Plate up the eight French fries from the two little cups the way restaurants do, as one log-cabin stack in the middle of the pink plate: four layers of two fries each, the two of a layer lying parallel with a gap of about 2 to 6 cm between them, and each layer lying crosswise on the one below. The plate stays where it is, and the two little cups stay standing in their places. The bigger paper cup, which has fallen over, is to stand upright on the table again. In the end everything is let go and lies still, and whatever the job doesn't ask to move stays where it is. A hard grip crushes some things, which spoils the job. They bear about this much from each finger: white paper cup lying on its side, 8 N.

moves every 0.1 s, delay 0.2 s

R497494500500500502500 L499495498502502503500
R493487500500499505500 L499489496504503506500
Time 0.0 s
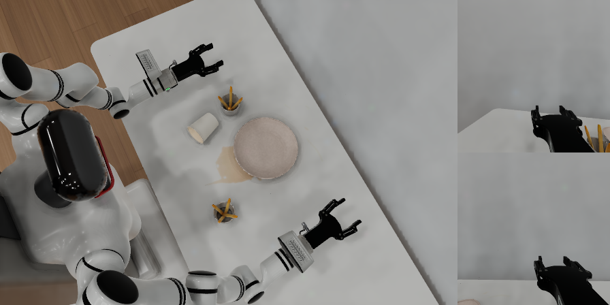C574 R581773288582498557557512418062e486728238 L490781410588497547547492412063e400733360

R485482501501499513460e562434492 L492491495511509514500
R487482499501500512460 L492498499509507512500
R475488502500499520471e535441494 L491500497512509515500
R459494502500500530490 L493503483521519521500e471469530
R452493503499500535500 L490503481526526524500e473460534
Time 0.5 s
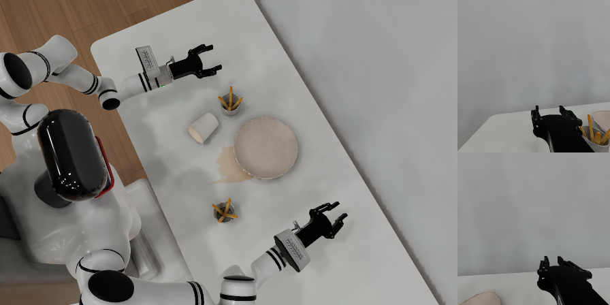C574 R572772289580514558555522419026e505708236 L490779405593507537536512408063e388725374

R450495503498502536500 L487505483530527522500
R450494504497504536500 L489504481530528519500
R448496506496505535500 L492502481531528517500
R449496506496506534500 L493501480532529515500
R447497506495507534500 L492502480533528514500e497470512
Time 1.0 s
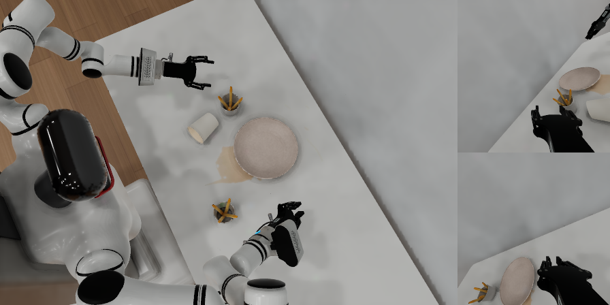C574 R544774290556563553527547416020e513673235 L486782392594534502480560423063e381707389

R447497506493508534500 L493502480534527513500e493475508
R447498509491509534500e481460531 L488506479534526515500
R448500509490509533500e484475534 L489506479533526516500
R446503510488507531500 L492506478531528515500
R444508505486507531500 L491509478530529516500
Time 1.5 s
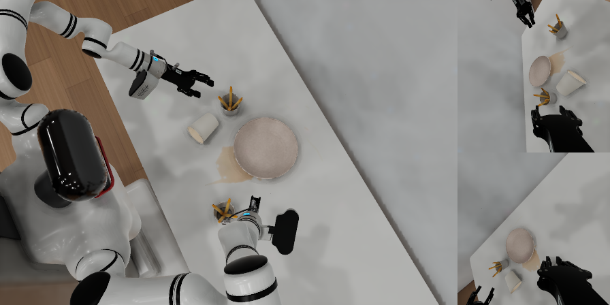C574 R515775292511592537480538410020e507649243 L482784380577563488436577491063e382693395

R451513504487507527500 L496510481526528514500
R458517503488505522500 L500512482521526512500
R474519500492503513500 L505512490512516506500
R488518499497500505500 L509510492504506501500
R496511499e506515495 L502509497
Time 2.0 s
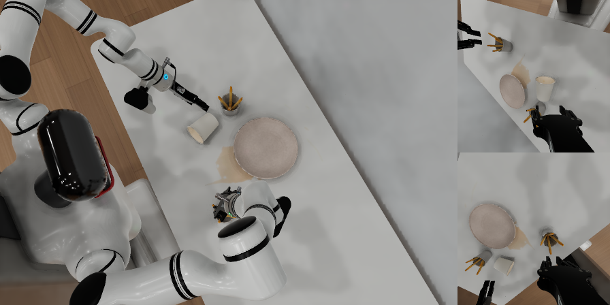C574 R491780294470594517457503410020e506654256 L477791371552585490431549554063e396685398

R498505500e506510491 L501504497
R501502498
Le495504500
Le495504500
L498502500
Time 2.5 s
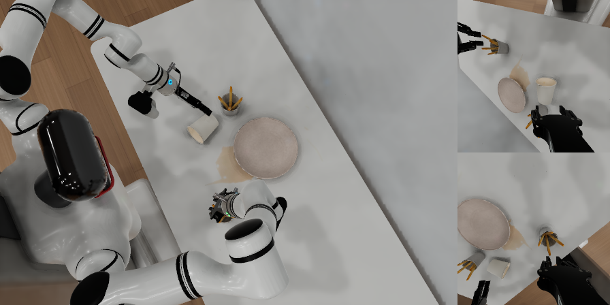C574 R489784294467593516457500410020e508660256 L479794369551585491433547557063e399688397

hold
hold
hold
hold
hold
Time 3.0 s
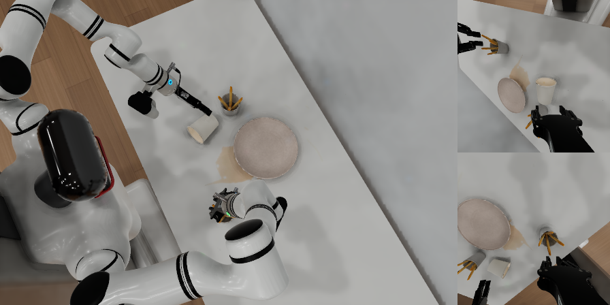C574 R489784294467593516457500410020e508660256 L479794369551585491432547557063e399689397

hold
R500509500499498498500 L503507497
R499518500498496496500 L507514495
R498523500497495495500 L508519491499500500500
R498522501498495496500 L508520490
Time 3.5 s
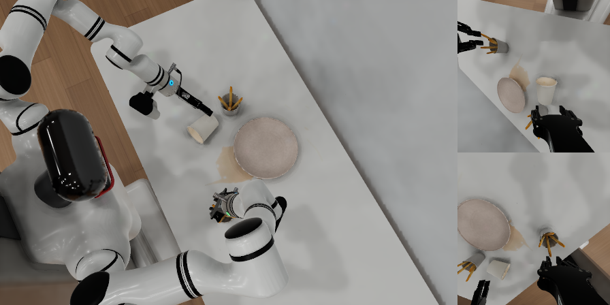C574 R489787294469594515458500409020e508661257 L480796369551585491432547557063e399690396

R498519501499497498500e502518503 L506517489
R499517500e505519496 L505514490
R499511498500499500479 L504511493e499516494
R498505498499499500479 L503509494e498515494
R499501500500499500491 L500511494
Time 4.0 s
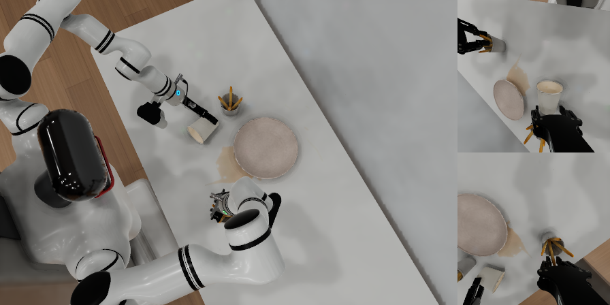C574 R489796294473596511462500407015e508668261 L484804366551585491432547557063e402699393

R499501500500499500494 L501510495
R499501500500500500494 L502505496500500500492
R500501500500500500494 L501501497499500500492
L501499500500500500495
hold
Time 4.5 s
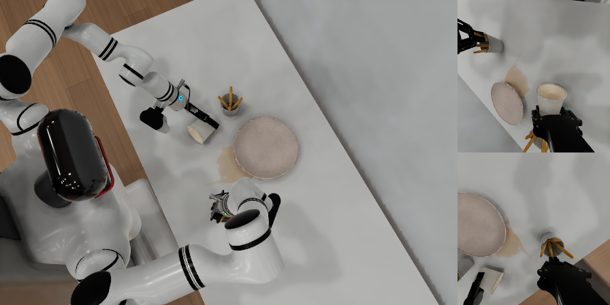C574 R489796294473596511463500407006e508669261 L484808364551585490432547556059e402704391

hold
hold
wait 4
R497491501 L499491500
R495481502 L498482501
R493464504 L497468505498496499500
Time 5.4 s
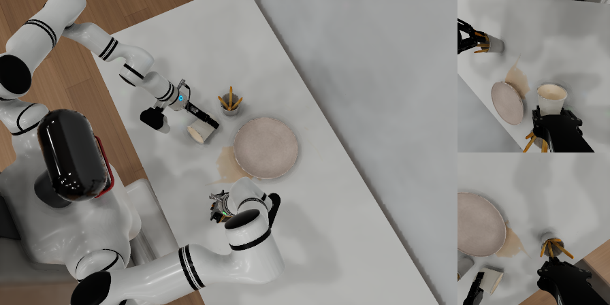C574 R488796294472596511463500407006e508668261 L484807364551586490432547556057e402703391

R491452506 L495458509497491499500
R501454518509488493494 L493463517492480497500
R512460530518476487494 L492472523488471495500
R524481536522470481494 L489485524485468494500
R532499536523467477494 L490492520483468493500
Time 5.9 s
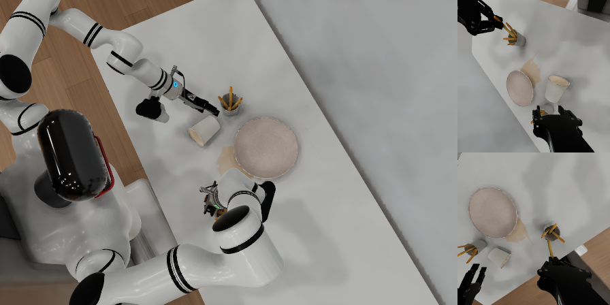C574 R486778299476596515475509404006e505654260 L485789367557582494425556535056e393698394

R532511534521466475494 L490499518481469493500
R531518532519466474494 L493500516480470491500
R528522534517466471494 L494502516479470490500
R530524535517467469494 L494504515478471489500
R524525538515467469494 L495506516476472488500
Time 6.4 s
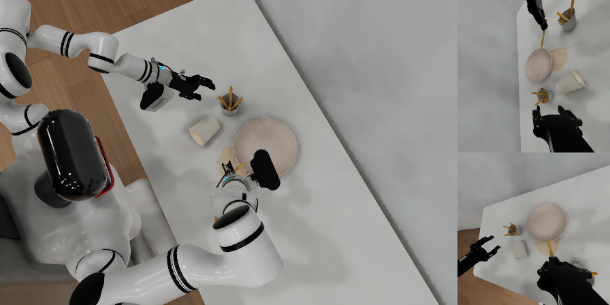C574 R504780317501589545547539421006e504657262 L482783379570571506433568471056e373710384

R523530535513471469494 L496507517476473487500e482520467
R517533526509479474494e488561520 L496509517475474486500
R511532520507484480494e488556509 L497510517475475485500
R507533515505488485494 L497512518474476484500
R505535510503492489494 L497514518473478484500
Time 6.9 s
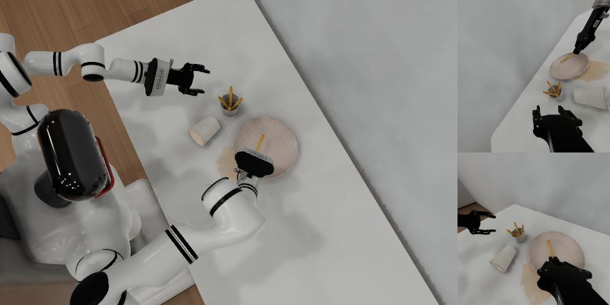C574 R520793334517570569593511465006e499681276 L481785389580557516477555419056e363721369

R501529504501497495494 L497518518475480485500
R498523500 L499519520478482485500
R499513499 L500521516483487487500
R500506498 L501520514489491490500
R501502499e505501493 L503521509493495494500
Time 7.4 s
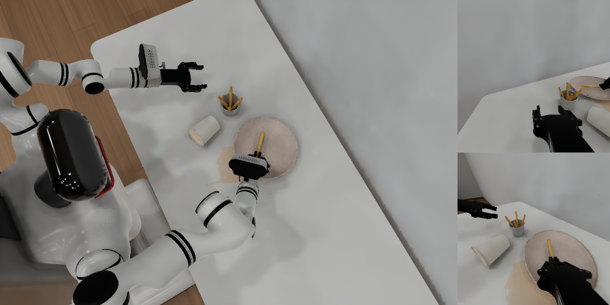C574 R522806338520565574597500474006e495700274 L479795397587543524521512403056e367724367

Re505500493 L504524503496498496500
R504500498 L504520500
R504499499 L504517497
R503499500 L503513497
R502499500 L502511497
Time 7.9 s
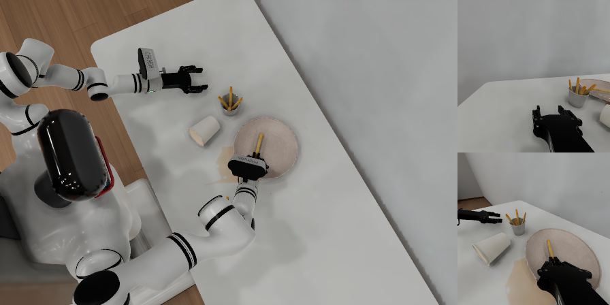C574 R521808337519565573597500475006e496701272 L479806401588539526528500404056e379728369

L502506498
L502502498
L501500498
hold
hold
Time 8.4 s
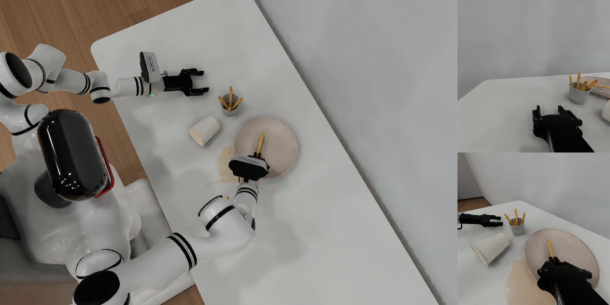C574 R522807337520565573597500474006e496701272 L480810401589538526528500404056e383730367

R500502501502499500494 L500493496503502503500
R500505502503499499494 L500487494507504505500
R499507501 L496485493517510511507
R496507501502500500494 L494487487526516518507
R498504500501500500514 L495486481529521520505
R497503499500500501514 L494489477531524521500
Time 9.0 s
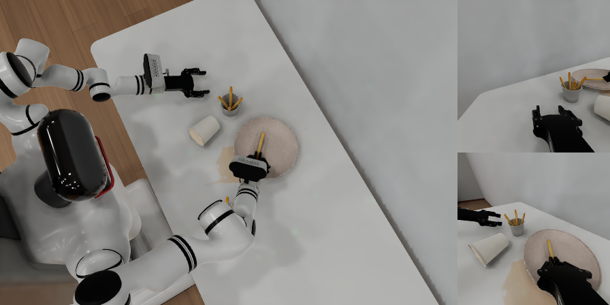C574 R523808338520562576597499475006e496704270 L481804397587544523514524404059e375727368

R498501500500500501511e504501494 L494490476531527520500
R498501499e504501494 L496490474529529520500
R502492495 L497487479530531519500
R500484495 L499485480530533517500
R496469492496501501500 L499486480529536516500
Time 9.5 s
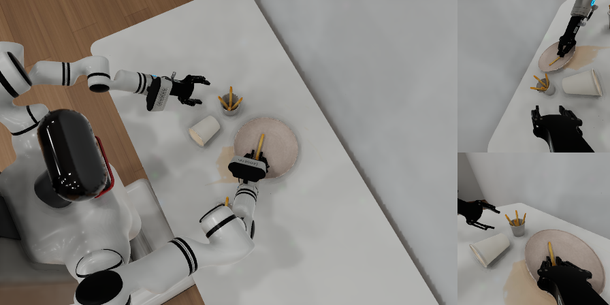C574 R521809338520562576597500475019e497703269 L480797384576563513455566440061e367723368

R493460485492502502500 L500485483528537514500
R487460474484503505500 L502484485527538513500
R481466464476504507500 L503485483525539512500
R475470461472504509500 L505488486521537509500
R473472461472504510500 L506493488518534507500
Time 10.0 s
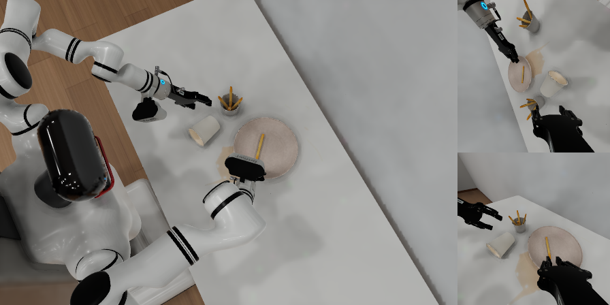C574 R517796326518578560595501470019e499679275 L479792371561579501422559519061e379709387

R474475458471503510500 L507500494511520504500
R475477456470503511500 L508505499505508501500
R477480455470504511500 L503508498502504501500
R477483452470505512500 L502504498
R475493456473504513500
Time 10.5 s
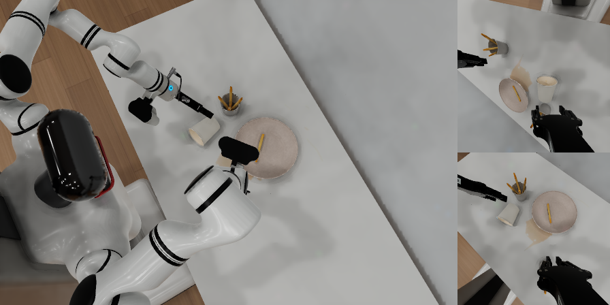C574 R502785302503600508592500461019e495654275 L480792367552585496434543561061e395696395

R476502462476503513500
R483511478486502508500
R490516493495500504500
R495510499
R497505499
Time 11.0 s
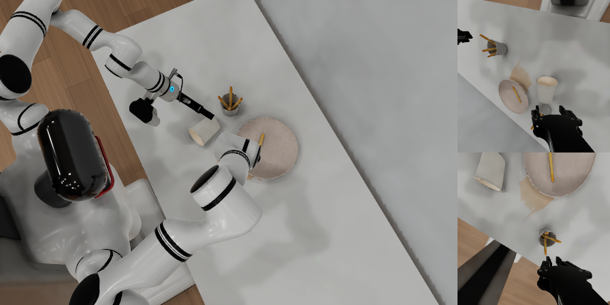C574 R493784284486595471589499455019e496662277 L481793366552585496434543562061e396697395

R499501500
hold
hold
hold
hold
hold
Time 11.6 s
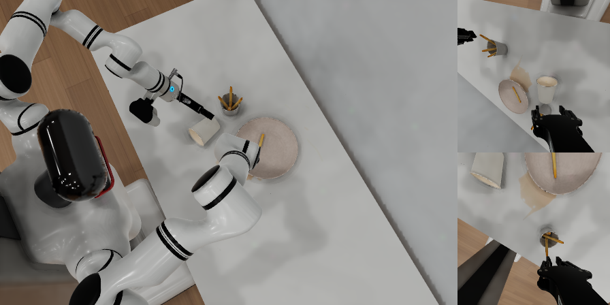C574 R492786283485594470589500455019e496665278 L481793366552585496434543562061e396697395

hold
hold
R498506501501508499500 L503507498
R496511502502516498500 L506515496
R495516501503519498500 L508519493
R495519501503518499500 L508520491
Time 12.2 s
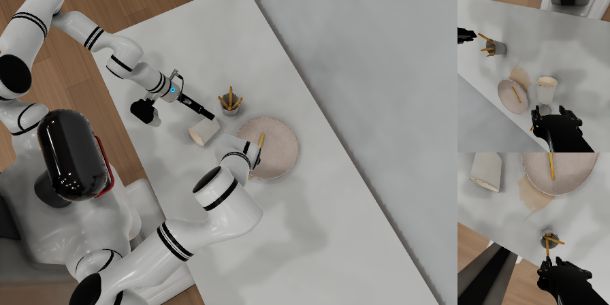C574 R492787284484595472586500448019e497666277 L481795366552585496434543562061e396698394

R497518499501510500500 L506518491
R498517498500503500500 L504515492
R498511500500501500480 L503512494
R498504499499500500480 L502510495
R500501499500500500492 L502509495
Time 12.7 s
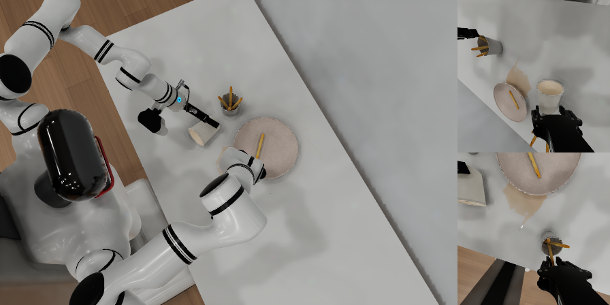C574 R491795285481596479574500433014e499670276 L485803363552585496434543562061e400706390

R499501499500500500494 L502509495
R499501499500500500494 L501505497500500500493
R500501499500500500494 L500502499500500500493
L500500501500500500495
hold
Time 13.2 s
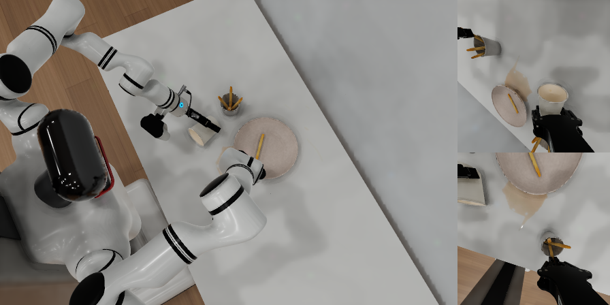C574 R491796285481596479574500433006e499671276 L486807361552585496434543562058e401709388

hold
hold
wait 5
R498491498 L499490500
R496482496 L498480500
R495466495 L498464505497494498500
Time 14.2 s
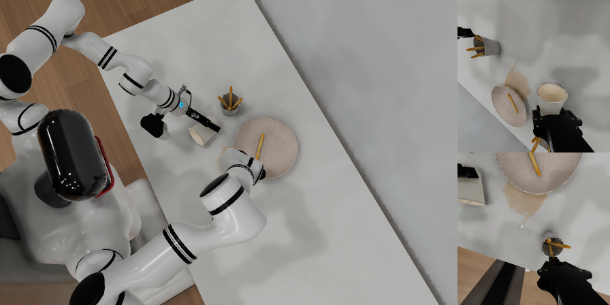C574 R490796284480596479574500433006e499669276 L485807361552585496434543562057e400708389

R495456496 L496454511495489498500
R498470500 L494473510497493499500
R501488503 L496494506
R500497502 L498501501
R499498502
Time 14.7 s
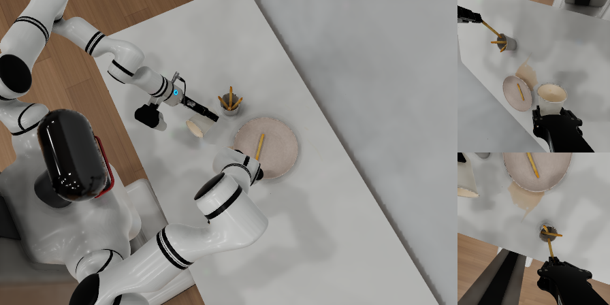C574 R488783281481596478574500433006e498657273 L484792364554584496430547553057e396701393

R500498503
R500498503
R500498502
hold
hold
hold
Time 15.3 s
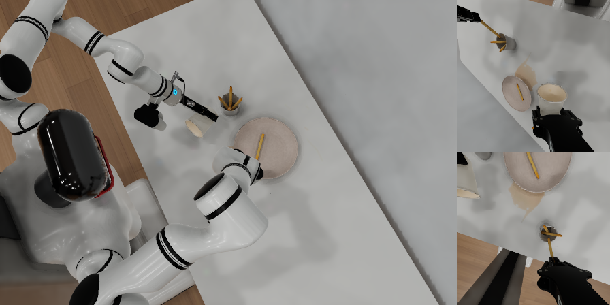C574 R488782281481596479574500433006e498656272 L484792364554584496429547553057e394702393

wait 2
R507484509507497496494 L499489509492486497500
R514469518514495493494 L497478519483472493500
R528480533521492489494 L492484526480468493500
R537499542525490487494 L490493526478468493500
R537510543524490488494 L492497524477469493500
R535515541523491489494 L493500522475470492500e469512483
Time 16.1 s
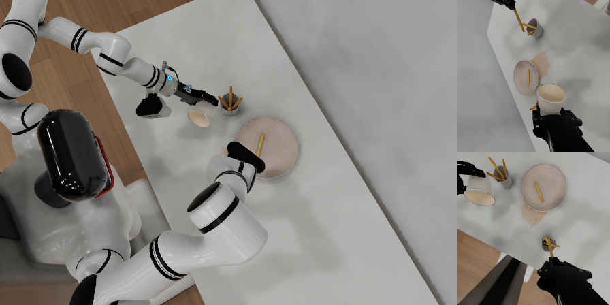C574 R496776292493600500580506441006e497647267 L484784371563577499423563510057e383705390

R533520539522491489494 L494503523474471491500
R530523537521491489494 L494505524474472491500
R529526537521491489494 L495507523472473491500
R528527537520491489494 L496509522471474490500
R524530532517493490494 L496511525471474490500
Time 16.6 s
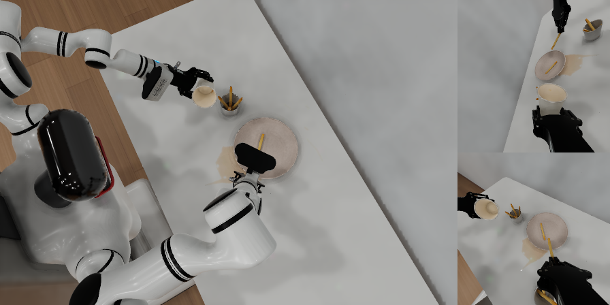C574 R515783315511590542591508459006e502657266 L482784383575566502448562442057e369710383

R522530528516494491494 L496512527471475490500
R516530521513494493494 L499513529473478490500
R512530516510495495494 L503511533476481489500
R507532513507497496494 L508512525483487490500
R504534510506497497494 L507518513487491492500
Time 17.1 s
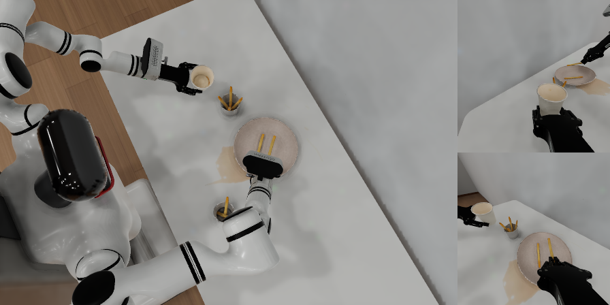C574 R529795331519570568596501472006e507684264 L478793394584554505493520402057e374706388

R497529505503498499494 L505525503491495495500
R494524499 L504527500495498497500
R494514499 L505523497497500498500e512526481
R496508498 L505520496e509523481
R497504499 L500519495
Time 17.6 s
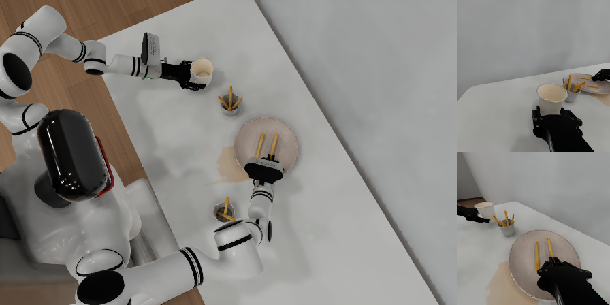C574 R532807335520565574597499474006e503703261 L479804401588547507508500400057e386715384

R498503499 L500514495
R497503499 L502506497
R497502499 L502502497
R498502499 L501501498
hold
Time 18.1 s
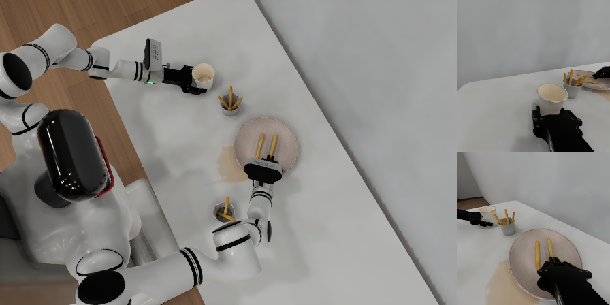C574 R532808335520565574597499475006e502704261 L480810400588546507508500400057e390722378

hold
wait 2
R500502500 L500501500500500501506
R499504500 L500501500500500501506
R499503500499500501514
R499501500499500501514
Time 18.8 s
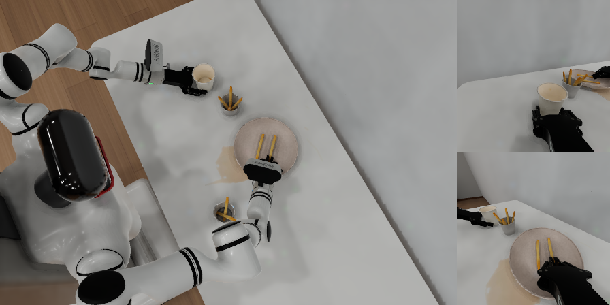C574 R531809335520565574597499475006e502705261 L480811400588547506507500400059e390722378

R501499501500499499511
hold
hold
hold
hold
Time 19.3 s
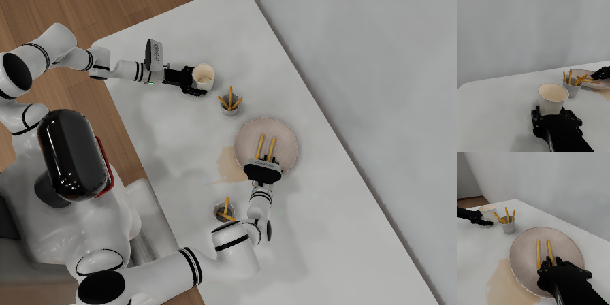C574 R531809335519565573597500475019e501705261 L480811400588547506507500400061e389722378

L492496501
L485492502
R499490498 L477492504e472492504
R499480497 L474491503e469491502
R497464493497497498500 L473490498
R493455487493492495500 L477484500
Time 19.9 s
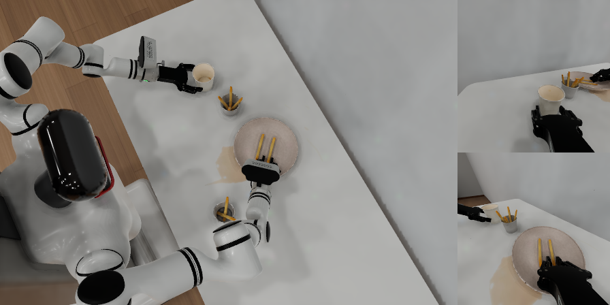C574 R529808334518566573597499476019e502701261 L475806400588546506507500400061e382718380

R481461480485478491500 L483470501504501502500
R472472473478466486500 L486461501507503505500
R468479475480459484500 L502464497518513513460
R468482480485456486500 L515474494529522521460
R470486481490455487500 L526478489530526522471
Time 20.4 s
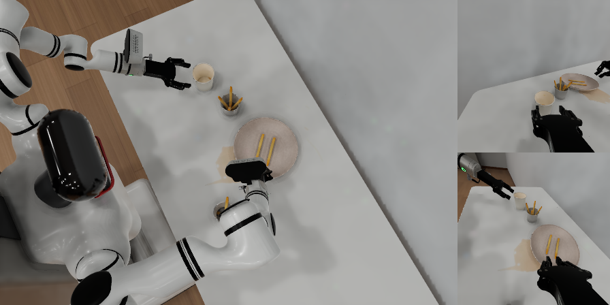C574 R518794323504581558597483517019e505675267 L468793398586551506501510400055e370706385

R470486484494453487500 L528485488530528522490
R473487486498453487500 L531486489530530523500
R476489488500453487500 L535483490530530523500
R481490488502455486500 L539477493528529524500e595455504
R485489489504456485500 L540477489526529526500
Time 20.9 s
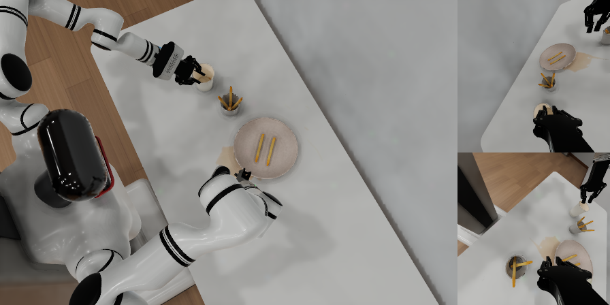C574 R503787312484590540542470585019e499662274 L479786392558581505443545431021e387688395

R490489489504457484500 L540479485523528528500
R494489490505458482500 L539483481520528530500
R497489490506459480500 L534495479514524529500
R500489489505460479500 L527508477510521527500
R506490488503461477500 L512517481505511516500e539534442
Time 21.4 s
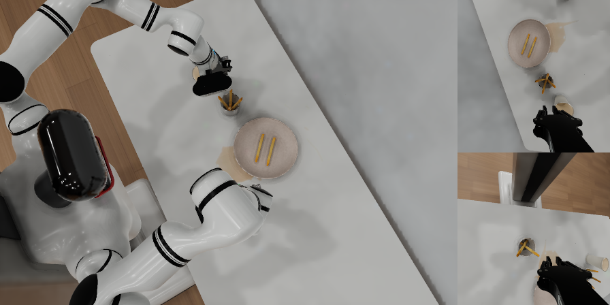C574 R495783306482593531454464581019e497655273 L496778391517596524402520490021e432675384

R508490489503462475500 L503521483501503506500e515527469
R509500488501467477500 L497515497501501503500
R512510484499472480500 L498507500
R507516489499484489500 L499503499
R501518495499496497500
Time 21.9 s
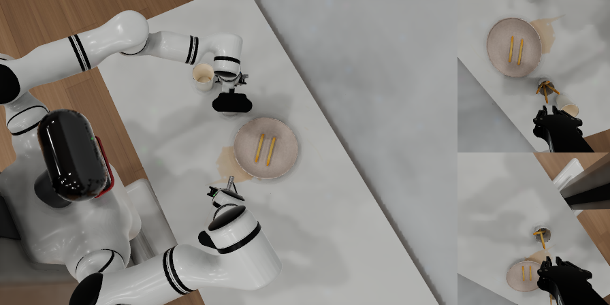C574 R497781301501596529403493523019e504651259 L501783386502596529400500505021e449685363

R499512498
R499505500
hold
hold
hold
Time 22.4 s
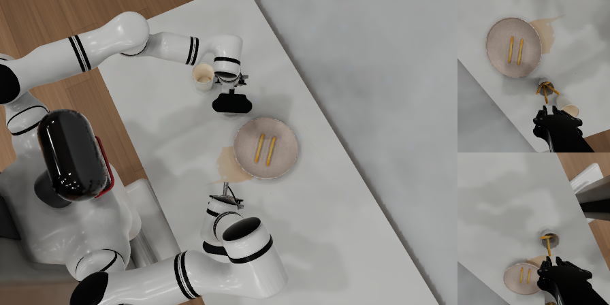C574 R498786298504596528401500514019e508658256 L501783386502596529400500505021e448685364

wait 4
L500510501498503498500
L499520501497505496500
L497524505498504496500
L498523505498503497500
L498520502
L499518501
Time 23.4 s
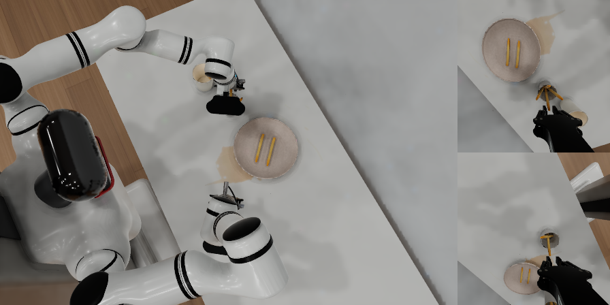C574 R498786299504596528401500514019e508658256 L501791386508596526401506511021e445688368

L500510500500501500480
L499504499500500500480e498505501
L499500501500500500491
L498501501500500500494
L499500501500500500494
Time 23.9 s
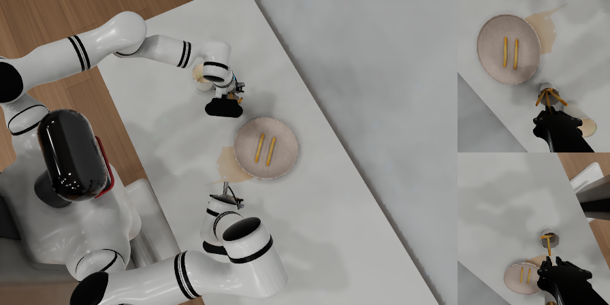C574 R498786299504596528401500514019e508658256 L501797386510596525401507512007e444693368

L499500501500500500494
hold
hold
hold
hold
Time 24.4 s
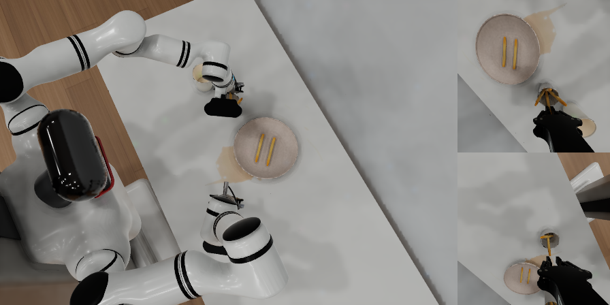C574 R498786299504596528401500514019e508658256 L501797386510596525401507513007e444692368

L500491503
L500482505
L502467511
L502457513
L504448512499496496494
L506444508498492493494
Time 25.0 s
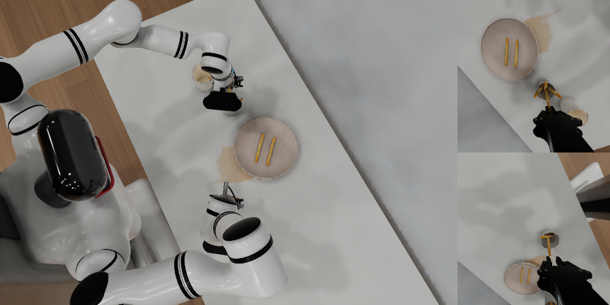C574 R498786299504596528401500514019e508658256 L500788388509597524401506513007e442687373

L513462487492481483494
L518483466485471475494
L516504455480471475494
L516514455479471477494
L515520452476474479494
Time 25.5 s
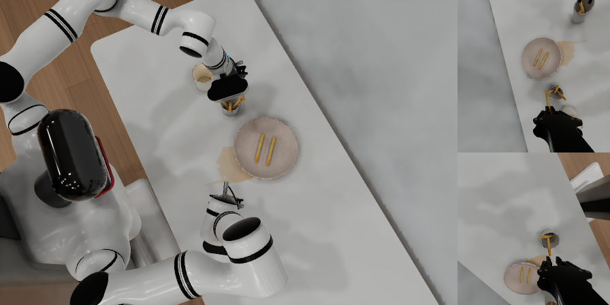C574 R498786299504596528401500514019e508658256 L506772379530594515409533474007e433678383

L516523448473476480494
L514526448470476484494
L512528446469479485494e474565488
L509531453471482489494
L507533458474486492494
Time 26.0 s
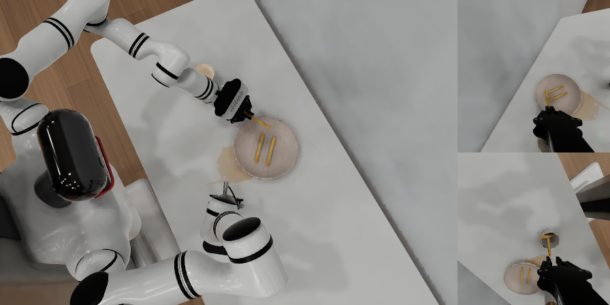C574 R498786299504596528401500514019e508658256 L516781356561579495452532418007e422698386

L506532470480490494494
L503533475485493496494
L503532484490496498494
L502532487494498499494
L502524493497499499494
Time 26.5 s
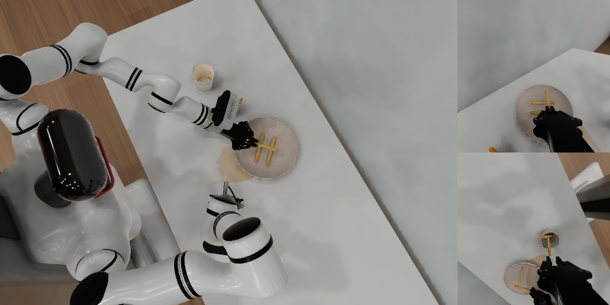C574 R498786299504596528401500514019e508658256 L520797341572567483473504404007e413721375

L500517494
L501509497
L501503497
L501499497
hold
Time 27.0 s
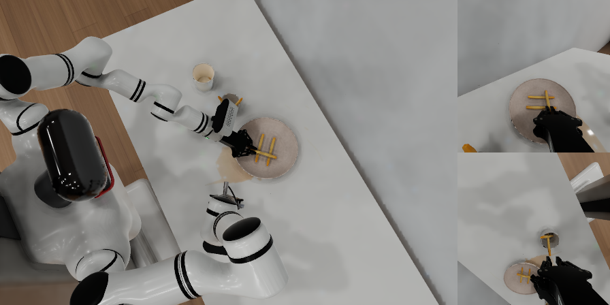C574 R498786299504596528401500514019e508658256 L520807339573566481475500403007e415725369

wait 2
L503502499500500499494
L505504499499500497494
L505504499
L504503498500500498494
L503501498500500499514
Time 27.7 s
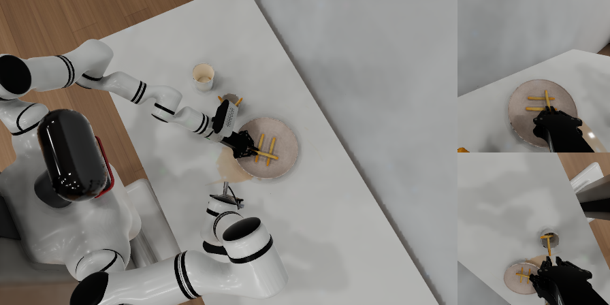C574 R498786299504596528401500514019e508658256 L521808339575564481475500403007e415725368

L500501498499500500514
L500501500500500500511
hold
hold
hold
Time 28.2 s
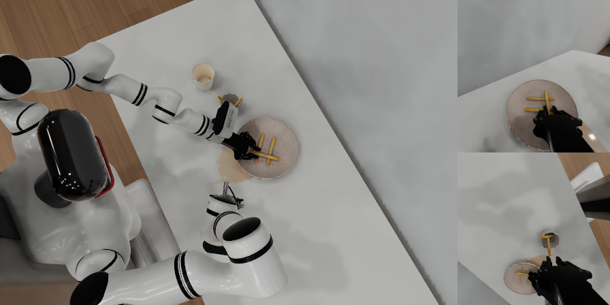C574 R498786299504596528401500514019e508658256 L522808338576563480475500403019e415726366

hold
L498490501
L497480501
L492469509492493505500
L486464517484485511500
L484468525477477516500
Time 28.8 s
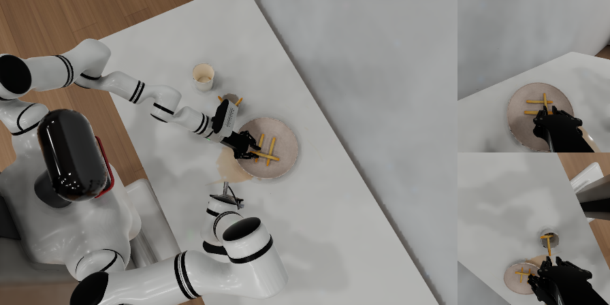C574 R498786299504596528401500514019e508658256 L521803337575563480477497403019e413725369

L482478527472471521500
L482483525472469522500
L483484522473468522500
L483487521474467522500
L484487522476466522500
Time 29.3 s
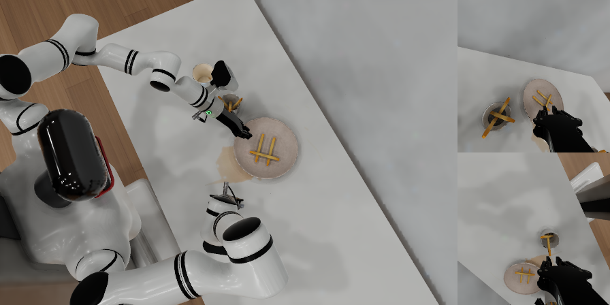C574 R498786299504596528401500514019e508658256 L513789349561577480533453418019e412717379

L484488522478465522500
L485488522480464522500
L485490522482463523500
L485491522483462523500
L487496519486465520500
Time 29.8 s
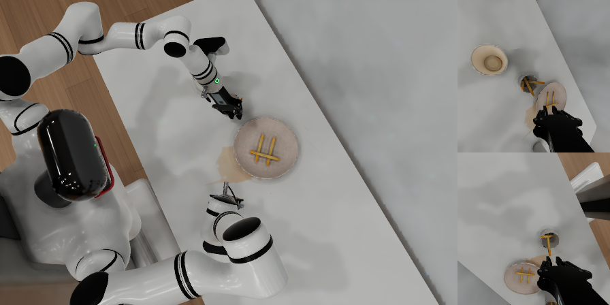C574 R498786299504596528401500514019e508658256 L504783361540589479589457487019e418710382

L488501518489468518500e518482499
L494507510494481511500e513489498
L500510505498493504500
L501508499
L500504498
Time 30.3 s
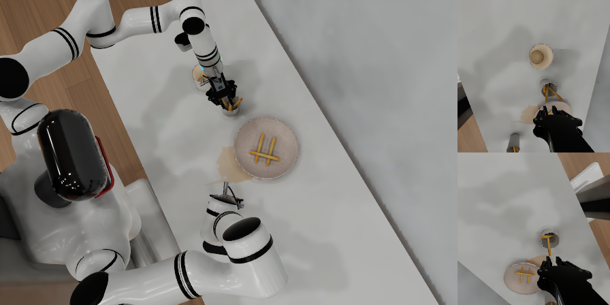C574 R498786299504596528401500514019e508658256 L498785369524594477590487541019e426702382

hold
hold
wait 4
R500509500496503501500 L502505500505504500500
R500517501492505501500 L503509500510508500500
R497519504493503501500 L505512498514513501500
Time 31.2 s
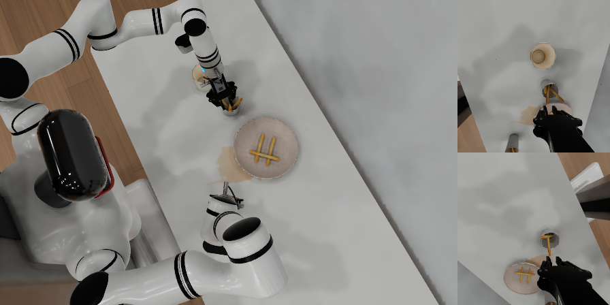C574 R498787298504596527401500516019e507659258 L498787369523595478590488541019e428703380

R496519504495502501500 L506515498517517502500
R497517500497501501500 L507515498514515502500
R497514501 L506514498509510502500
R498509499499500501480 L504513501505505501500
R499504499499500500480 L504512501
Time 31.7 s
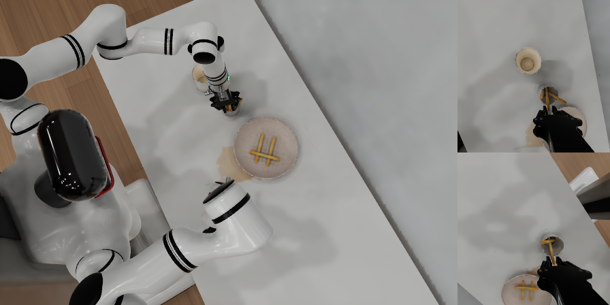C574 R498796299504598518402500521019e501662271 L500794370517598496597484516019e434703375

R500500500500500500491 L501507502500500500481
R500499500500500500494 L500502501500500500481
R499500500500500500494 L501500500500500500491
R499500500500500500494 L501499500500500500494
L501499500500500500494
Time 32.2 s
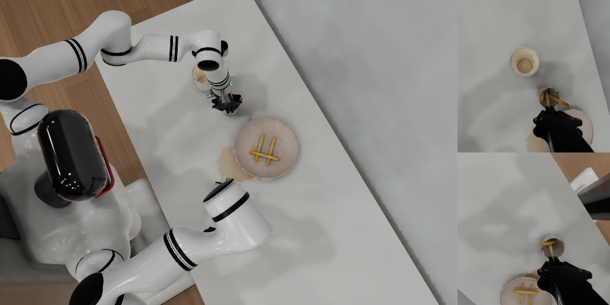C574 R498798299504598517402500521006e501664272 L501798370516599498598484513007e436704372

L501499500500500500494
hold
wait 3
L499492496
L499483491
L499469487
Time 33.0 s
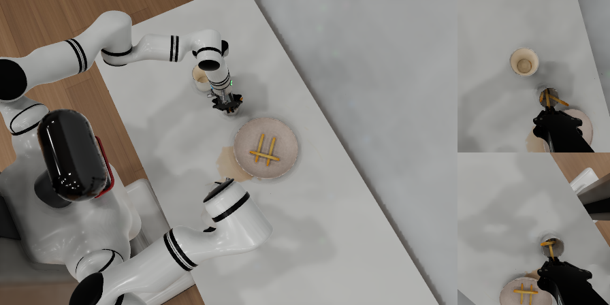C574 R498798298504598517402500521006e501664272 L501798370516599498598484513007e436703372

L498459484
L505459480503513494494
L510463477504526489494
L513482483507535486494
L515499490510540484494
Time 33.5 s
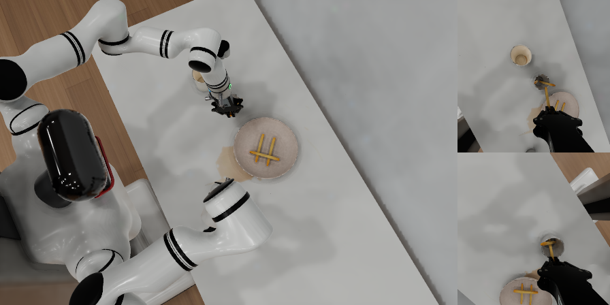C574 R498798298504598517402500521006e501664272 L502781359521598497598479499007e434700376

L516510493512540482494
L517513495513539481494
L516517496515538481494e478509510
L517518496517537481494e481508507
L518519496519536480494
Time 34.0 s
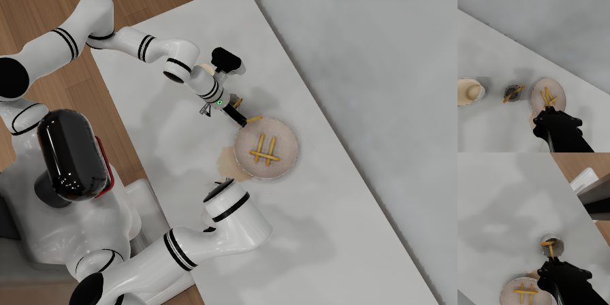C574 R498798298504598517402500521006e501664272 L511782352547588491558462428007e425704382

L518522496520534479494
L514528495519530481494
L514529494518526482494
L510532494513518487494
L506533493508512491494
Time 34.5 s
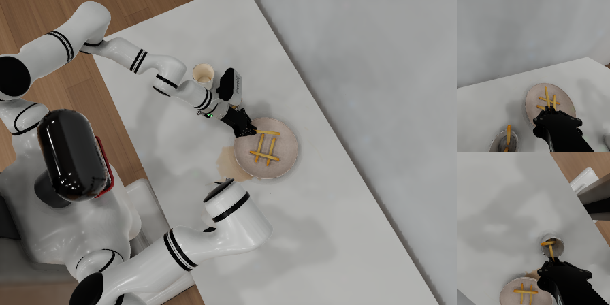C574 R498798298504598517402500521006e501664272 L520794350568572484490488401007e418710382

L503526494504506496494
L501519494
L501509496
L500504497
hold
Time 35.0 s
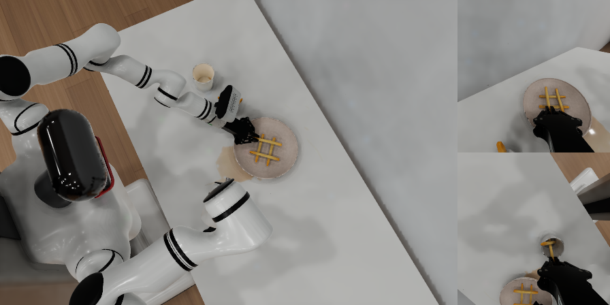C574 R498798298504598517402500521006e501664272 L522807349573566482475501403007e420717374

hold
hold
hold
R501491504 L500502501
R502482507 L500504502
R503467515 L501502501500500500514
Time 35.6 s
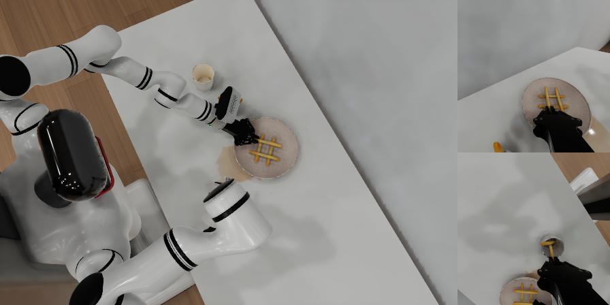C574 R498797298504598517402500522006e499662273 L522808349573566481475501403007e421717374

R504456520 L501500499500500500514
R505456530505512501494 L500500499500500500511
R506461534508525503494
R510477527510536506494 L498491500
R512490525512541507494 L497481500
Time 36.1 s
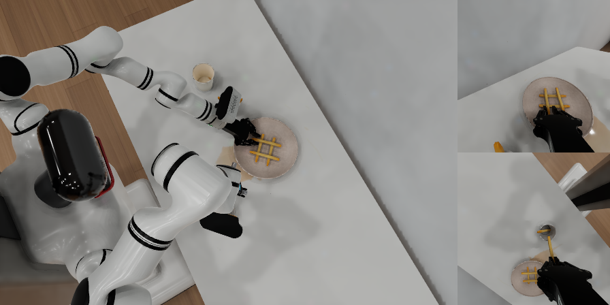C574 R501780306505598520408497538006e483649282 L522809349573566481475501403019e421717374

R513500520513544510494 L494472508493492503500
R515504515513545511494 L491467514486484507500
R516507512513546513494 L490473518478475511500
R510509515513543515494 L490481520473469514500
R509511514514541517494 L490488518472466514500
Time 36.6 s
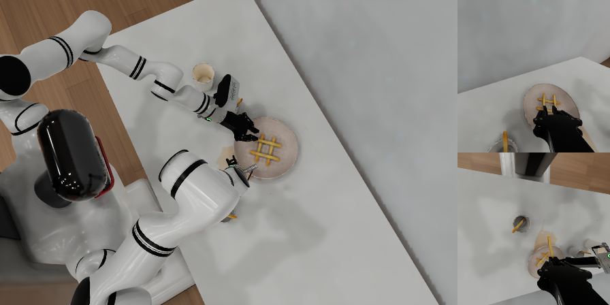C574 R507777318510593536463470588006e487648279 L520796350571568482492482402019e416714380

R511512514515541517494 L491489516473466513500
R510513514515540519494 L489493513473466514500
R510514514516539520494 L490492512473465513500
R513515513516538522494 L491492511474464512500
R512516513516537523494 L491494511475464512500
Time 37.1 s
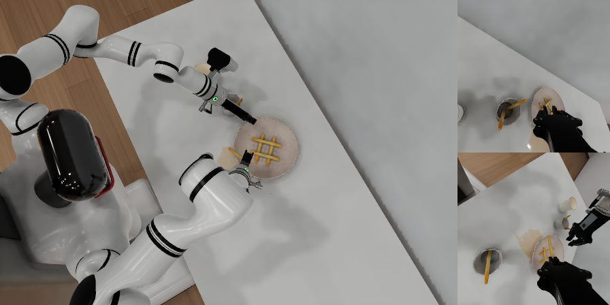C574 R512782326514585551544449574006e494659278 L517788359564576488557443440019e413713382

R516517511516537524494 L492494512476464511500
R515519511516537526494 L493493512477463511500
R515524509516535527494 L492494512478462510500
R514529507516532527494 L494493512479462509500
R509536502511524521494 L493495512480462509500
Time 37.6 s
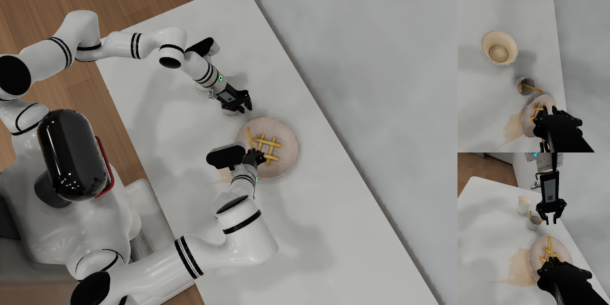C574 R518789335517574565595470509006e506676266 L513784366555583492582448523019e415715380

R506539499507517516494 L494495512480461509500
R499532500504508509494 L493497512481460509500
R499526495 L493497513482460509500
R497514498 L494502511484464507500
R498506500 L495505510487467506500
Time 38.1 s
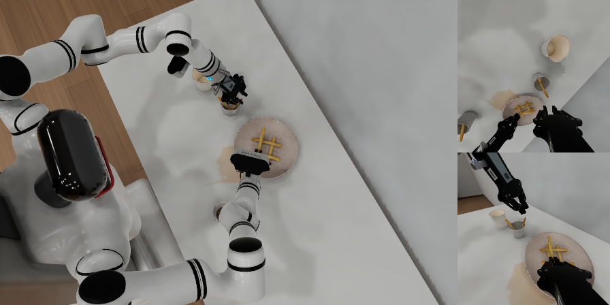C574 R522803338518568571597500475006e507700252 L509781373545589496542483589019e420715377

R499502501 L496511505493480504500
L499514501498493502500
L499511500e499500500
L499505501e499499503
L500500503
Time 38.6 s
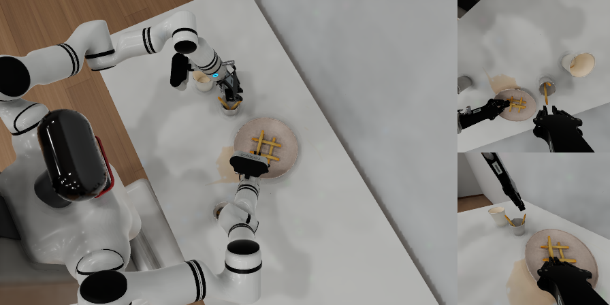C574 R521806337518568571597500475006e506703252 L508785376539592499504500600019e423716374

L500500503
hold
hold
hold
hold
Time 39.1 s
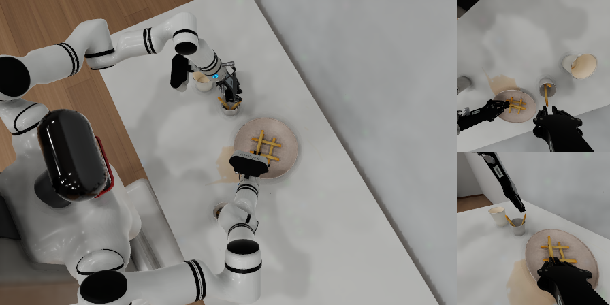C574 R521806338518568571597500475006e506703252 L507786377539592499504500600019e423715374

hold
hold
R500502500497500500494
R500504499494500501494
R499501501496500501514
R499499502499499500514
R498500501500499500511
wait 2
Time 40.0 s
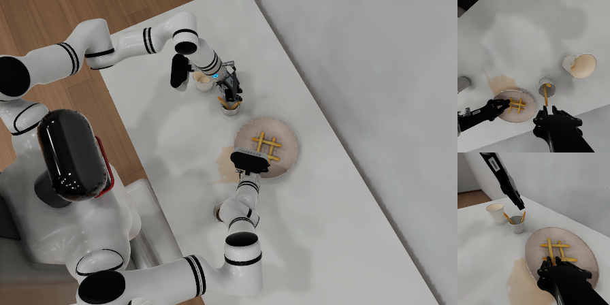C574 R521807337517572568597500475018e506700255 L507786377539592499504500600019e423715374

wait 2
R500490498
R500480497
R499466488495495495500
R497458478489491490500
R492459467481482485500
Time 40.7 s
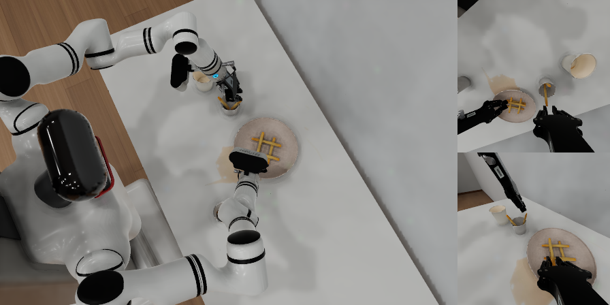C574 R520803335517573566597499477019e506693257 L507786377539592499504500600019e423715374

R487464459474473481500
R483472454470467483500
R480475454470464487500
R481481450470462491500
R481485449470461495500
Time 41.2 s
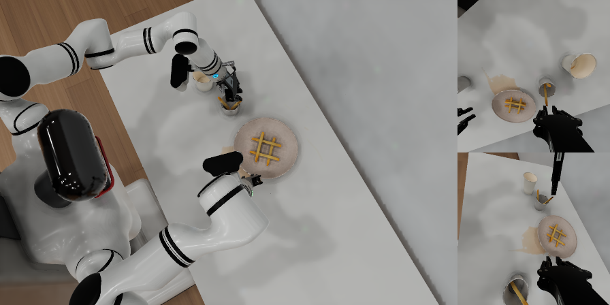C574 R513789311516592536593474526019e498660274 L507786377539592499504500600019e423715374

R485493452473464499500
R486500456476467502500
R495509473486483502500
R499515489495495501500
R498511498
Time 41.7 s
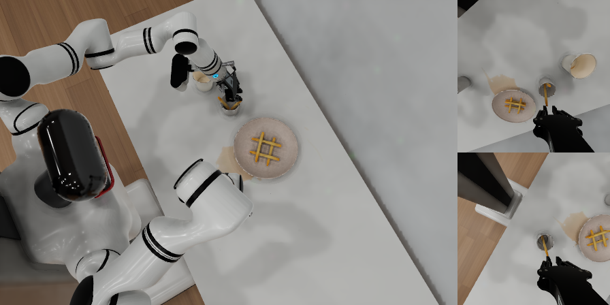C574 R504786287509600498555497584019e491651277 L507786377539592499504500600019e423715374

R498505498
hold
hold
hold
hold
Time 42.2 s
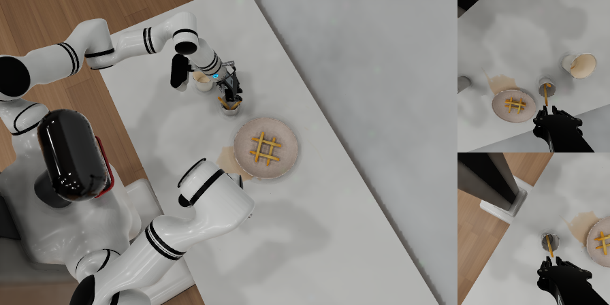C574 R503789286508600495552500585019e492654278 L507786377539592499504500600019e423715374

R501507502500495500500 L501508499500505502500
R501514504500490500500 L502515499500510504500
R499517503500491500500 L503517499500508504500
R498518502500494500500 L503517498500506503500
R497516501499497500500 L502516496500503502500
R496514500 L501514497
R498508500500500500480 L501508497500501500481
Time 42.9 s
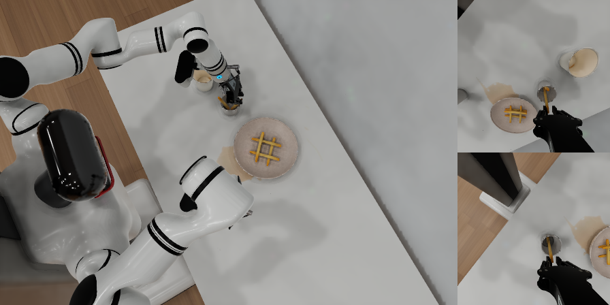C574 R503796287509600496542499591019e492660281 L508793377533594495516500599019e428712373

R499502500500500500480 L499503498500501500481
R499500500500500500491 L500501499500500500491
R499500499500500500494 L499501499500500501495
R500500500500500500494 L499501499500500501495
R500499500500500500494 L500501498500500500495
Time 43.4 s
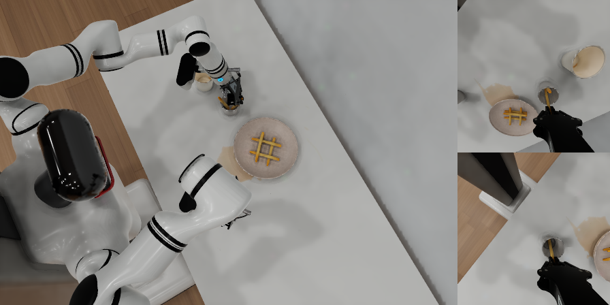C574 R503799287509600496542500591006e492663282 L509796377533594495516500599006e429712372

L499501499
hold
hold
hold
R503492498
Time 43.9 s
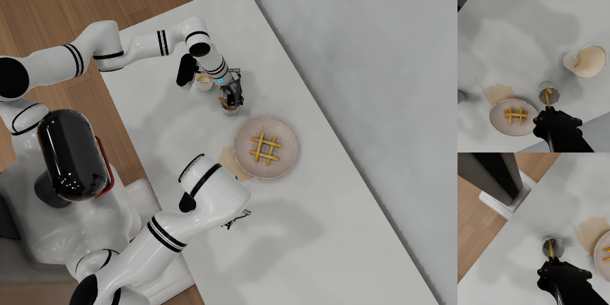C574 R503799287509599496542500591006e492662282 L509796376533594494516500599006e429712372

R507484497
R514471495
R519462494
R527458502506509498494
R532458512511516497494
R530476530519527498494
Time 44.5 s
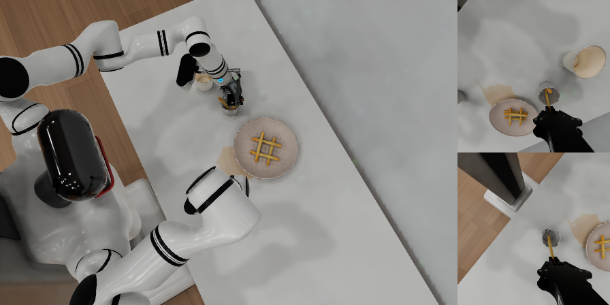C574 R508786285509600497542499591006e496653274 L509796377533594494516500599006e429712372

R527493543525536499494
R522508547527536503494
R517515548527534505494
R515522546527533510494
R513525546527531512494
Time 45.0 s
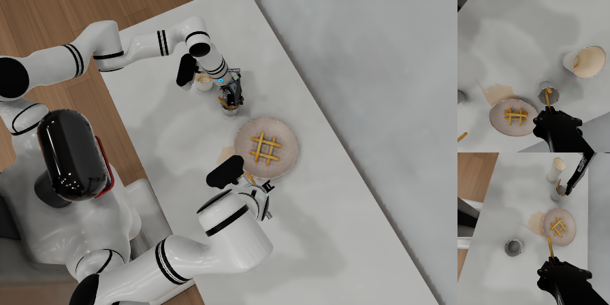C574 R522779304516594529583471548006e501651264 L509796377533594494516500599006e429712372

R516529538525530515494
R512531535523525516494
R512532522517520514494
R508534514513514512494
R503536509509509509494
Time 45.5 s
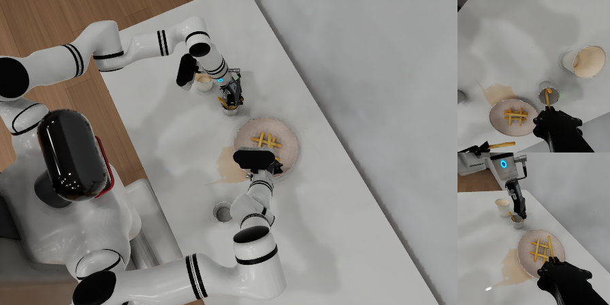C574 R529789330519577562598485489006e510678253 L509796377533594494516500599006e429712372

R502542499505508508494
R497536497501504505494
R495532490498502503494
R494516497
R496509497
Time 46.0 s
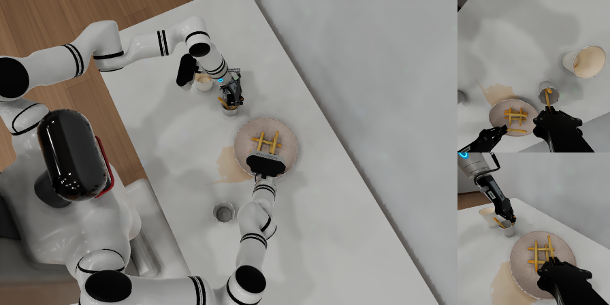C574 R532803335518570569597498476006e506708240 L509796377533594494516500599006e429712372

R498504498
R500502499
R500502499
R499502499
hold
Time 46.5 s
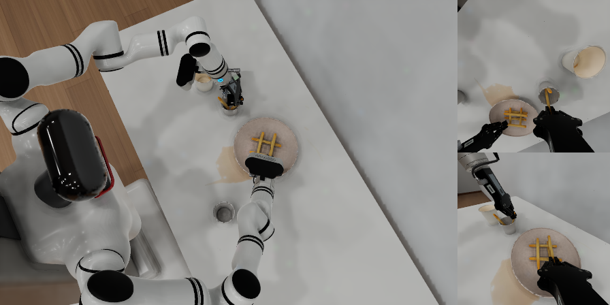C574 R531806334518570569597500475006e503712239 L509796377533594494516500599006e429712372

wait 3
R500502500499500500494 L502491499
R500504500497500501494 L505482499
R501501501498500501514 L511465499
R501498503500500500514 L514453498
R500499501500500500511 L517453492505516495495
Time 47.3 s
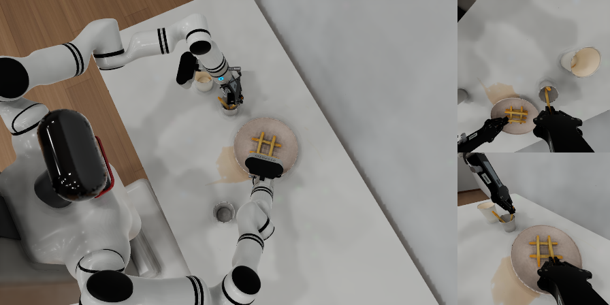C574 R531808334517572567597500475007e503711240 L509791376532595495516500599006e430711372

L517458487510530492495
R500490500 L512475483513537491495
R500482498 L509489482516541489495
R505466495 L505500480516541489495
R508456491 L505504481517540488495
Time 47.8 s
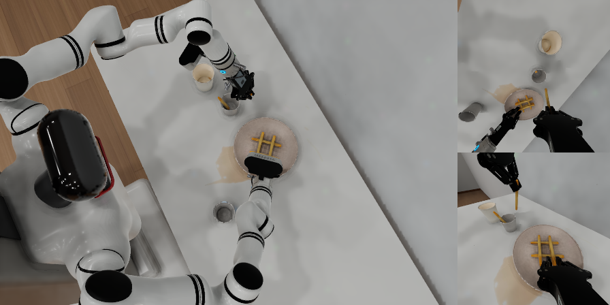C574 R529807333516573566597502474019e505707241 L515774370539592494558481579006e431705376

R512455478 L505506481518539488495
R515459465 L504507482519538488495e484504509
R515473457 L504508482520538487495e484503509
R514481458 L504507483521538486495
R509490467 L504509483523537486495
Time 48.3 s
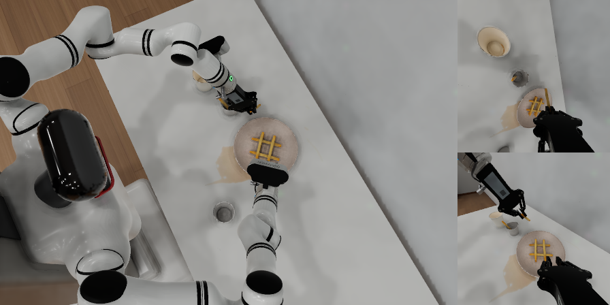C574 R531788323516572567597501476019e513686235 L517777360551585490586449506006e423710379

R507496474 L504510483523536486495
R503499487 L504511482524535486495
R501501492 L504512483525534486495
R500500497 L505513481526534485495
L505514481527534484495
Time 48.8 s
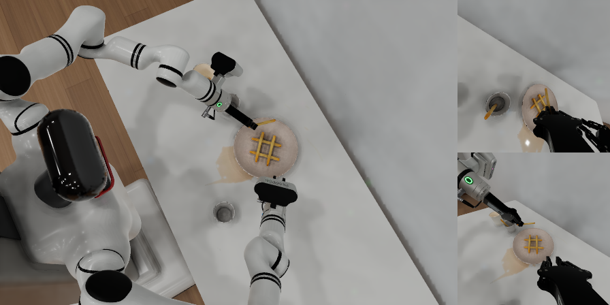C574 R534784312517572567597500475019e511684221 L518784350563577486548448429006e417712380

L504519481527532485495
L505522481527530485495
L504526483521523488495
L502529486514516491495
L501525491507508496495
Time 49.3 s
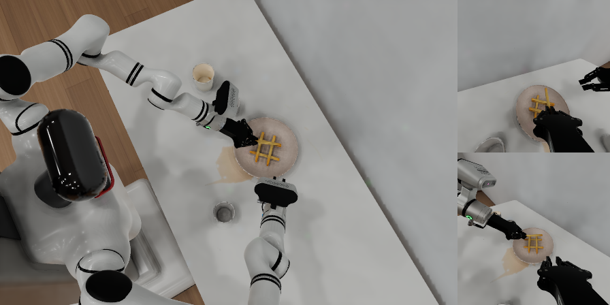C574 R535784311517572567597500475019e511684220 L520795342572567483486490402006e415717378

L500519493
L501508495
L500503497
hold
hold
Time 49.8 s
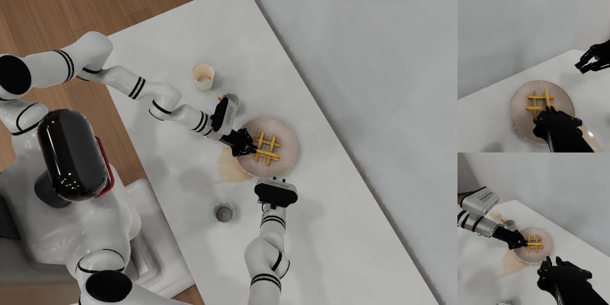C574 R535784311517572567597500475019e511684220 L520804339574565481475501403006e415722371

L501499498
L501499498
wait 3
L501501500499500498495
L502503501499500497495
L500504501499500499515
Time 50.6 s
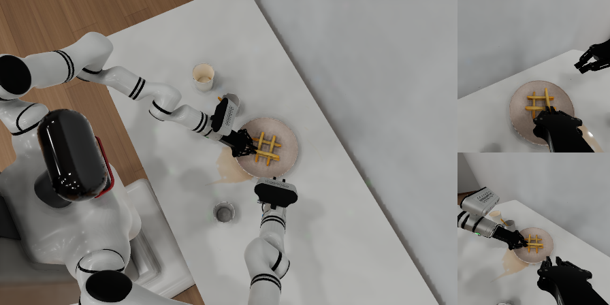C574 R535784311517572567597500475019e511684220 L520804339574564481475500403006e415723371

L499501499500500500515
L500500499500500500511
hold
hold
hold
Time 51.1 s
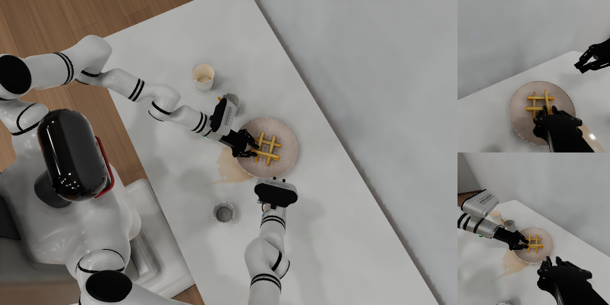C574 R535784311517572567597500475019e511684220 L521805339576562480474501403020e414724370

hold
L498490500
L497481501
L490471512510502500500
L483465521520505500500
L478469530533510502500
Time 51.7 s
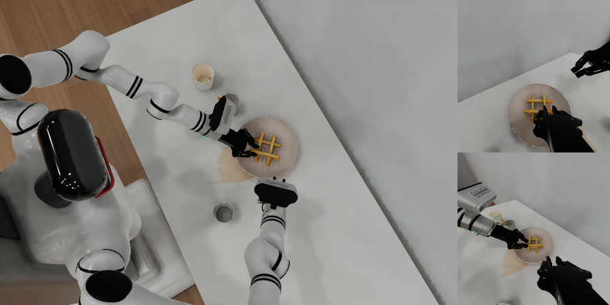C574 R535784311517572567597500475019e511684220 L520800338575563481473502404020e413722373

L473478539544513504500
L475480540546516506500
L476482538545517509500
L478483538543517512500e528478501
L478484535541517514500e527484494
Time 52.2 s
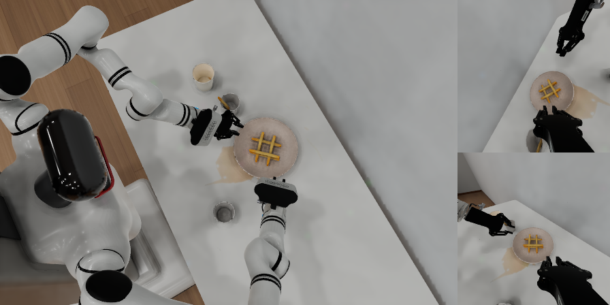C574 R535784311517572567597500475019e511684220 L506788353568573510450556434020e416711382

L475489533539517518500
L476491530538517521500
L481496527534515521500
L483503524529514521500e514507483
L490509513516508513500e498518490
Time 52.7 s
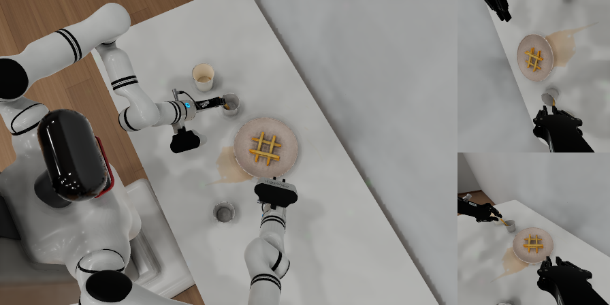C574 R535784311517572567597500475019e511684220 L492784372552573545418557503020e430701379

L494516504504501504500
L498511500
L499505500
Le491512500
Le491511500
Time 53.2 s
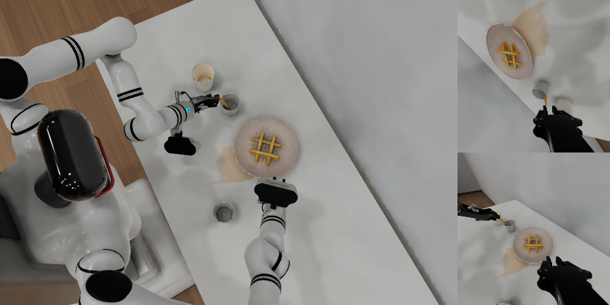C574 R535784311517572567597500475019e511684220 L488788377546570555411540522020e432706374

L497502501
hold
hold
hold
hold
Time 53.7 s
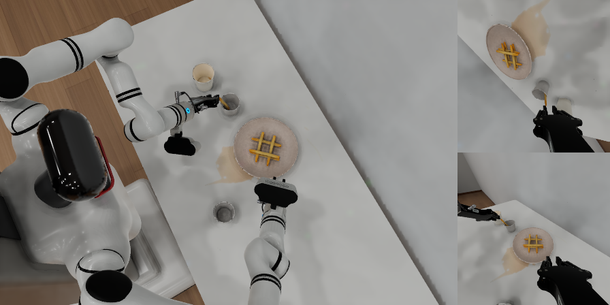C574 R535784311517572567597500475019e511684220 L488788377546570555411540522020e431708374

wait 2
L504503500500491502500
L507506501500483505500
L510512496499480506500
L511516496500479505500
L509516496500488503500
L507516496499497501500
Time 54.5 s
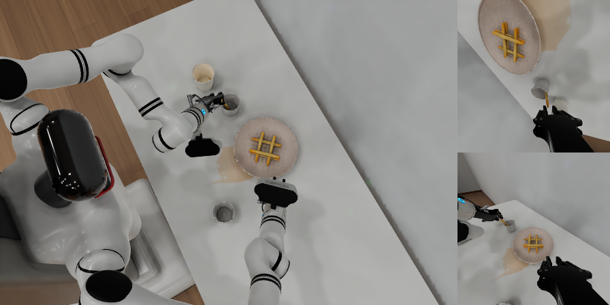C574 R535784311517572567597500475019e511684220 L491791380525572565406535498020e437710364

L503509500499500501481
L501502499500500500481
L501501498500500500491
L501500499
hold
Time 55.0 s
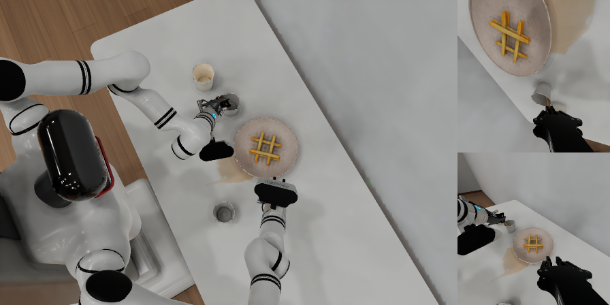C574 R535784311517572567597500475019e511684220 L493795380519572566406533492005e441712355

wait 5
L498491500
L496483500
L493468502
L490457502
L498454497494497490496
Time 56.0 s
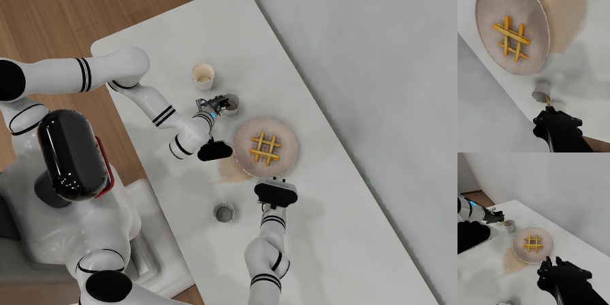C574 R535784311517572567597500475019e511684220 L492791378519573566406532492005e441710358

L505456491487493481496e492478534
L515477488480490474496e482490534
L525496483474488470496
L527511479468487472496
L527517478466486475496
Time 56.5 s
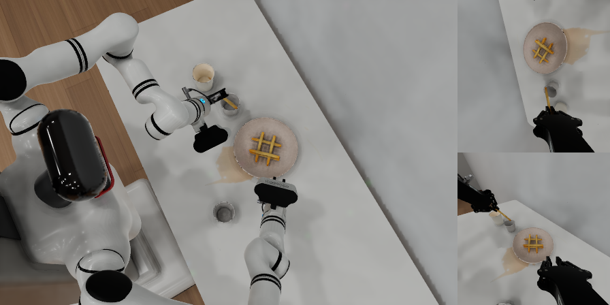C574 R535784311517572567597500475019e511684220 L496774371537578550422555471005e435704372

L527522480464486478496
L528526477461487481496
L525530480461487485496
L524533478461488488496
L519533480467491493496
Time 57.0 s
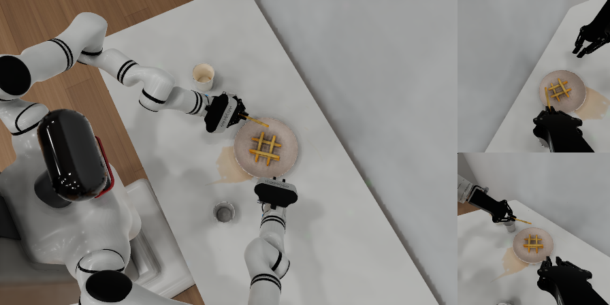C574 R535784311517572567597500475019e511684220 L513782358565575509460544420005e415716378

L516529484473494495496
L512529488481496497496
L510529495487496498496
L507521496493498499496
L508511502
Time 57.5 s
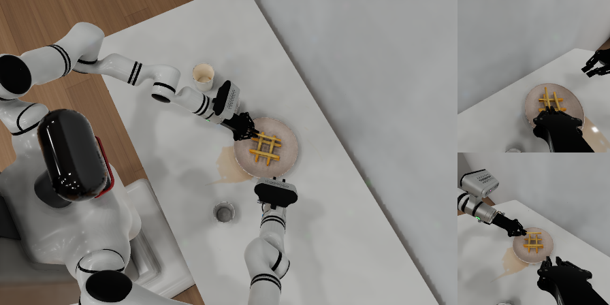C574 R535784311517572567597500475019e511684220 L521799349573566482473503404005e413720376

L505506500
L502502500
hold
hold
L499502499
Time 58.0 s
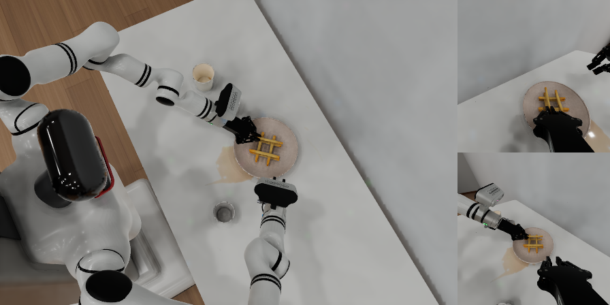C574 R535784311517572567597500475019e511684220 L523804349574564481475500403005e420717375

L499502499
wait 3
L499503501
L499505501501500501496
L502501501501500500516
L501500499500500500516
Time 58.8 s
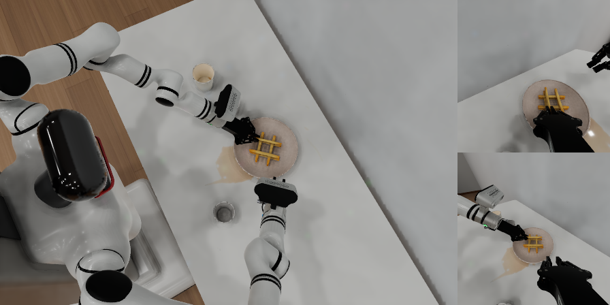C574 R535784311517572567597500475019e511684220 L522806349574565481475500403005e420717375

L501500500500500500512
L501499499
L501498499
hold
hold
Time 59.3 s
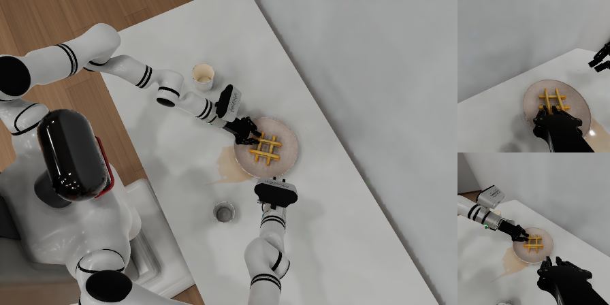C574 R535784311517572567597500475019e511684220 L523806349573565481475500403020e420717374

L499491500
L498483501
L490476506
L486469510
L477469521
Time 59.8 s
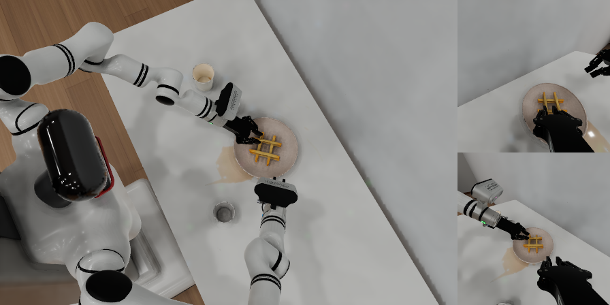C574 R535784311517572567597500475019e511684220 L523800348574564480474500403020e415718376

L468472531
L468480537
L472485535
L479491525
L487494519
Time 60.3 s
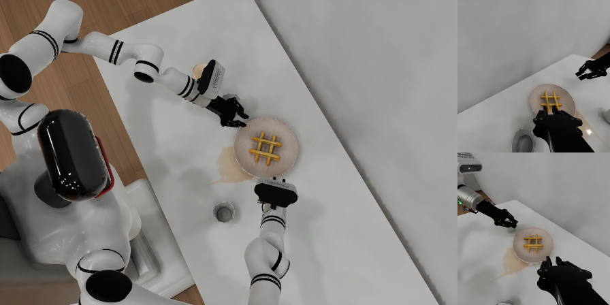C574 R535784311517572567597500475019e511684220 L510786357573565480474500403020e401712386

L493497510
L498497506
L500498501
hold
hold
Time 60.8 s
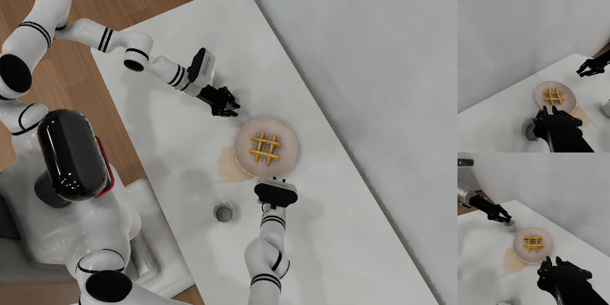C574 R535784311517572567597500475019e511684220 L505784364573565481475500403020e396706390

hold
hold
hold
hold
hold
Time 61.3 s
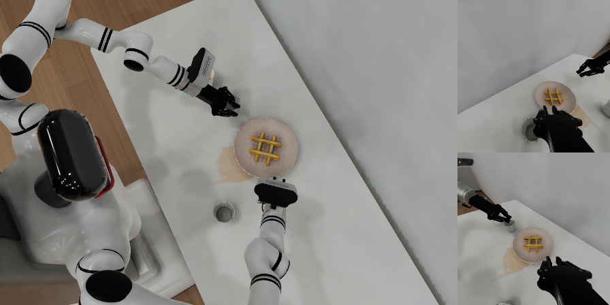C574 R535784311517572567597500475019e511684220 L505784364573565481475500403020e396706390

hold
hold
hold
hold
hold
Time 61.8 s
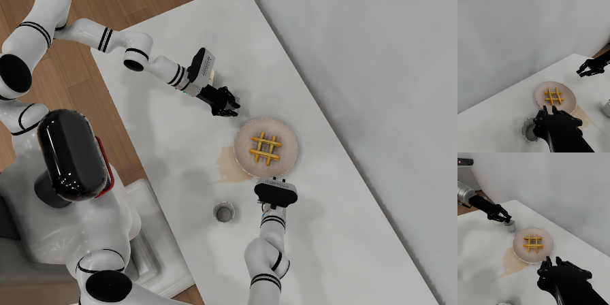C574 R535784311517572567597500475019e511684220 L505784364573565481475500403020e396706390

hold
hold
hold
hold
hold
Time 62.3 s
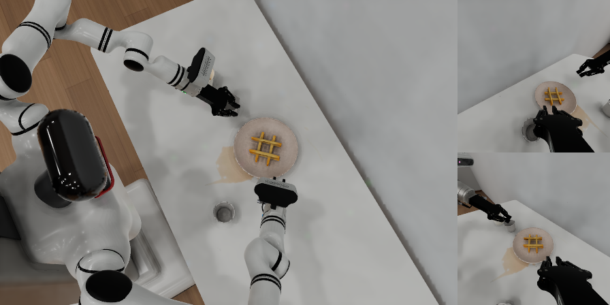C574 R535784311517572567597500475019e511684220 L505784364573565481475500403020e396706390

done
